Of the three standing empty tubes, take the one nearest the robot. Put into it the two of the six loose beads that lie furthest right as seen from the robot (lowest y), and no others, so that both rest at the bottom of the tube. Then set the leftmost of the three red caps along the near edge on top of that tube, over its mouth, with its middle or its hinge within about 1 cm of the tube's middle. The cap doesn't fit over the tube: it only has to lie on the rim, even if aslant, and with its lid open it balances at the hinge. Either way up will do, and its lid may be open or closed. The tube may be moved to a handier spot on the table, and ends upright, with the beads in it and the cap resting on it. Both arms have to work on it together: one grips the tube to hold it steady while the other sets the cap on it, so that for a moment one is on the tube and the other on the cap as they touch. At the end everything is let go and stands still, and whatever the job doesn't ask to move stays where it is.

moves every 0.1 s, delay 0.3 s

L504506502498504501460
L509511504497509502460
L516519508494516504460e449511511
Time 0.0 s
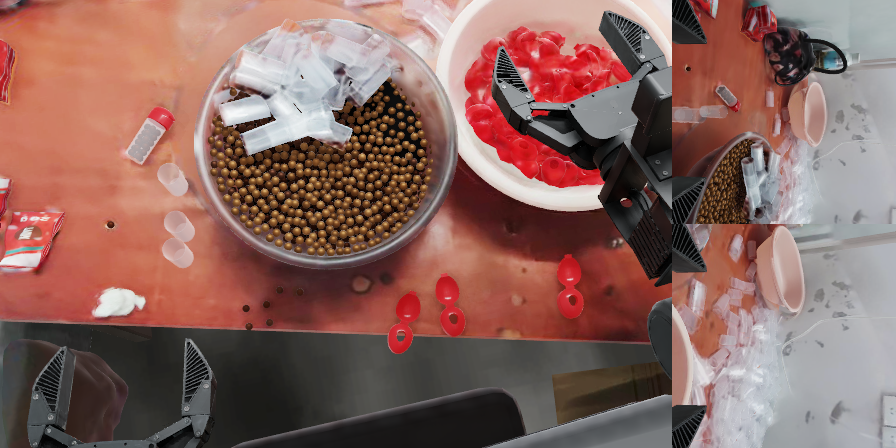C577 R554662343468525591594499533108e594657202 L454667269495529596600498505108e467612131

L521528510491521506460e439516518
L524530512491525508460
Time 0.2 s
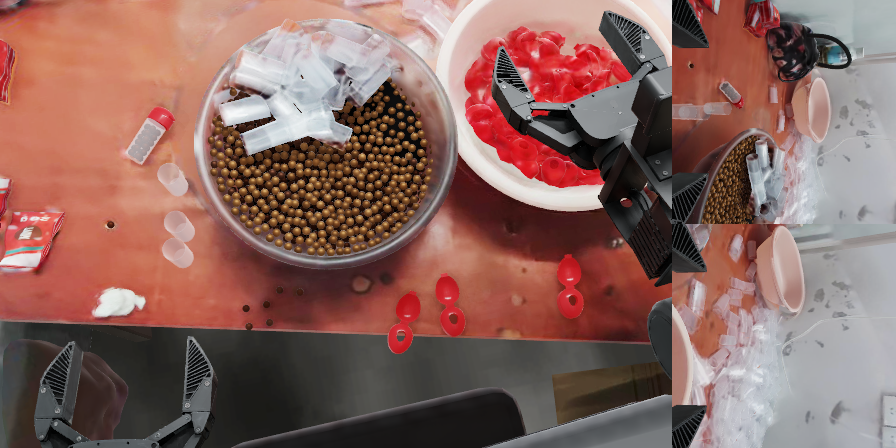C577 R554662343468525591594499533108e594657202 L456669270501531595600499499088e462614131

L523531514492525507460
L522531515492524507472
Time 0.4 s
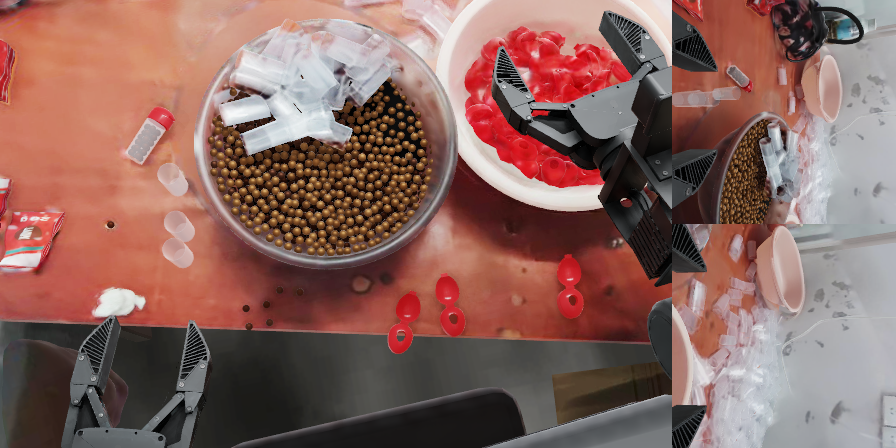C577 R554662343468525591594499533108e594657202 L461676271514538591599502483062e451617134

L523531514491524507486
L525530514491525506495
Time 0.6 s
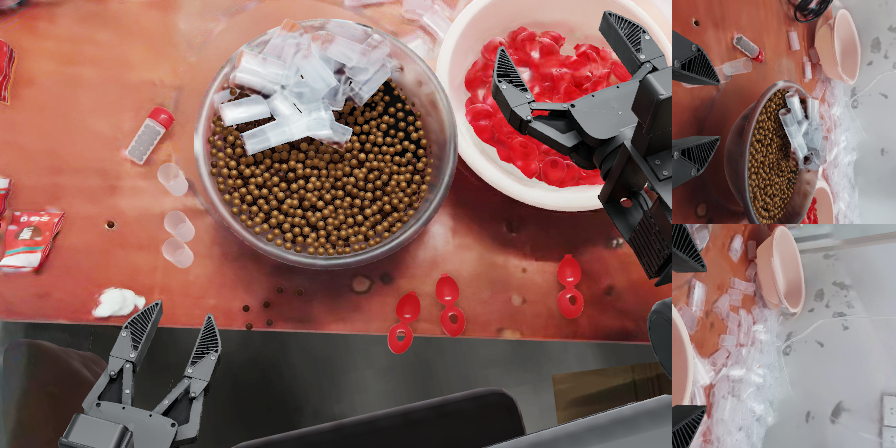C577 R554662343468525591594499533108e594657202 L465681273526544586595504469042e443620138

L524530515491525507500
L521528515492523506500
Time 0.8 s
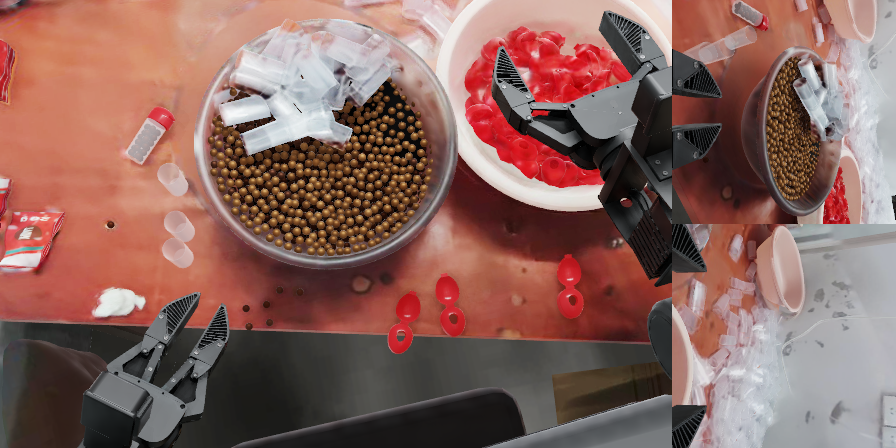C577 R554662343468525591594499533108e594657202 L471690276541554574586505448022e431627149

L519525515494521505500
L514521512495516505500
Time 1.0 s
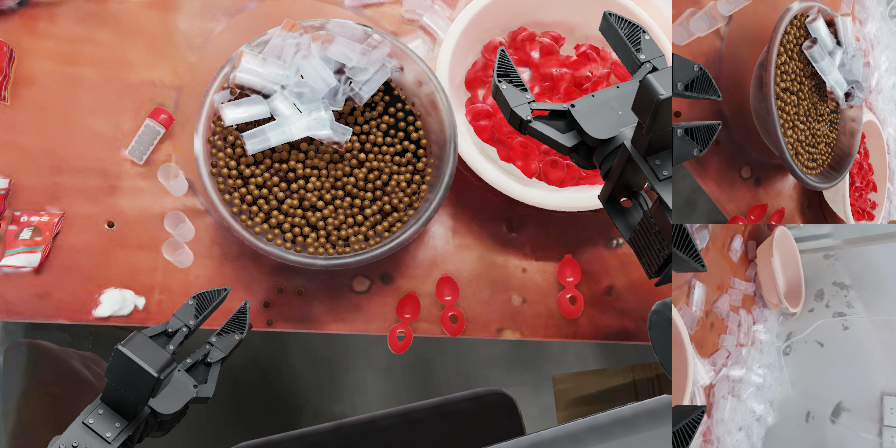C577 R554662343468525591594499533108e594657202 L475695277549559564577504437022e424631158

L511517510496513504500
L508511507497509503500
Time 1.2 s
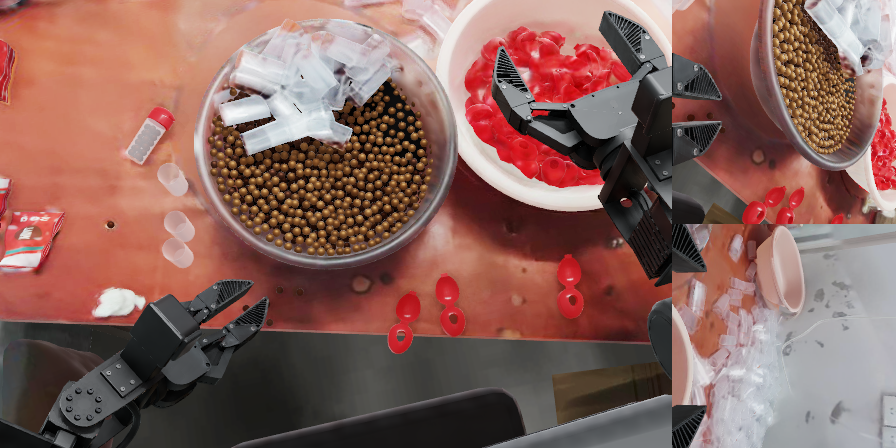C577 R554662343468525591594499533108e594657202 L481703280558566548563502422022e417635172

L504508506498506502500
L503503503499503501500
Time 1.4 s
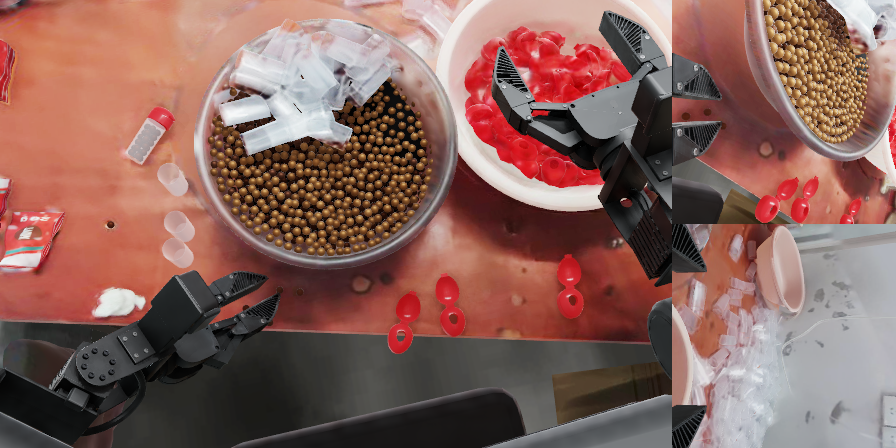C577 R554662343468525591594499533108e594657202 L483706282561569540555501416022e416638179

L500501502
hold
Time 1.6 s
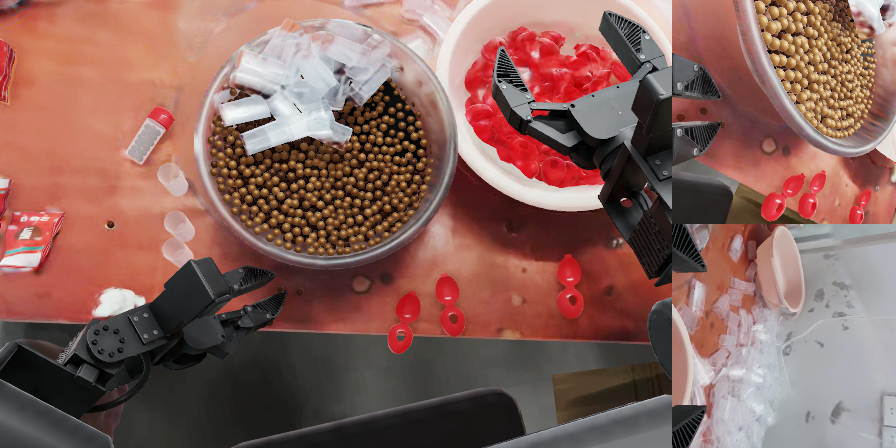C577 R554662343468525591594499533108e594657202 L484708282561570536551500414022e415639183

hold
hold
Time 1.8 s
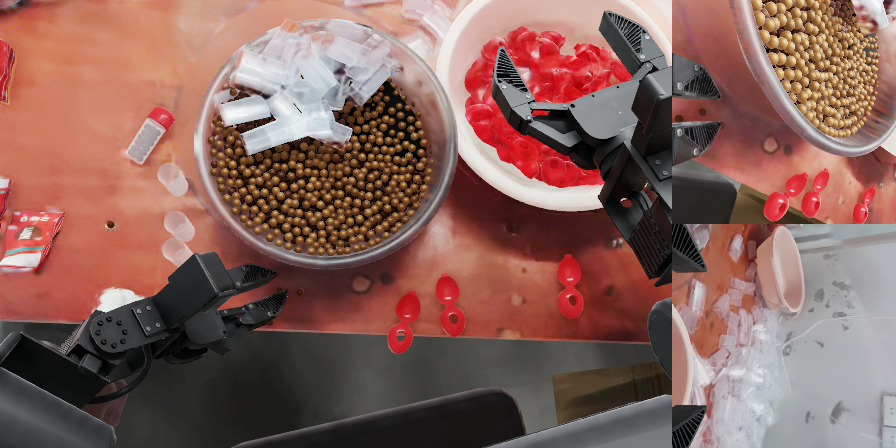C577 R554662343468525591594499533108e594657202 L484709283561571535550500414022e415639184

L503504502
L506509502
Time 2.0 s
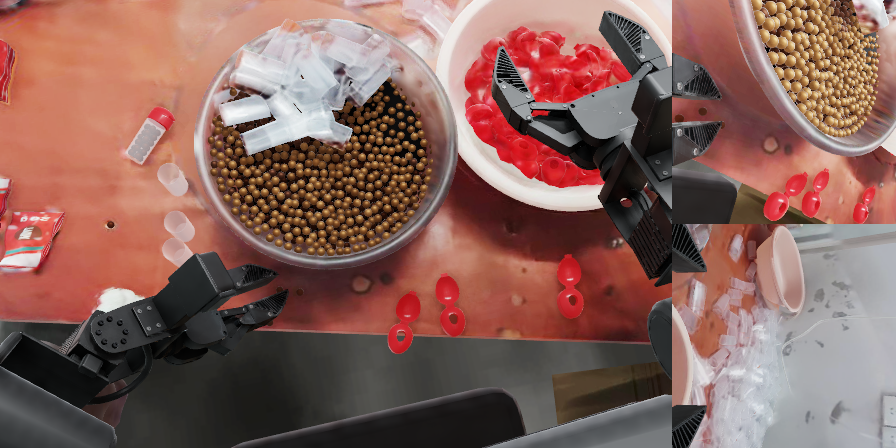C577 R554662343468525591594499533108e594657202 L484709283561571535550500414022e415640185

L505511502
L504510501
L502508501
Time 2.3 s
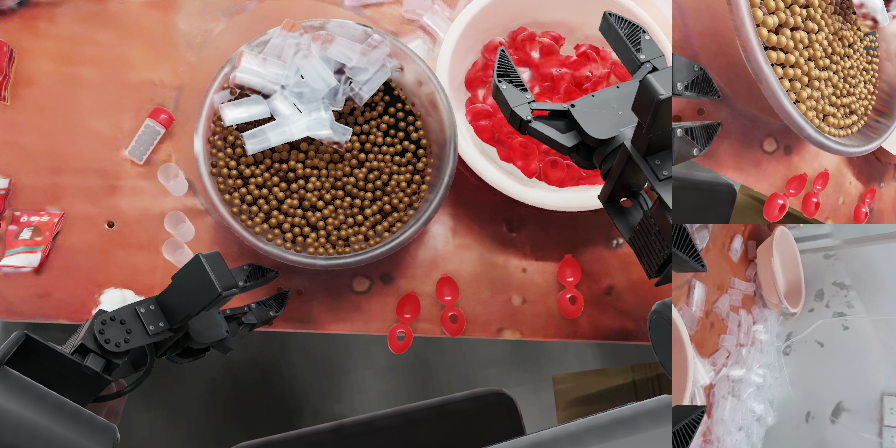C577 R554662343468525591594499533108e594657202 L486710283561571535550500414022e416641185

L501506501
L500503501
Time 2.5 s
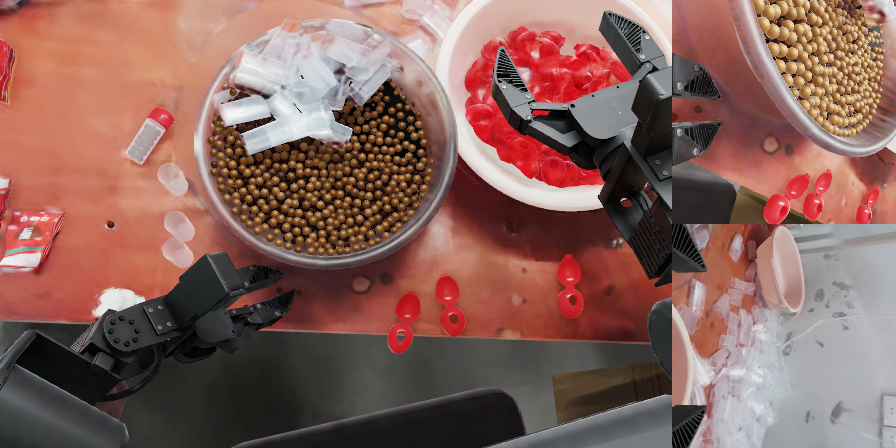C577 R554662343468525591594499533108e594657202 L486712283561571535550500414022e417642185

hold
hold
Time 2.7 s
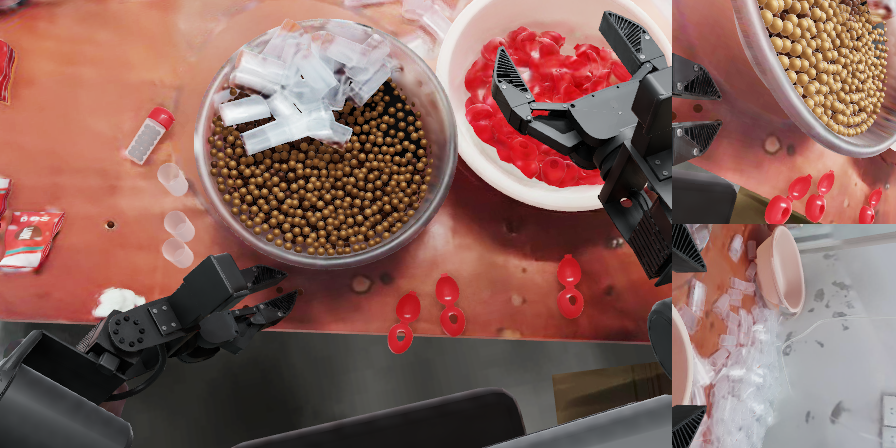C577 R554662343468525591594499533108e594657202 L487714283561571535550500414022e417642186

hold
L499501500501500500479
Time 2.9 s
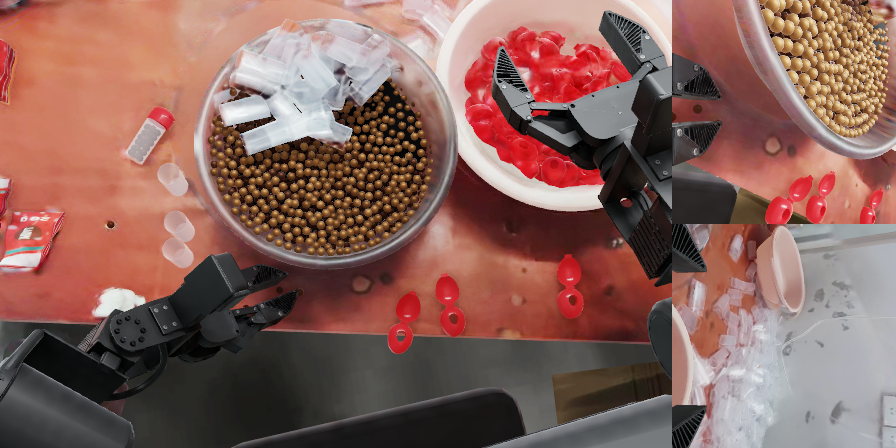C577 R554662343468525591594499533108e594657202 L487714284561571535550500414022e418642186

L499501500500500500479
L499501499499500500487
L499501499500500500495
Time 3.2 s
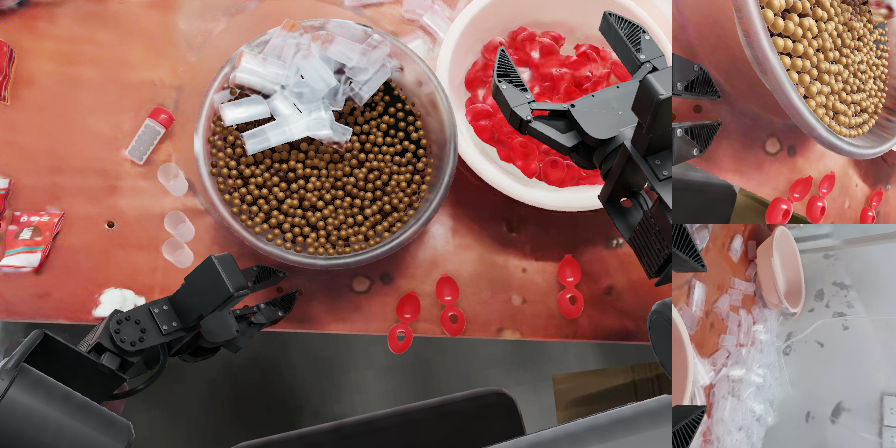C577 R554662343468525591594499533108e594657202 L487713284561570536550501413013e418642186

L499501499500500500495
L499501499499500500495
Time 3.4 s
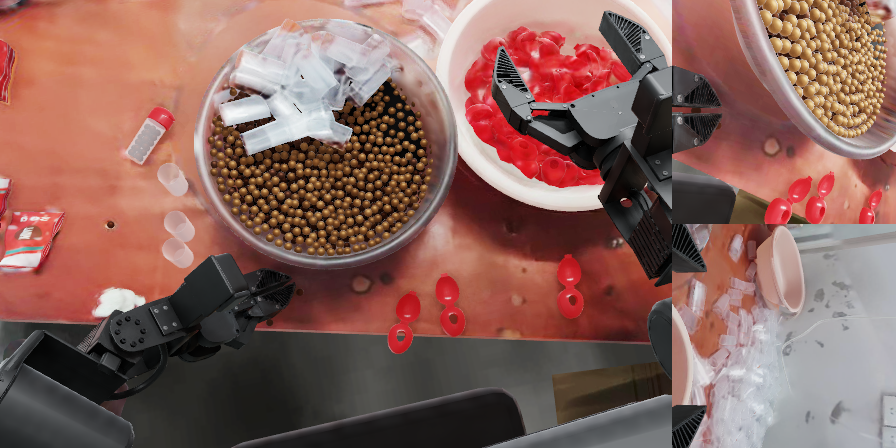C577 R554662343468525591594499533108e594657202 L487713284561570536550500413007e418642186

L497493499499496500495
L495485500500492500495
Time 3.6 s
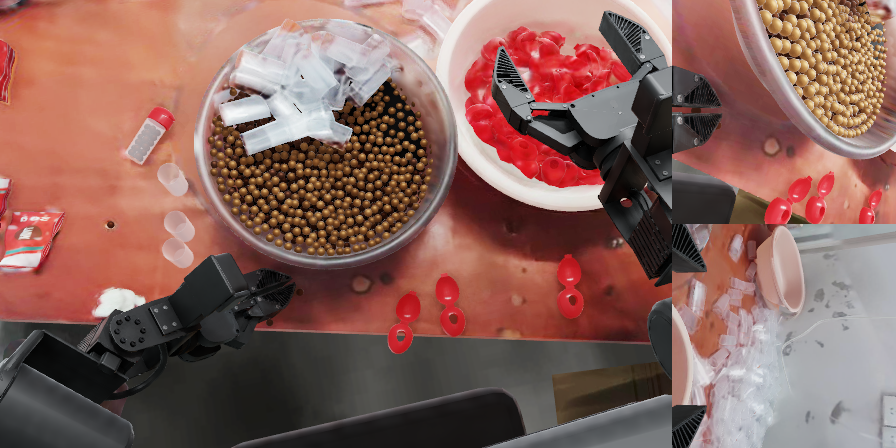C577 R554662343468525591594499533108e594657202 L487713284561570536550500413007e418642186

L486471503500485500495
L476463505500479500495
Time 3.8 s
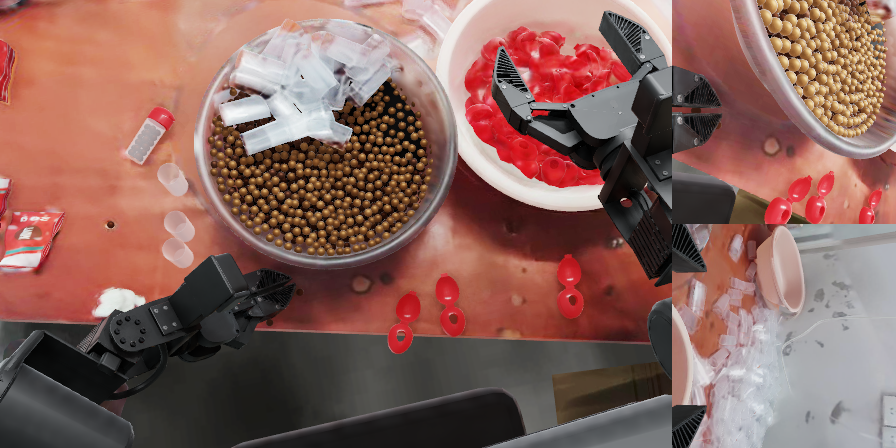C577 R554662343468525591594499533108e594657202 L486713284560571537552500415007e418642185

L465465512501476500495
L457474515500475499495
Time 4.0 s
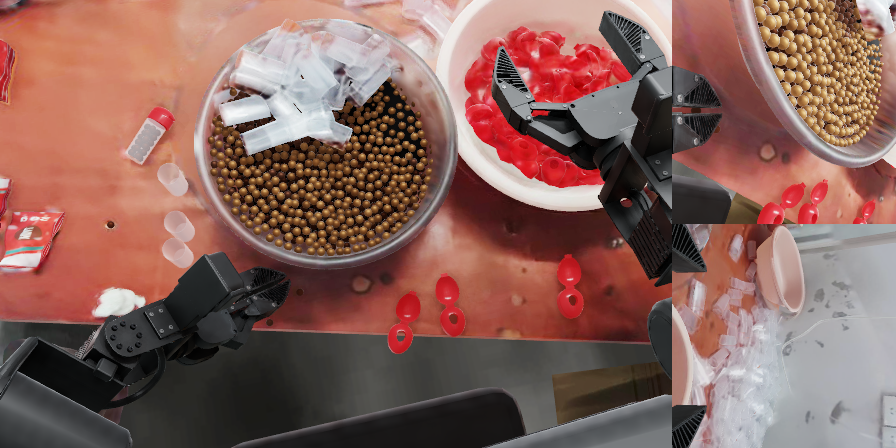C577 R554662343468525591594499533108e594657202 L483708285556571543561500421007e418641181

L457485517500477499495
L460492518500480500495
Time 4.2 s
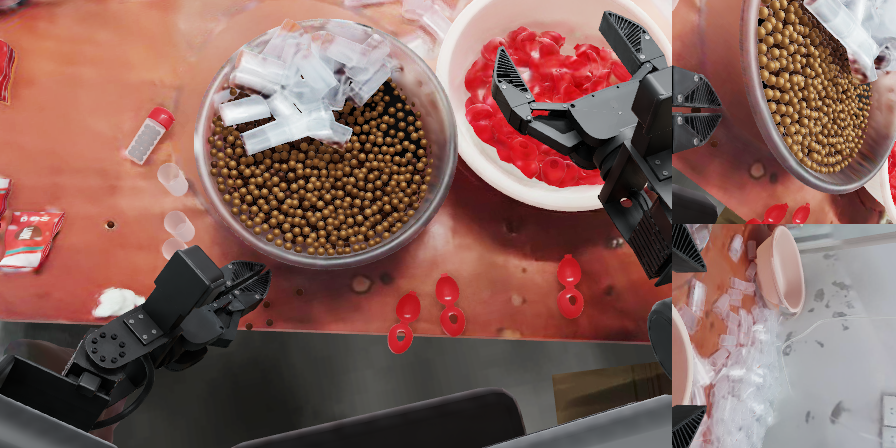C577 R554662343468525591594499533108e594657202 L477700287547571552574501433007e421642176

L469499515500484500495
L476501514501487500495
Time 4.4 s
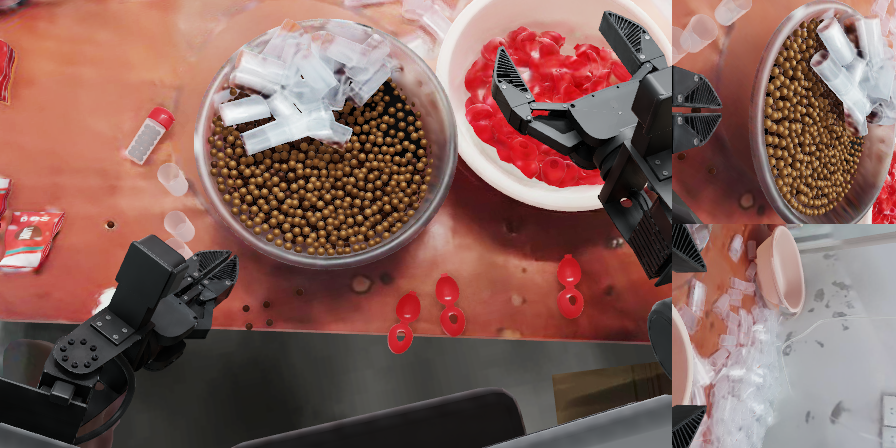C577 R554662343468525591594499533108e594657202 L467697290538570560584500446007e426644173

L485506508500491500495
L491506505500494500495
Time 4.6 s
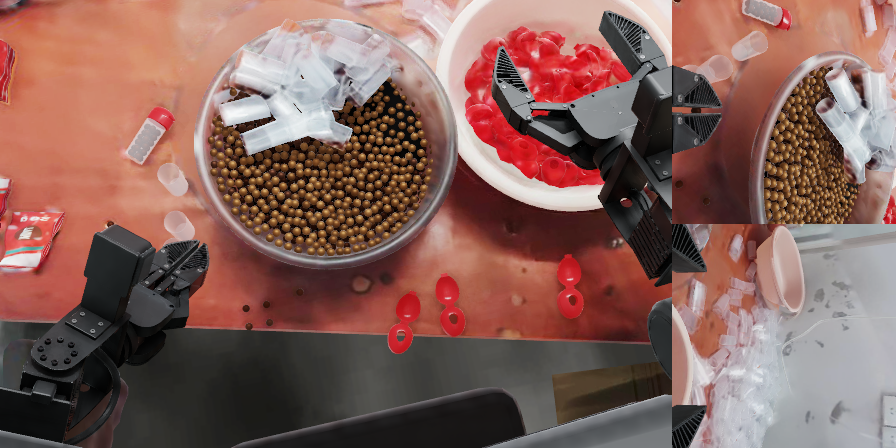C577 R554662343468525591594499533108e594657202 L460696293530571564590501457007e430646173

L496504502
hold
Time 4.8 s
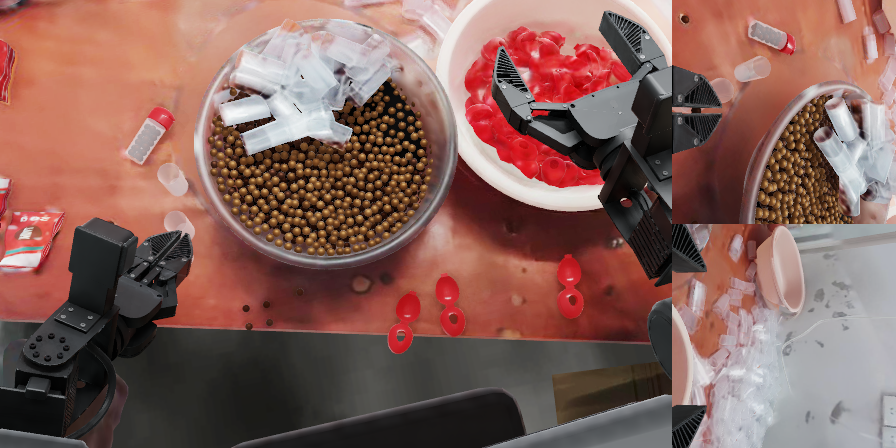C577 R554662343468525591594499533108e594657202 L457698295526571566593501464007e432648173

hold
hold
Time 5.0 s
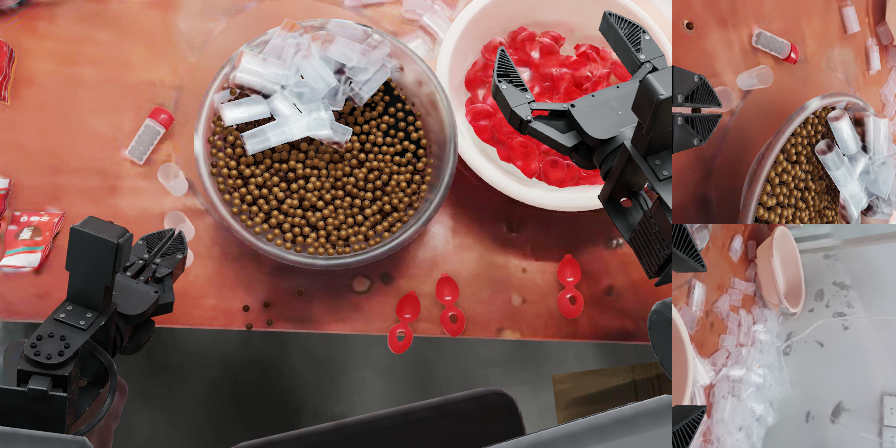C577 R554662343468525591594499533108e594657202 L456699295524571567594500466007e434648173

L500500500500500500514
L500500500500500500514
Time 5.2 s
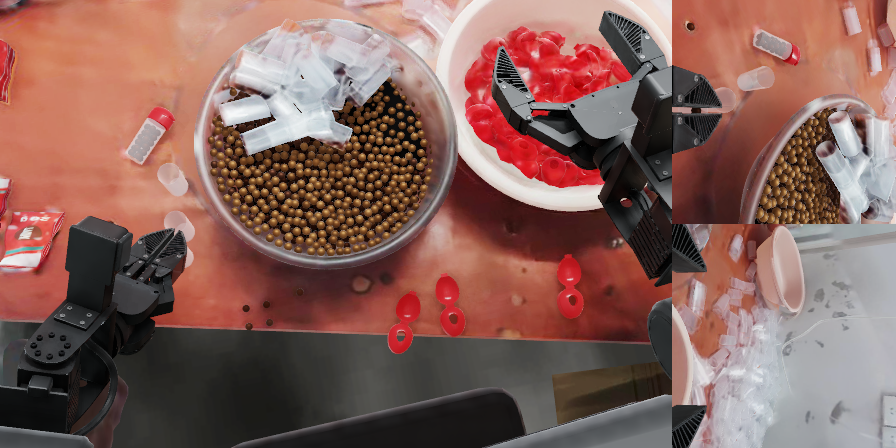C577 R554662343468525591594499533108e594657202 L456699295524571567594500466007e434648173

L500500500500500500512
L500500500500500500505
L510498495
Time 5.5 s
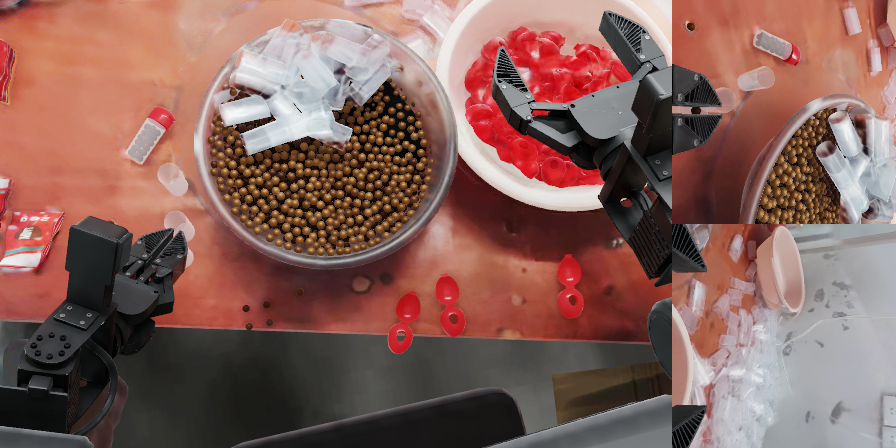C577 R554662343468525591594499533108e594657202 L456699295524571567594500466015e434648173

L520496491
L541499482
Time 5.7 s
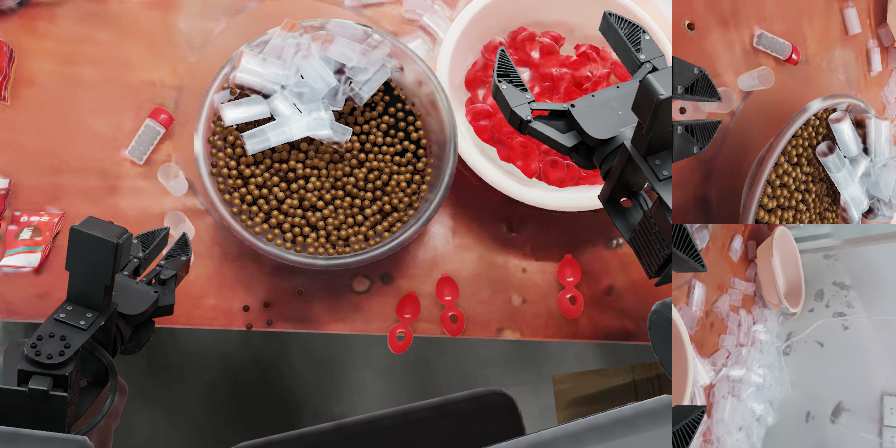C577 R554662343468525591594499533108e594657202 L456699295524571567594500466019e434649173

L555503477
L560510474
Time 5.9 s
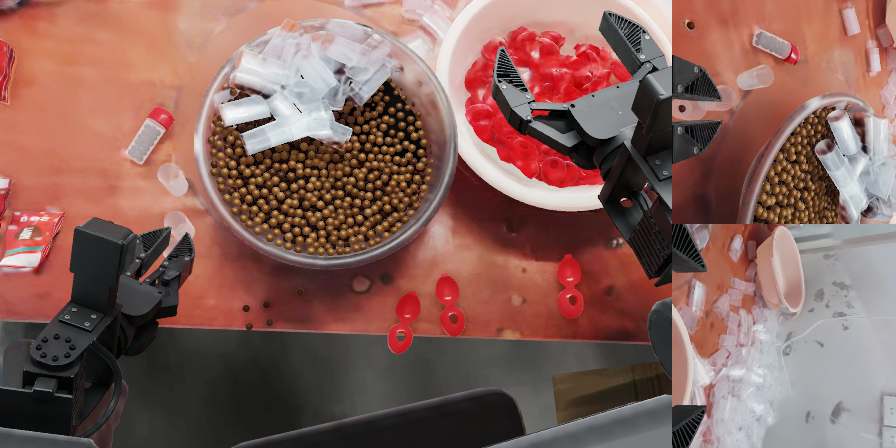C577 R554662343468525591594499533108e594657202 L459698294523571567594501466019e436649172

L556514477
L545520482
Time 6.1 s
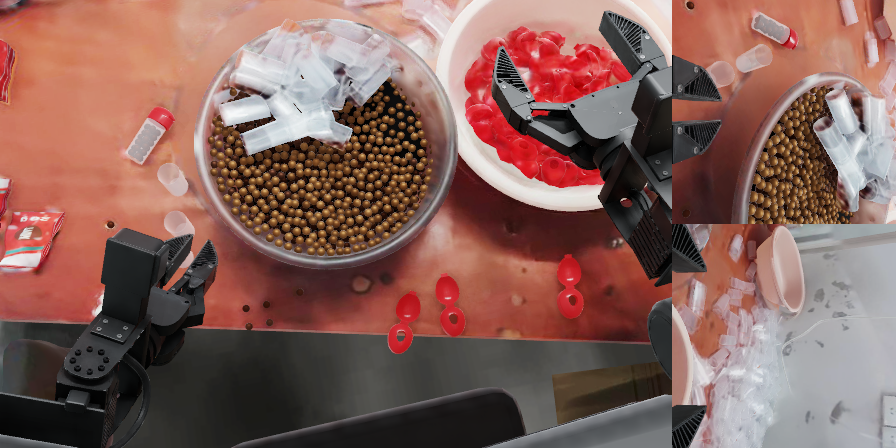C577 R554662343468525591594499533108e594657202 L466698292522570568594502467019e439649170

L537524486
L523526491
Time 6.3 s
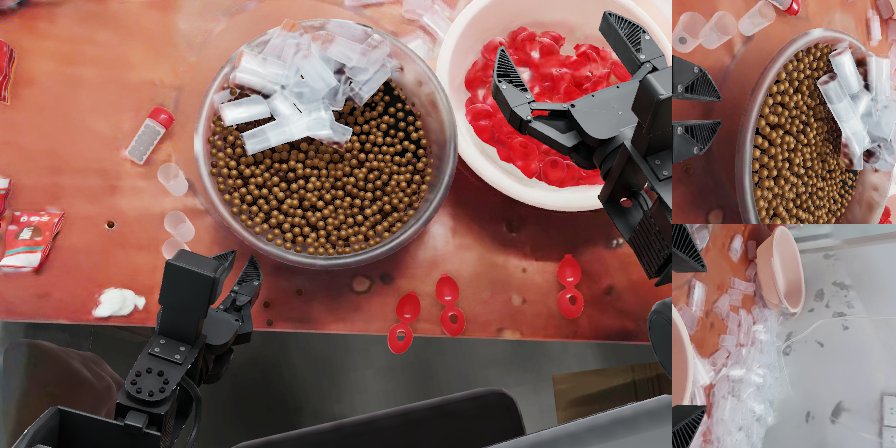C577 R554662343468525591594499533108e594657202 L480701287522570568594502467019e444650167

L516525494
L507519497
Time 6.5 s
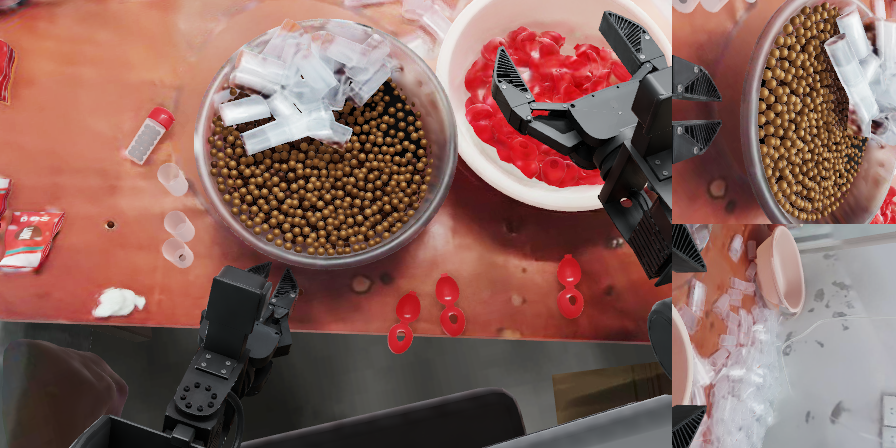C577 R554662343468525591594499533108e594657202 L487705285523570568594502467019e447650166

L504513499
L501506501
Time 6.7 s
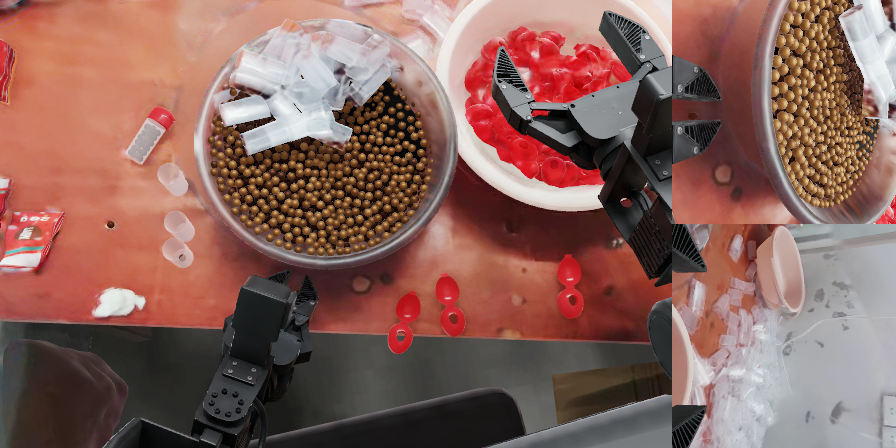C577 R554662343468525591594499533108e594657202 L490709284524570567594501466019e448650166

hold
hold
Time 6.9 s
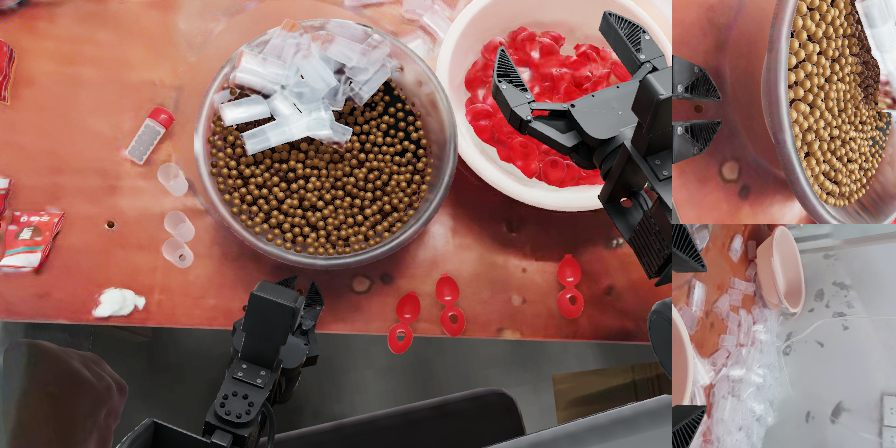C577 R554662343468525591594499533108e594657202 L492713284524571567594500466019e449651166

hold
R496508490500499498460 L500500500500500500481
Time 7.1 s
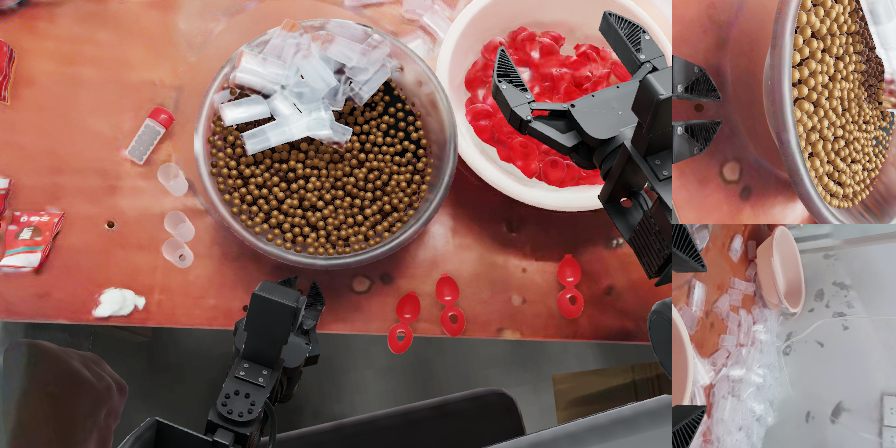C577 R554662343468525591594499533108e594657202 L492713284524571567594500466019e449651166

R492516480500499495460 L500500500500500500481
R483527462499498493460e526482473 L499500500500500500488
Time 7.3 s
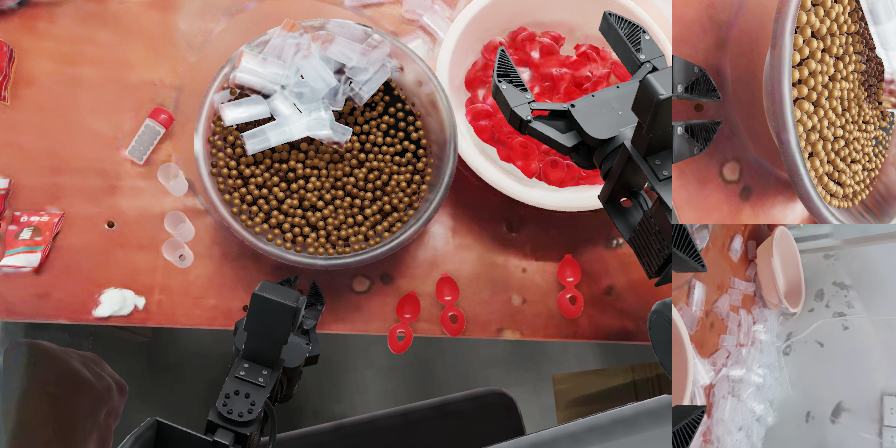C577 R554662343468525591594499533108e594657202 L492713284524571567594500466019e449651166

R475532450499496493460e533476469 L499500500500500500494
R470535441497493494470 L500500500500500500494
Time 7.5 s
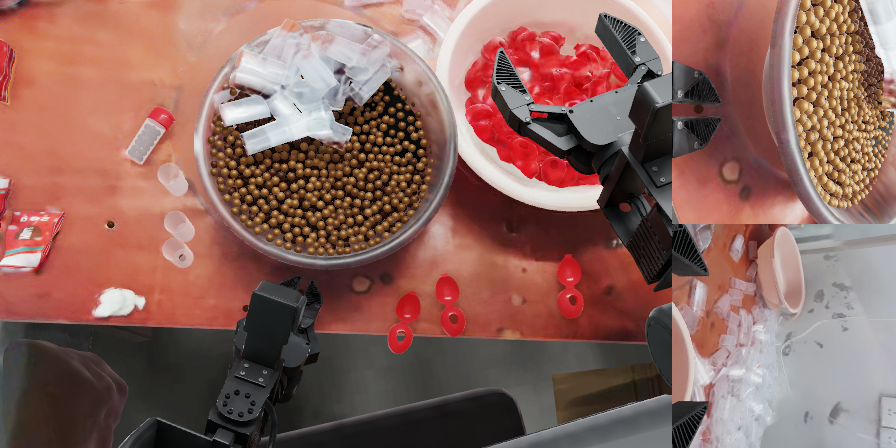C577 R553663341468525592594497533096e596656199 L492713284524571567594500466010e449651166

R470533439497494496480 L500500500500500500494
R471528438496494498491 L497491499501500499494
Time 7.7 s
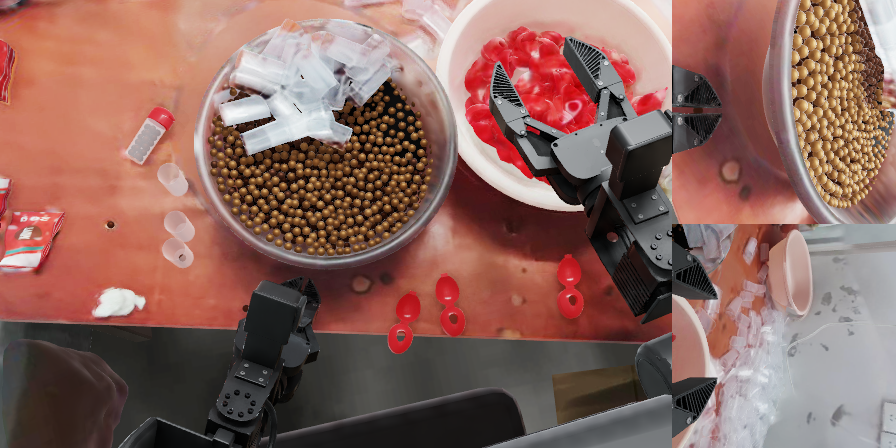C577 R549669330469525591593490535061e602651192 L492713284524570567594500466007e449651166

R470526436495494499500e519473476 L495481498502500499494
R472522436496495500500e519473479 L482469502505500498494
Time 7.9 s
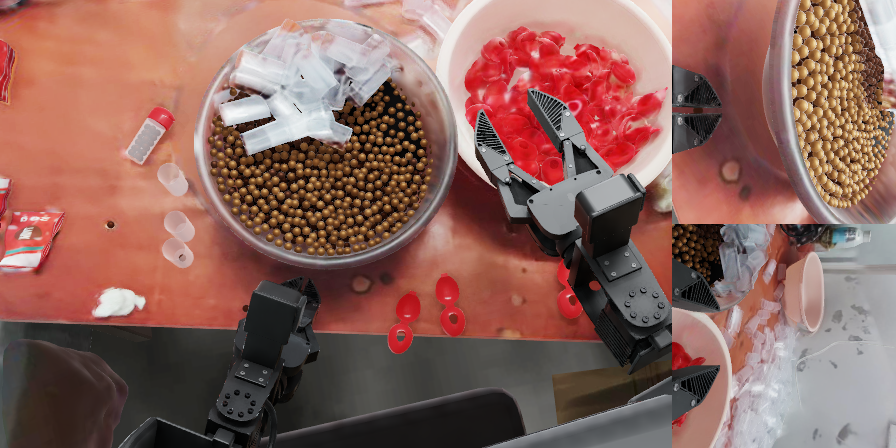C577 R545673321466527590592488538047e605647187 L492713284524570567594500466007e449651166

R471521435495494501500 L469462506507500496494
R473522435493495502500 L453468513509500497494
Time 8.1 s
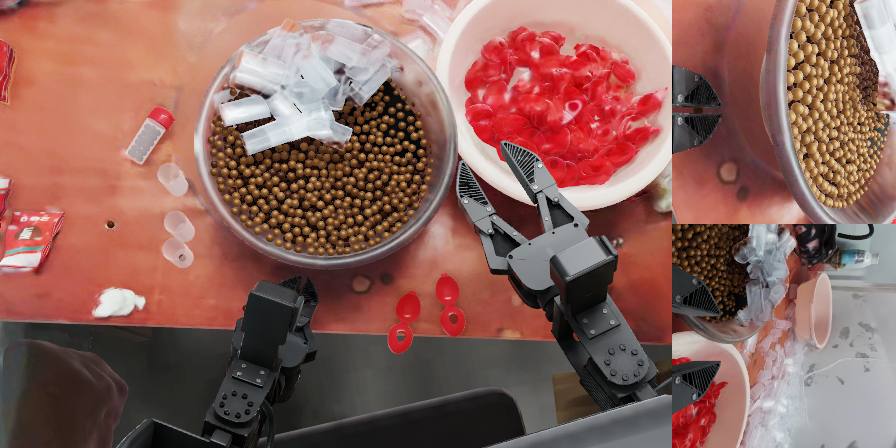C577 R539679306463530588590487542042e609640180 L491710284524569568594501466007e448650164

R474522435493495503500 L445478517509500498494
R477529442491496503500 L444491516507499498494
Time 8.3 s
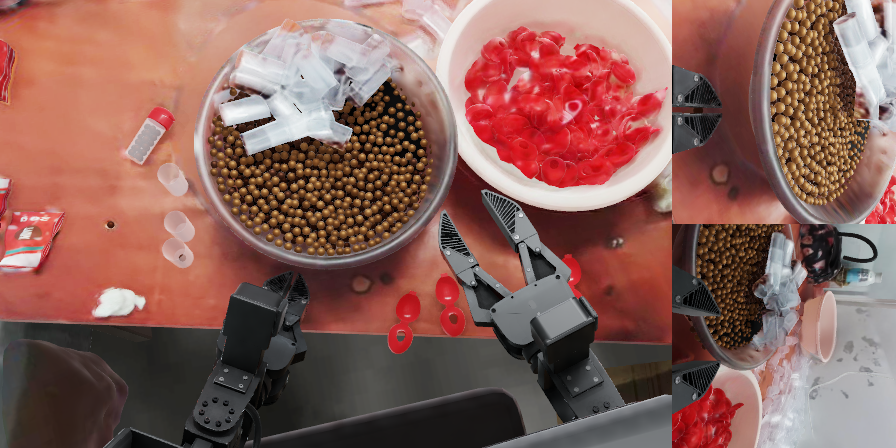C577 R533683293460531586588488546042e612635176 L485702285527565571594499466007e444647162

R480535449490496502500 L449497516506499498494
R486535469492498501500 L459504513505499499494
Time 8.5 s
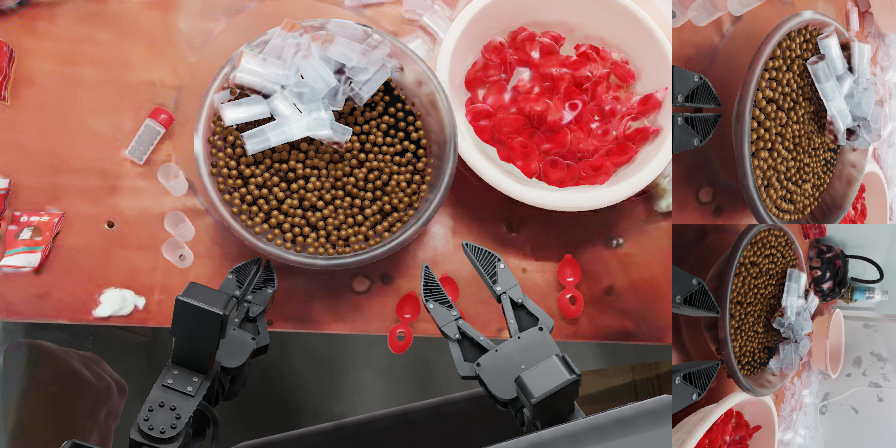C577 R528686280456534583587492549042e612631172 L475696289529558576594500465007e441644160

R491536484493499500500 L467506512504499499494
R495526498496500499500 L480507508
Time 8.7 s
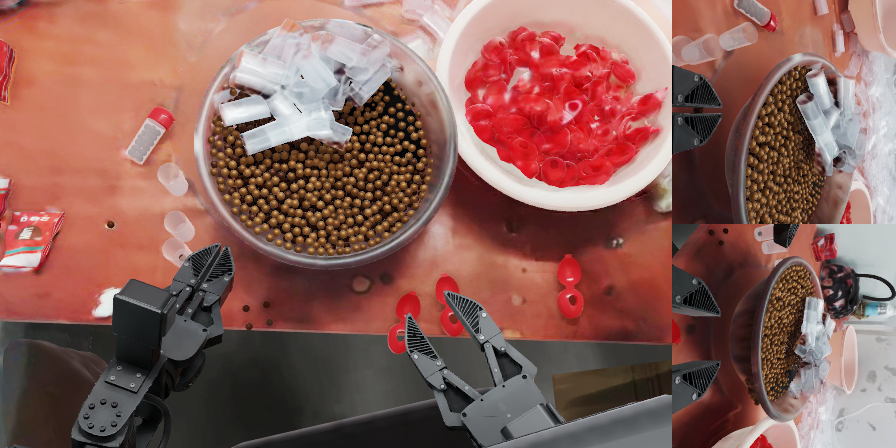C577 R526692272454538580586496551042e612629170 L467695291529555578594499465007e439642159

R497518503497500499500 L488506506502500500494
R498508503 L496503503
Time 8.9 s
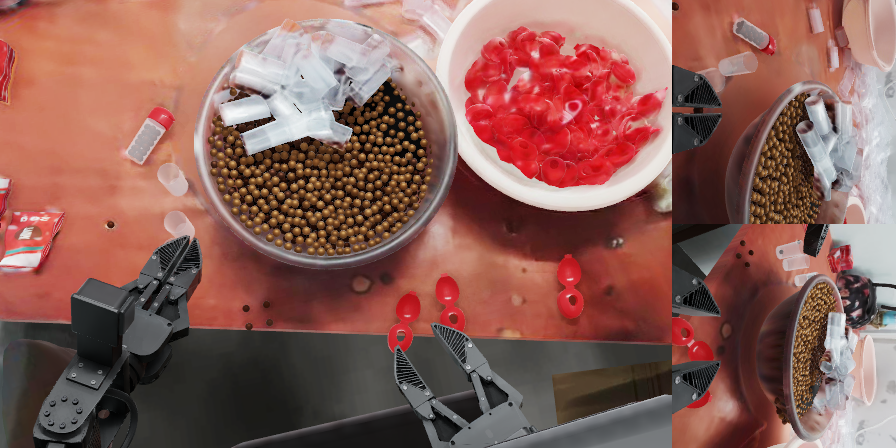C577 R523701266453544577585499553042e611630170 L458697294529551581594500466007e437642160

R500502501e503503505 L499502500
Re504502504
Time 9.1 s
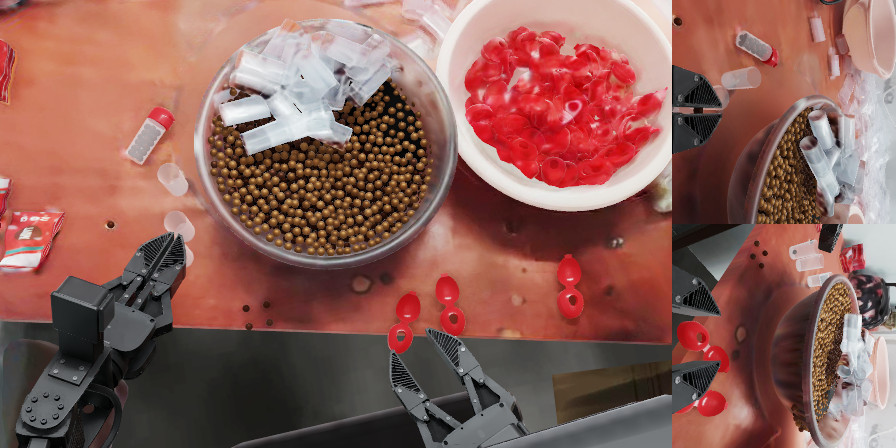C577 R523705266453546576585500553042e609632171 L456698295529550581594500466007e437642160

hold
hold
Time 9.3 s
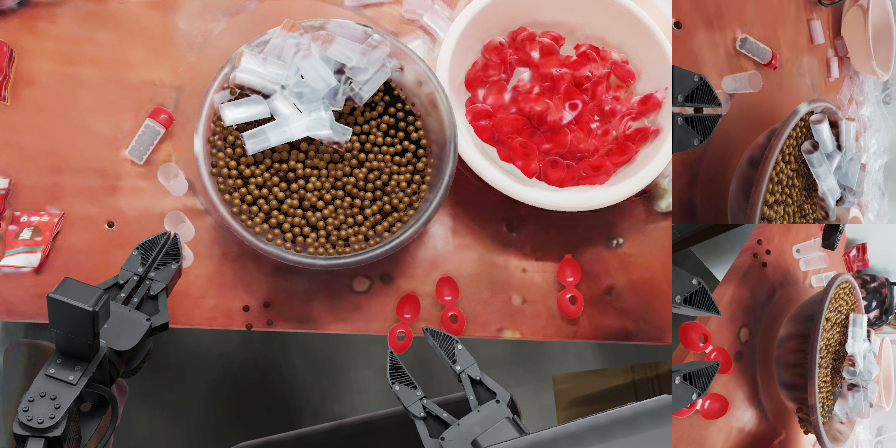C577 R523706266454546576585500552042e609632171 L455698295529550582594500466007e437643160

hold
hold
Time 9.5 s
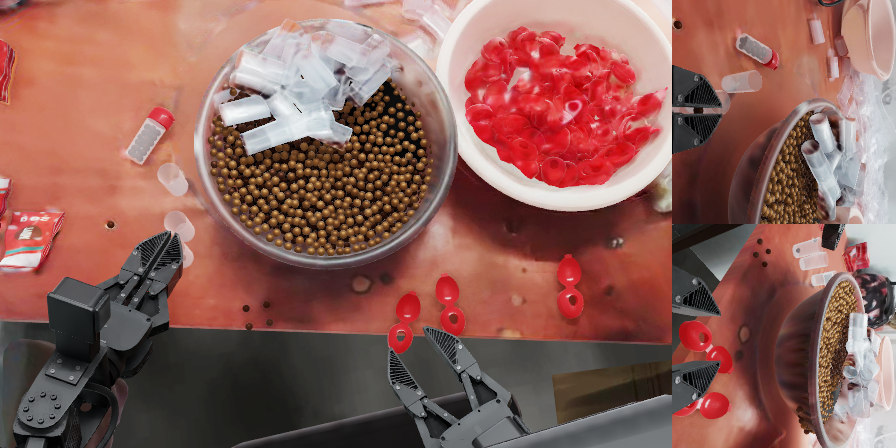C577 R523706266453546576585500553042e610632172 L455698295529550581594500466007e437643160

L500500500500500500536
L500499500500500500536
L500499500500500500529
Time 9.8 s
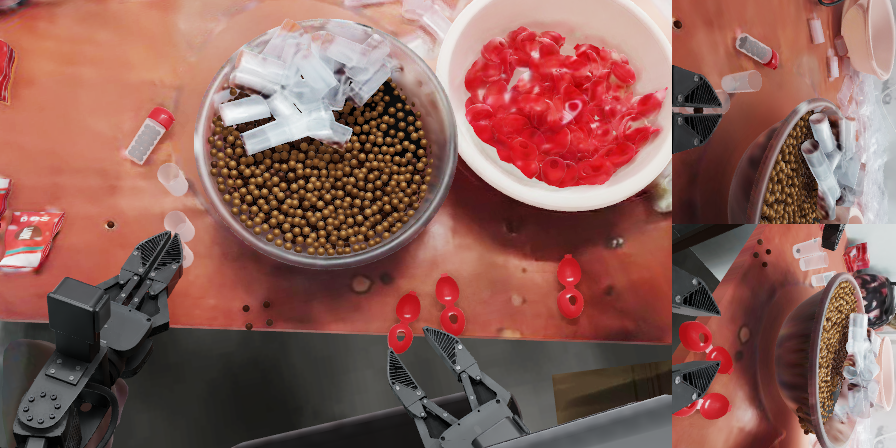C577 R522706266453546576585500553042e610632172 L455698295529550581594500466007e437643160

L500500500500500500512
L500507500
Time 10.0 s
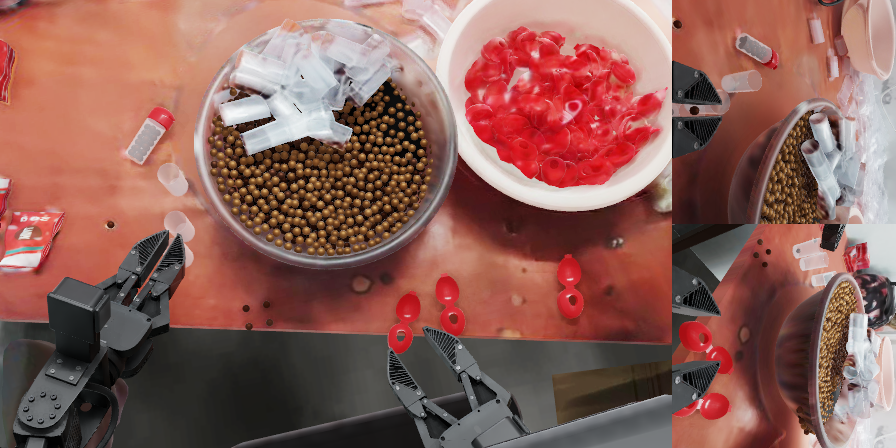C577 R522706266453546576585500553042e610632172 L455698295529550582594500466030e437643160

L500514501
R496505503500501500500e500507507 L501522501
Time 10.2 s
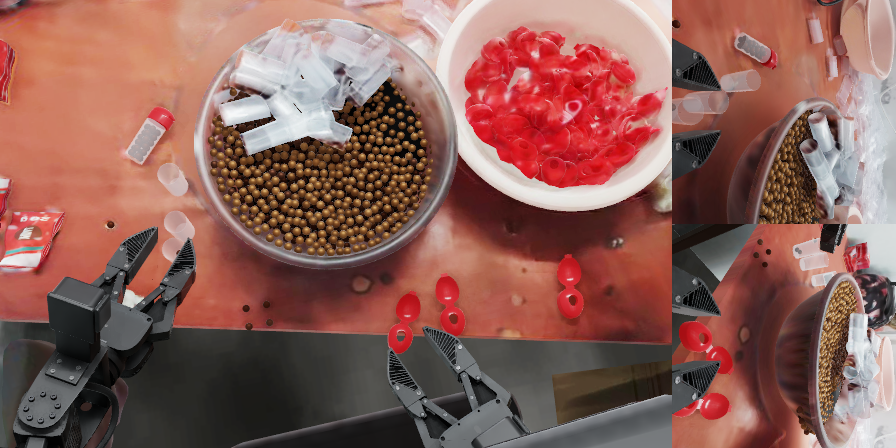C577 R522706266453546576585500553042e610632172 L455698295529550582594500466039e437643161

R493510506e495512509 L501525501
R491513506501501500500 L501523501
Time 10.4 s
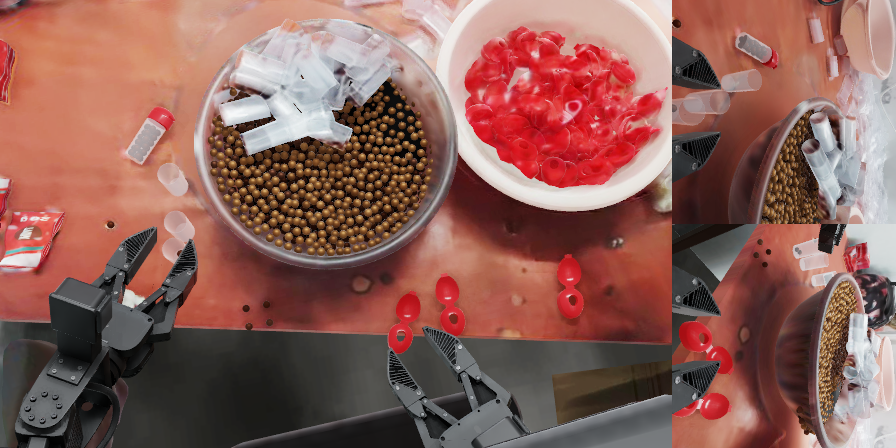C577 R522706266453546575585500553042e610633172 L455701295529550582594501466041e437643161

R493514505501502500500 L501518501
R495510503 L501512501
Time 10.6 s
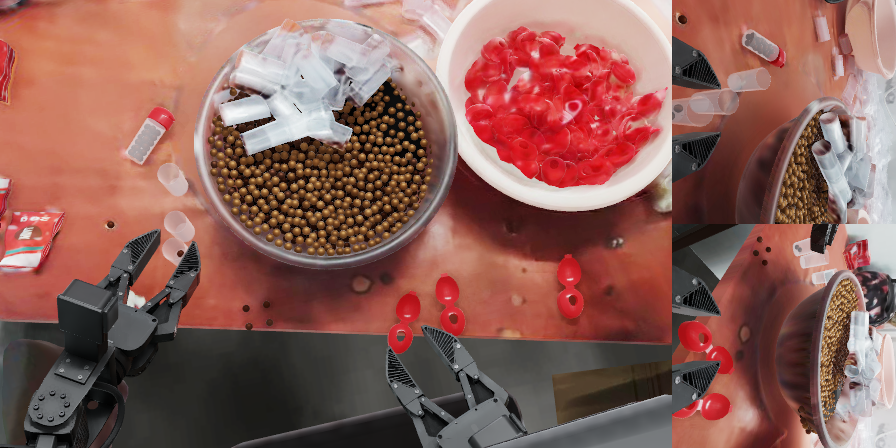C577 R521708267454546576586500552042e609635173 L456706296529550582594501466041e438644162

R498507502500501501500e501507508 L500509500
R499503501e503505507 L500504500
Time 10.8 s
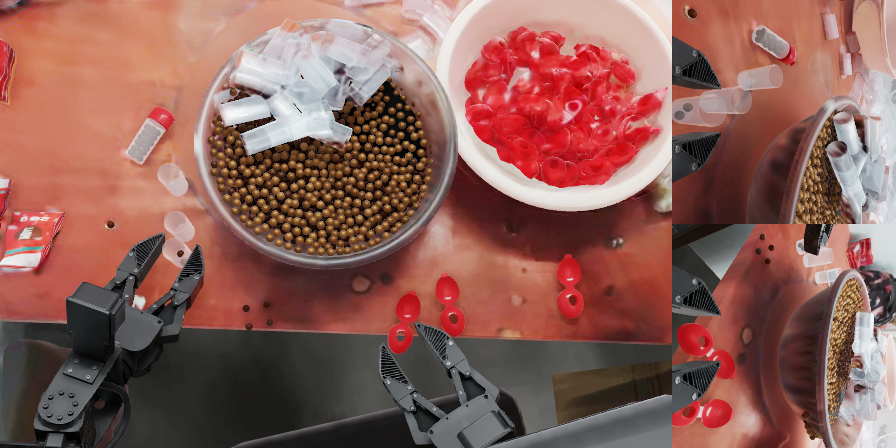C577 R520711268455546577586500551042e607637174 L456709296529550582594501466041e438645163

hold
hold
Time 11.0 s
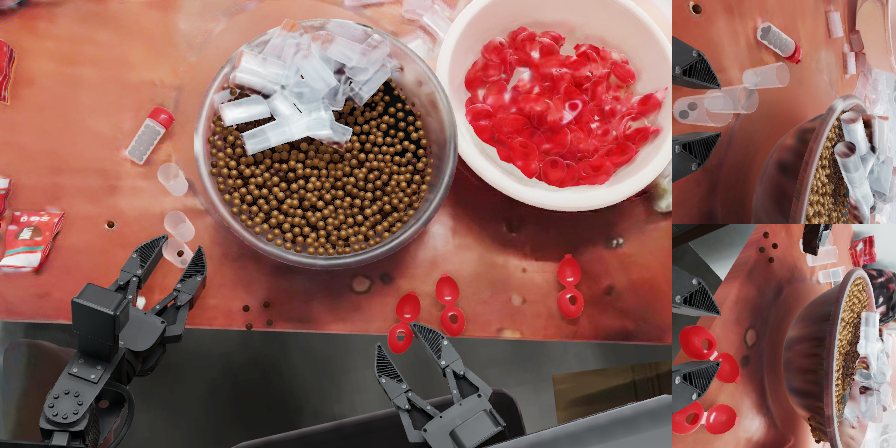C577 R520712268456546577587500549042e606638176 L456711296529550582594500466041e439646164

hold
hold
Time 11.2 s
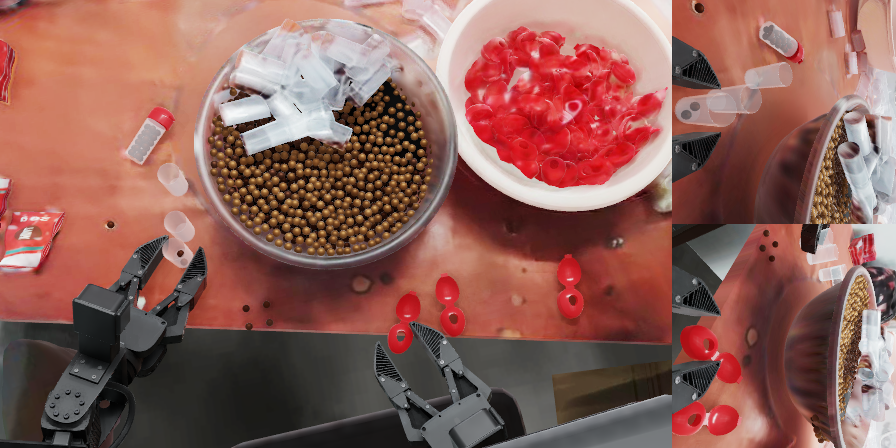C577 R519712268455546577587500550042e607639176 L456711296529550581594500466041e439646164

R500500501500500500460 L500500501500500500460
R500500500500500500460 L500500501500500500460
R500500500500500500470 L500501500500500500470
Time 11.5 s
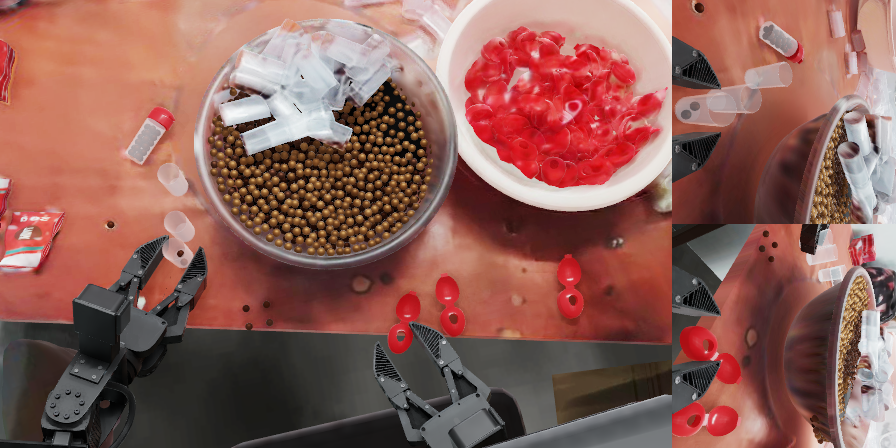C577 R519712268455545577587500550042e607639176 L456711296529550581594500466041e439646164

R500500500500500500470 L500501499500500500474
R500500500500500500470 L500501499500500500474
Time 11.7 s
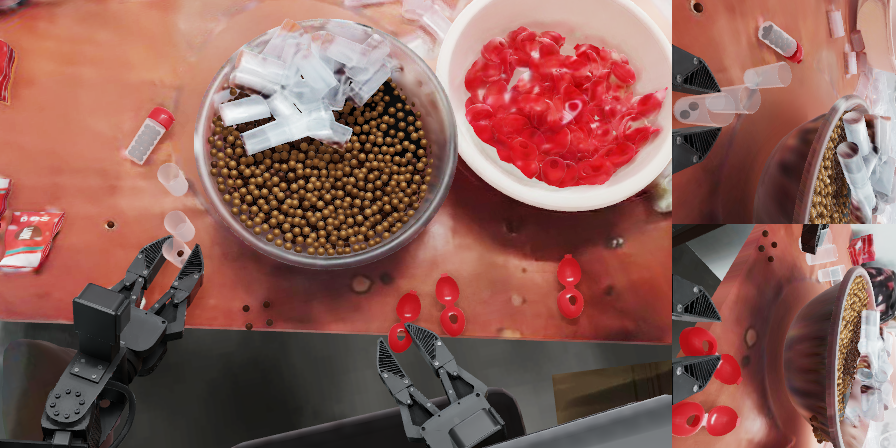C577 R519712269455545577587500550031e607639176 L456711296529550582594500466027e439646164

L500501499500500500474
R496493497499496500490 L499498497500506500490
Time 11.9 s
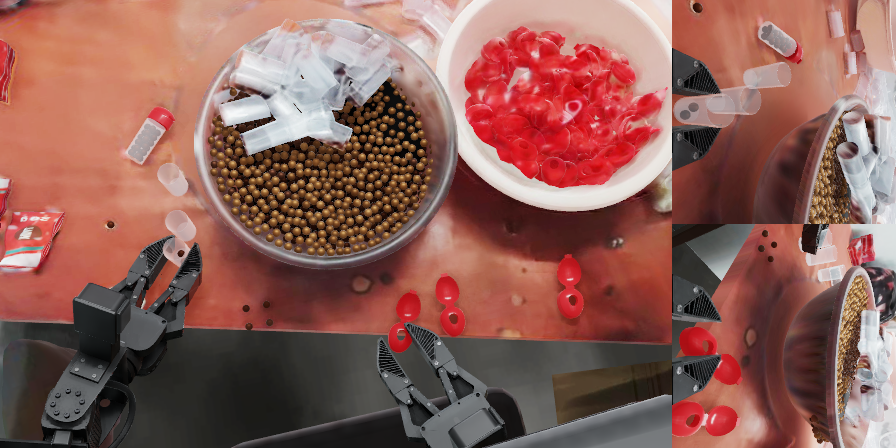C577 R519712269455545577587500550031e607639177 L456711296529550582594500466027e439646164

R493485495497492500490 L498494495500513500490
R478477494495485500490 L492494495500520501490
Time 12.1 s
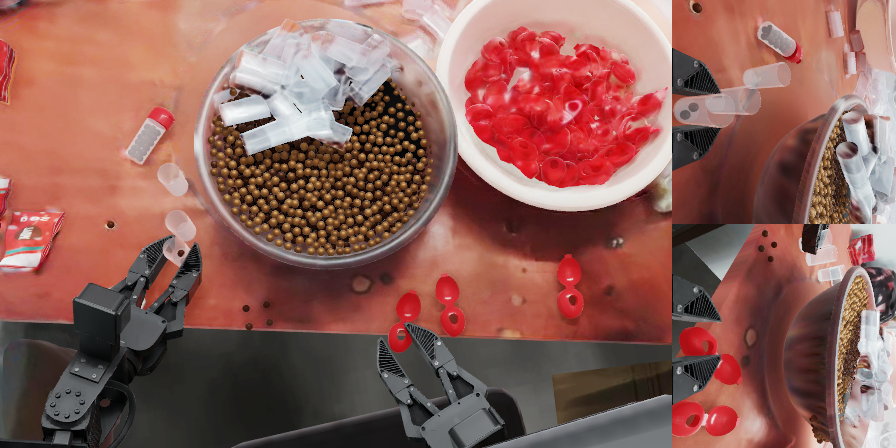C577 R519712269455545577587500550031e607639177 L456711296529550582594501466027e438646164

R464473495494479501490 L491496494500525501490
R454471502493476502490 L489499494500524501490
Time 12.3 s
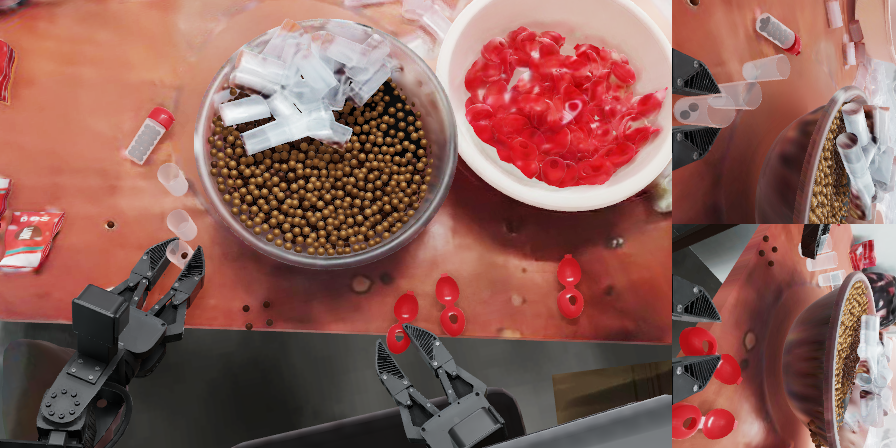C577 R518710267451547573584501555031e610638177 L457710294538550578590500457027e434645166

R450474507493475502490 L491502495500523501490
R447474515496479502490 L494504496500519501490
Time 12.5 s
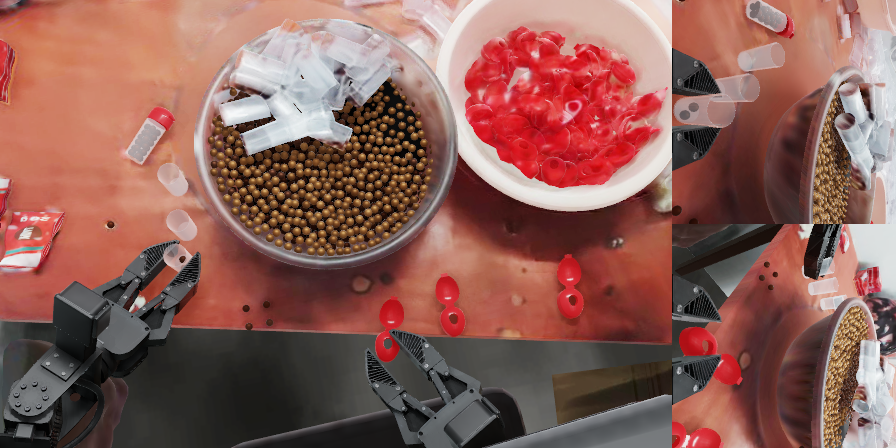C577 R513707265443551565577504564031e612638179 L457709293549549572583500444027e429643168

R446476518498483501490 L493504499500514501490
R441477521500491502490 L496505499500508500490
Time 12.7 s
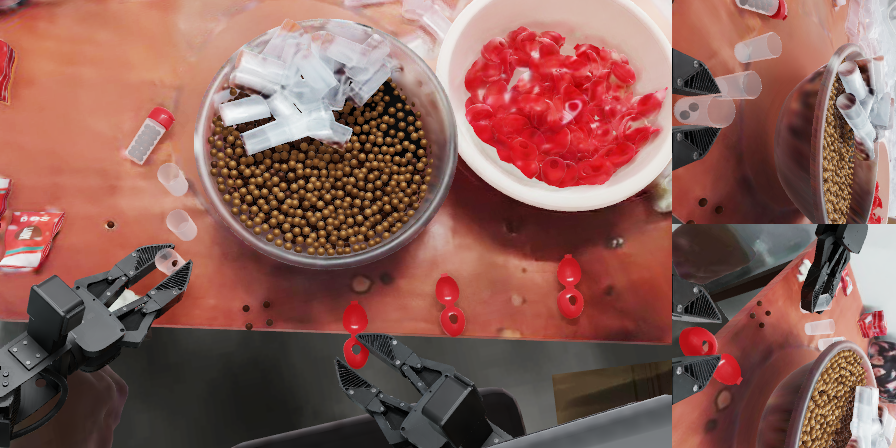C577 R500702264430555545560511580031e612643188 L455709291564550559568500427027e422641175

R440479524 L496506501
R442485521 L498504499
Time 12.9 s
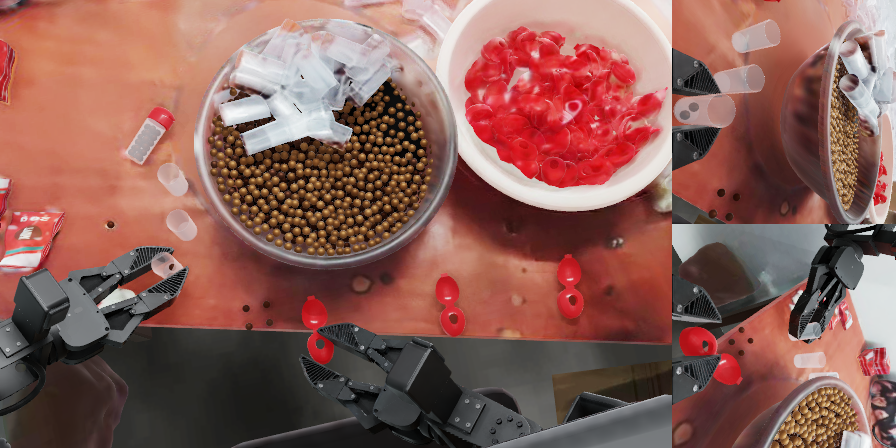C577 R490699266425557534549513586031e606651196 L455710290570550551559500419027e419641179

R446487522
R454491523e460510536
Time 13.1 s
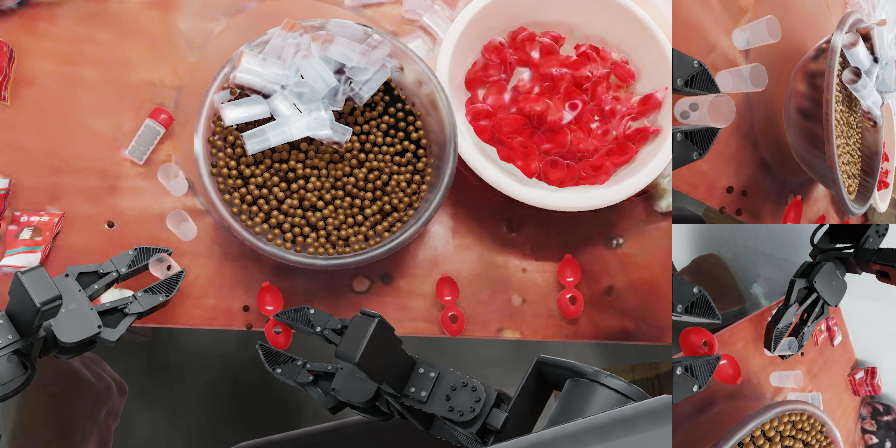C577 R481696269424556533547513587031e598655201 L454711290571550550558500418027e419642181

R460494523e468506537
R469502523
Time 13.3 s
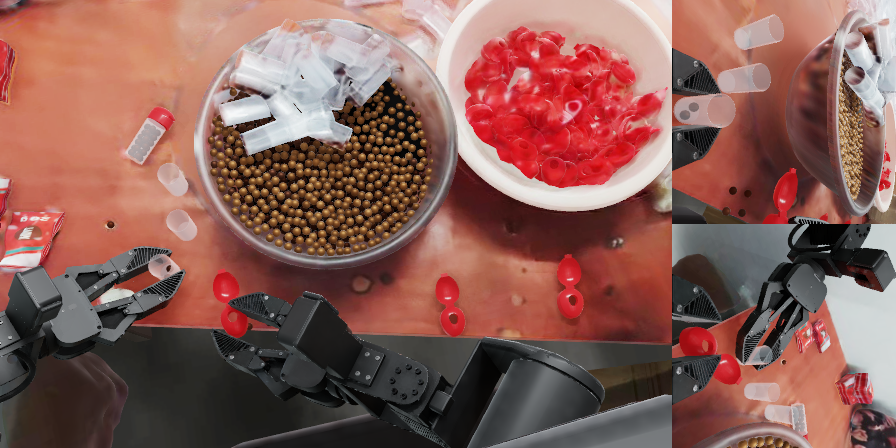C577 R467693274424556533547513587031e585660208 L454711290571550550558500418027e419642182

R473506520
R484512513
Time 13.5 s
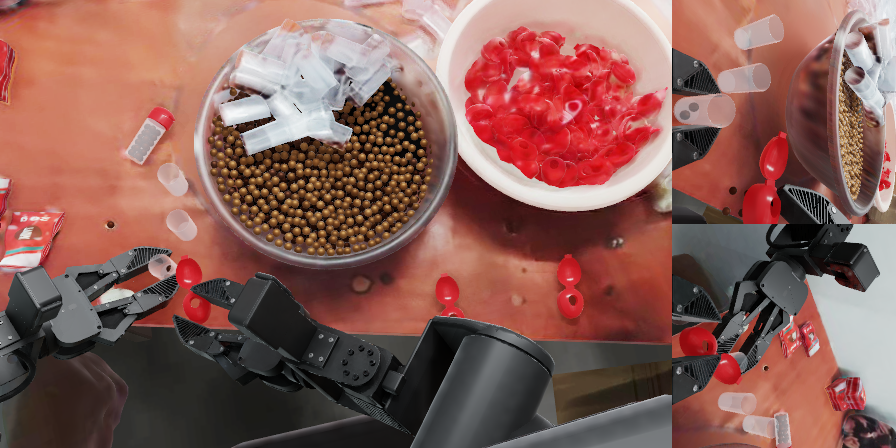C577 R460692277423555533547514587031e579661213 L454711290571550550558500418027e419642182

R492514508e503500521
R498514503e510500521
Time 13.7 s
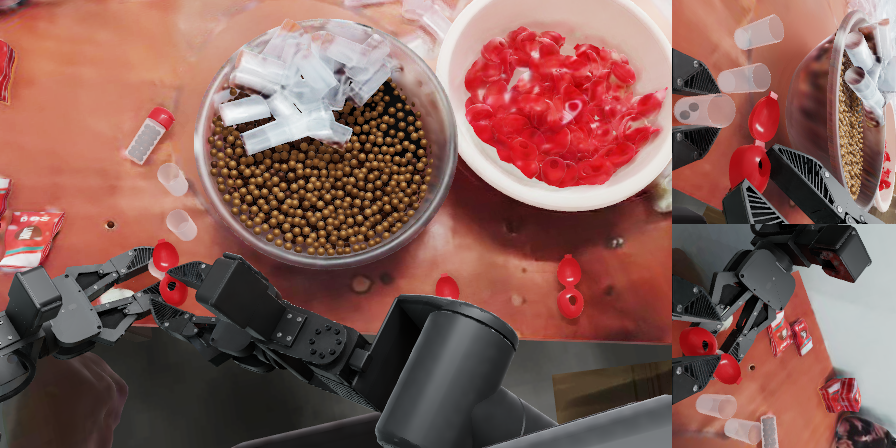C577 R454693281423555533547513587031e574661218 L454711290571550550558500418027e419642182

R502511504
R500504501
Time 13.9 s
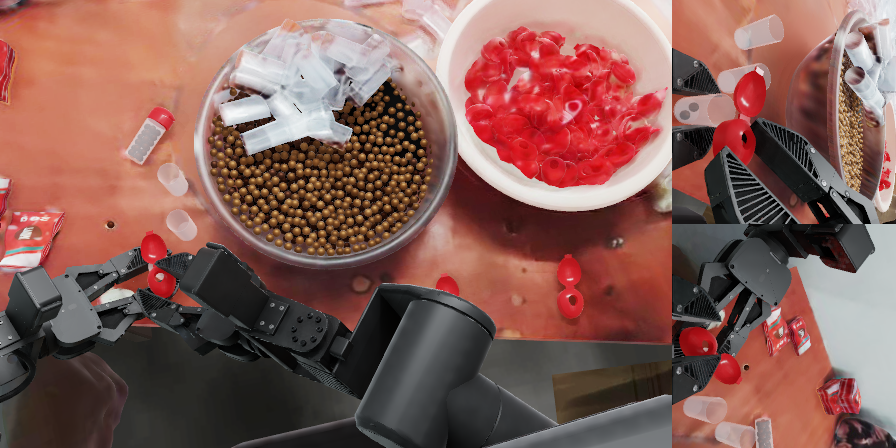C577 R450696283423555533547514587031e573661222 L454711290571550550558500418027e419642182

R500502499
R500502499
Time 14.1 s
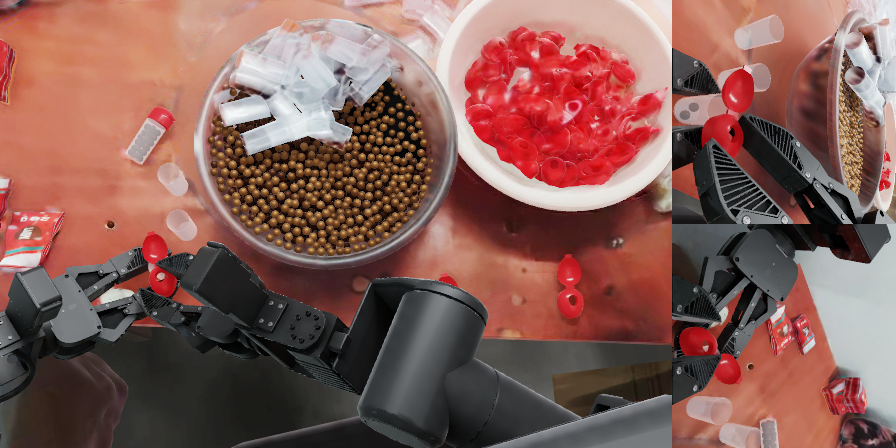C577 R451698284423555533547513587031e574661225 L454711290571550550558500418027e419642182

R500502499
R501502499
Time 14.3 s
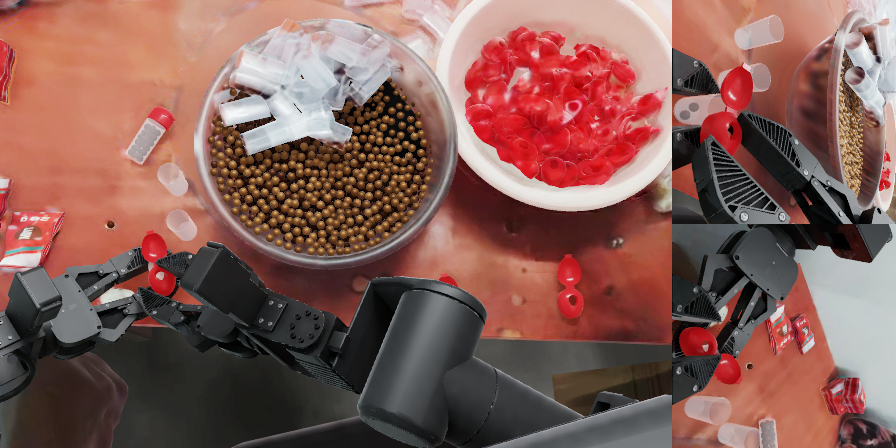C577 R451698284423554533547513587031e574661225 L454711290571550550558500418027e419642182

R501502499
R500502499
R501502499
R501502499
R501502499
R501502500
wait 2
R501502500499500500514 L500500500500500500516
R501502500499500500512 L500500500500500500516
R501501500500500499510 L500500500500500500514
R500499500e506499513 L501499501500500500506
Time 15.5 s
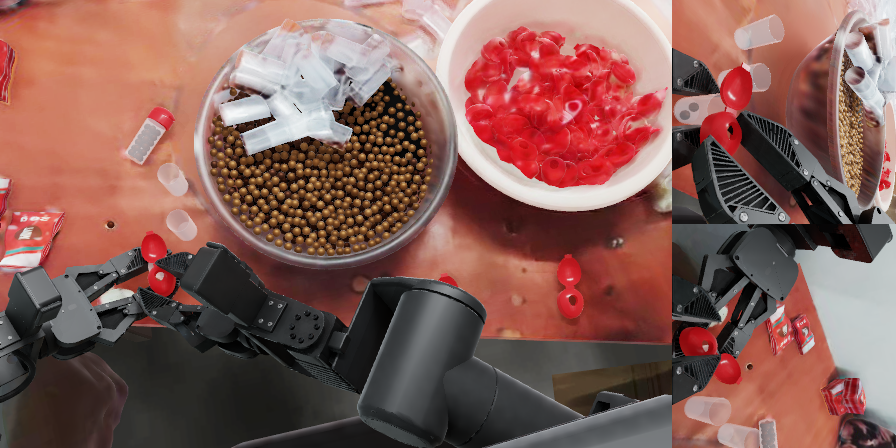C577 R450699284423554533547513587032e574661225 L454711290571550550558500418028e419642182

R505490497e513499514 L494494497
R511482497 L487489492
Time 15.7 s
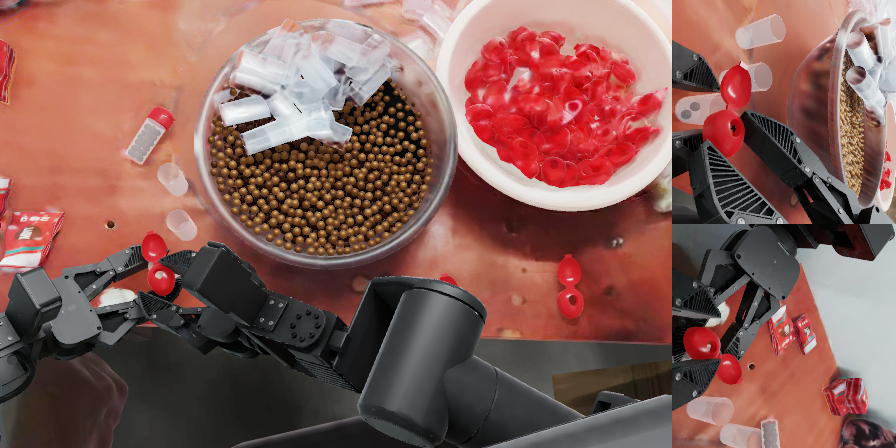C577 R451700284423555533547513587041e575661226 L453712290571550550558500418040e419642181

R514475493 L481485489
R516473492500501502500 L480483487
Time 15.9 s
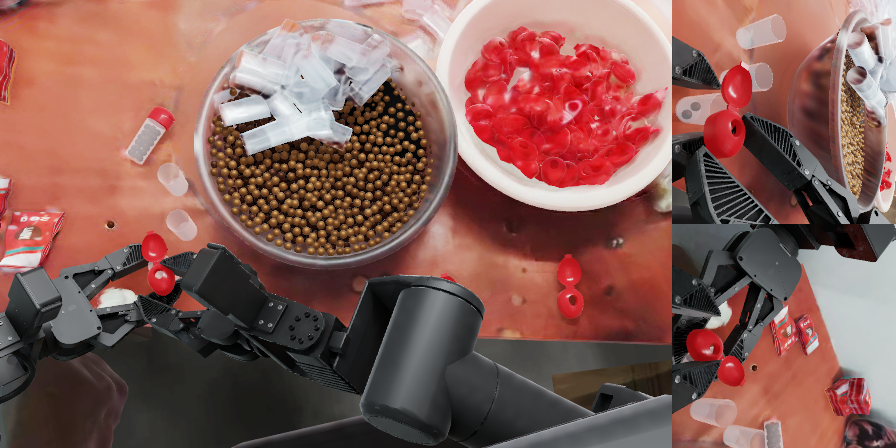C577 R452699283424556533547513587042e576661228 L453711289571550550558500418041e418641181

R512479495e515499503 L484487490
R508486497e512498508 L490492493
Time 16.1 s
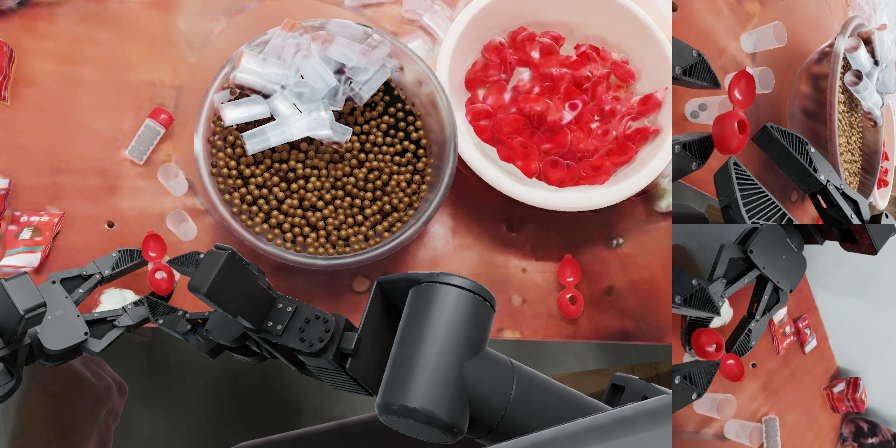C577 R454695282424556533547513587042e578661228 L450709287571550550558500418041e417639179

R504492500 L496496497
R500495500 L499498500
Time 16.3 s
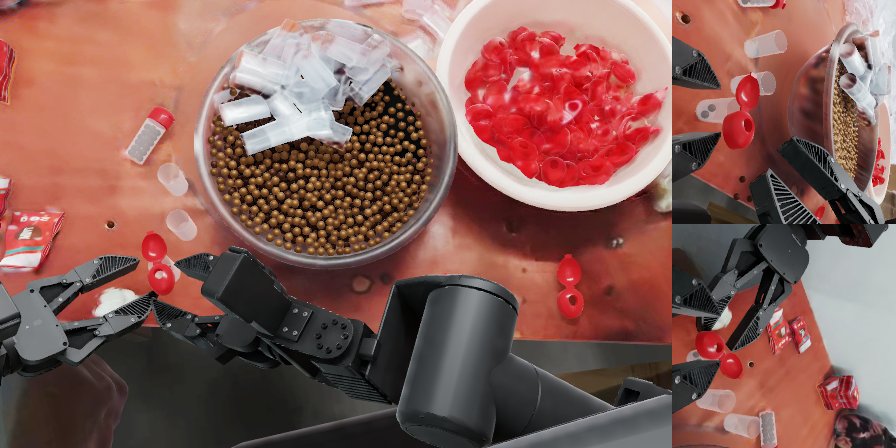C577 R458690280423555533548515587042e582661228 L445705284571550550558500418041e415636177

hold
hold
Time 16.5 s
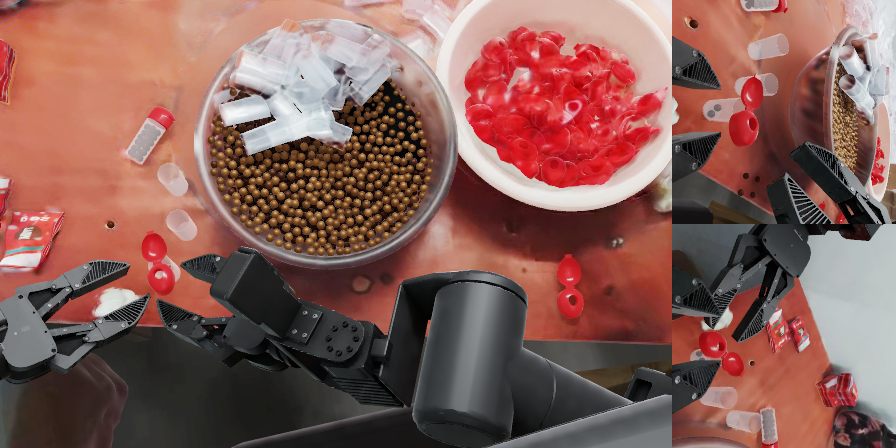C577 R459688280423555533548514587042e583661229 L444705283571550550558500418041e415635176

hold
hold
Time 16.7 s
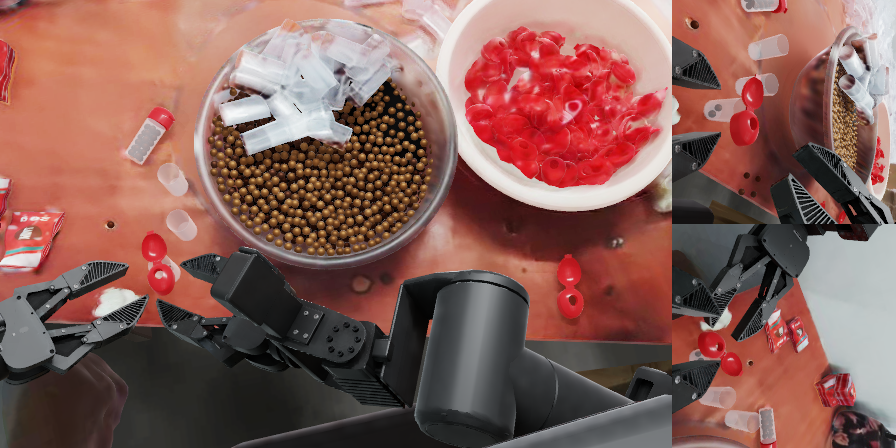C577 R459688280423555533548514587042e583661229 L444705283571550550558500418041e415635176

hold
hold
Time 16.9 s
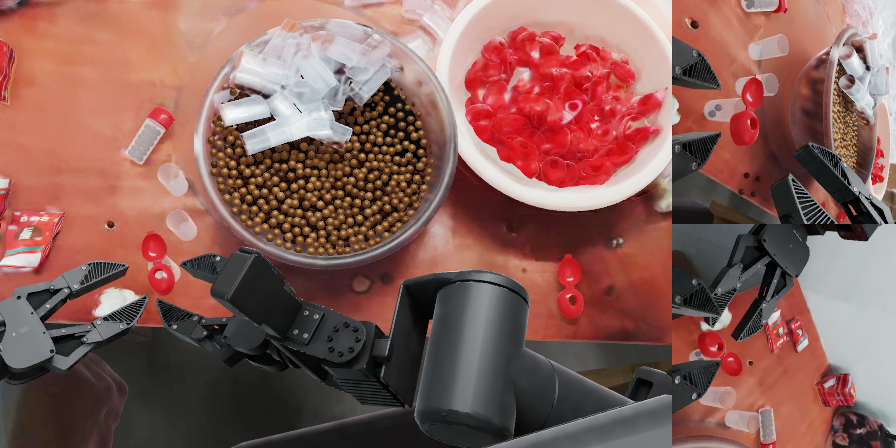C577 R459688280423555533548514587042e583661229 L444705283571550550558500418041e415635176

hold
hold
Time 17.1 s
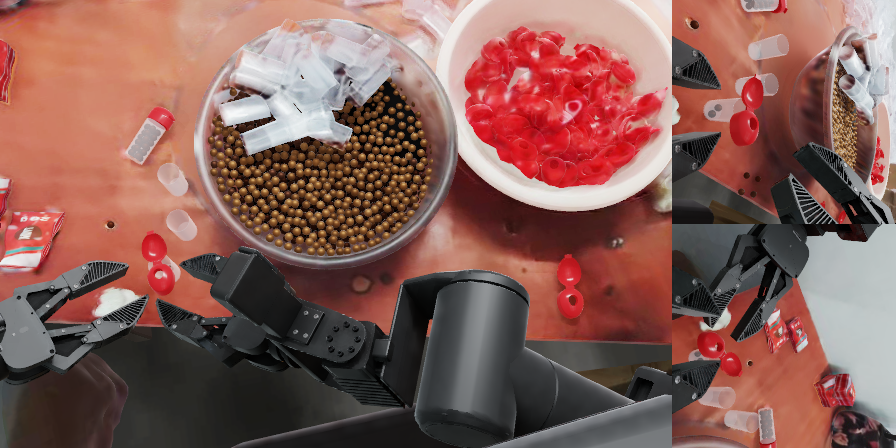C577 R459688280423555533548514587042e583661229 L444705283571550550558500418041e415635176

hold
hold
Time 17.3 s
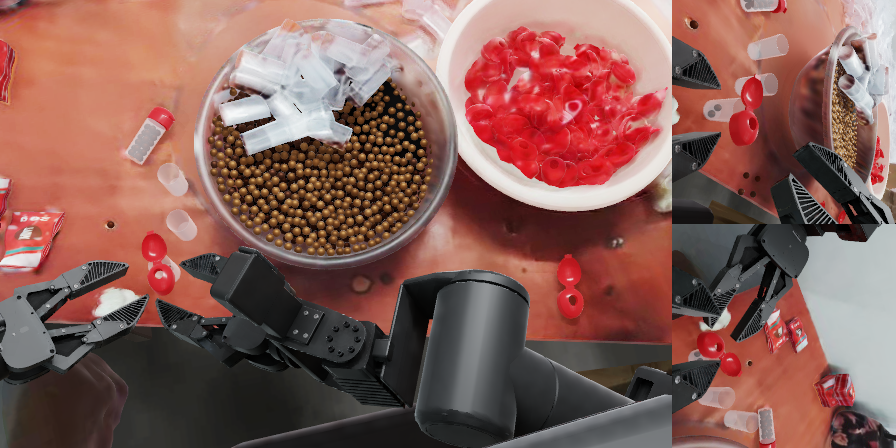C577 R459688280423555533548514587042e583661229 L444704283571550550558500418041e415635176

hold
hold
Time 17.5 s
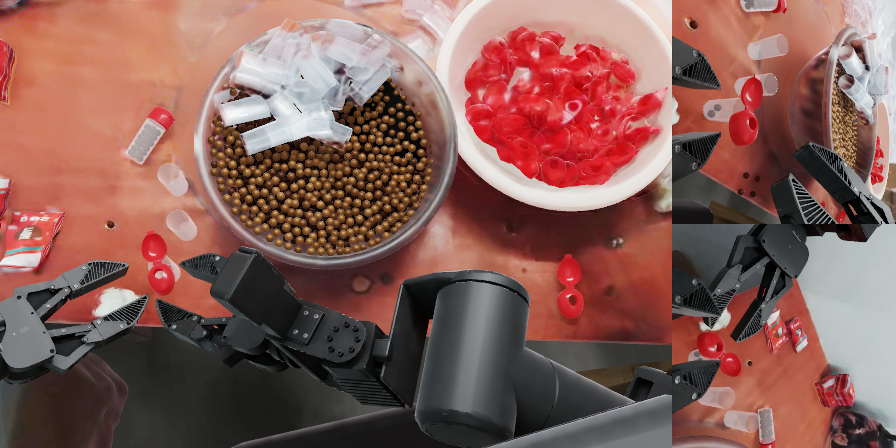C577 R459688280423555533548514587042e583661229 L444704283571550550558500418041e415635176

hold
hold
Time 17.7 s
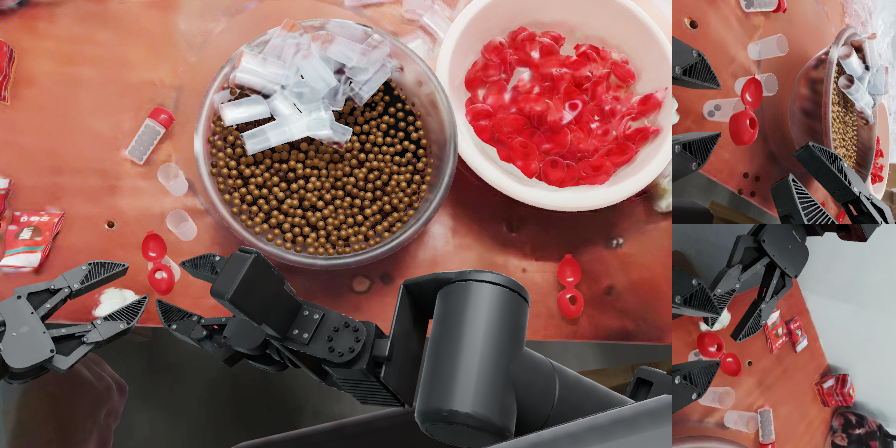C577 R459688280423555533548514587042e583661229 L444704283571550550558500418041e414635176

done
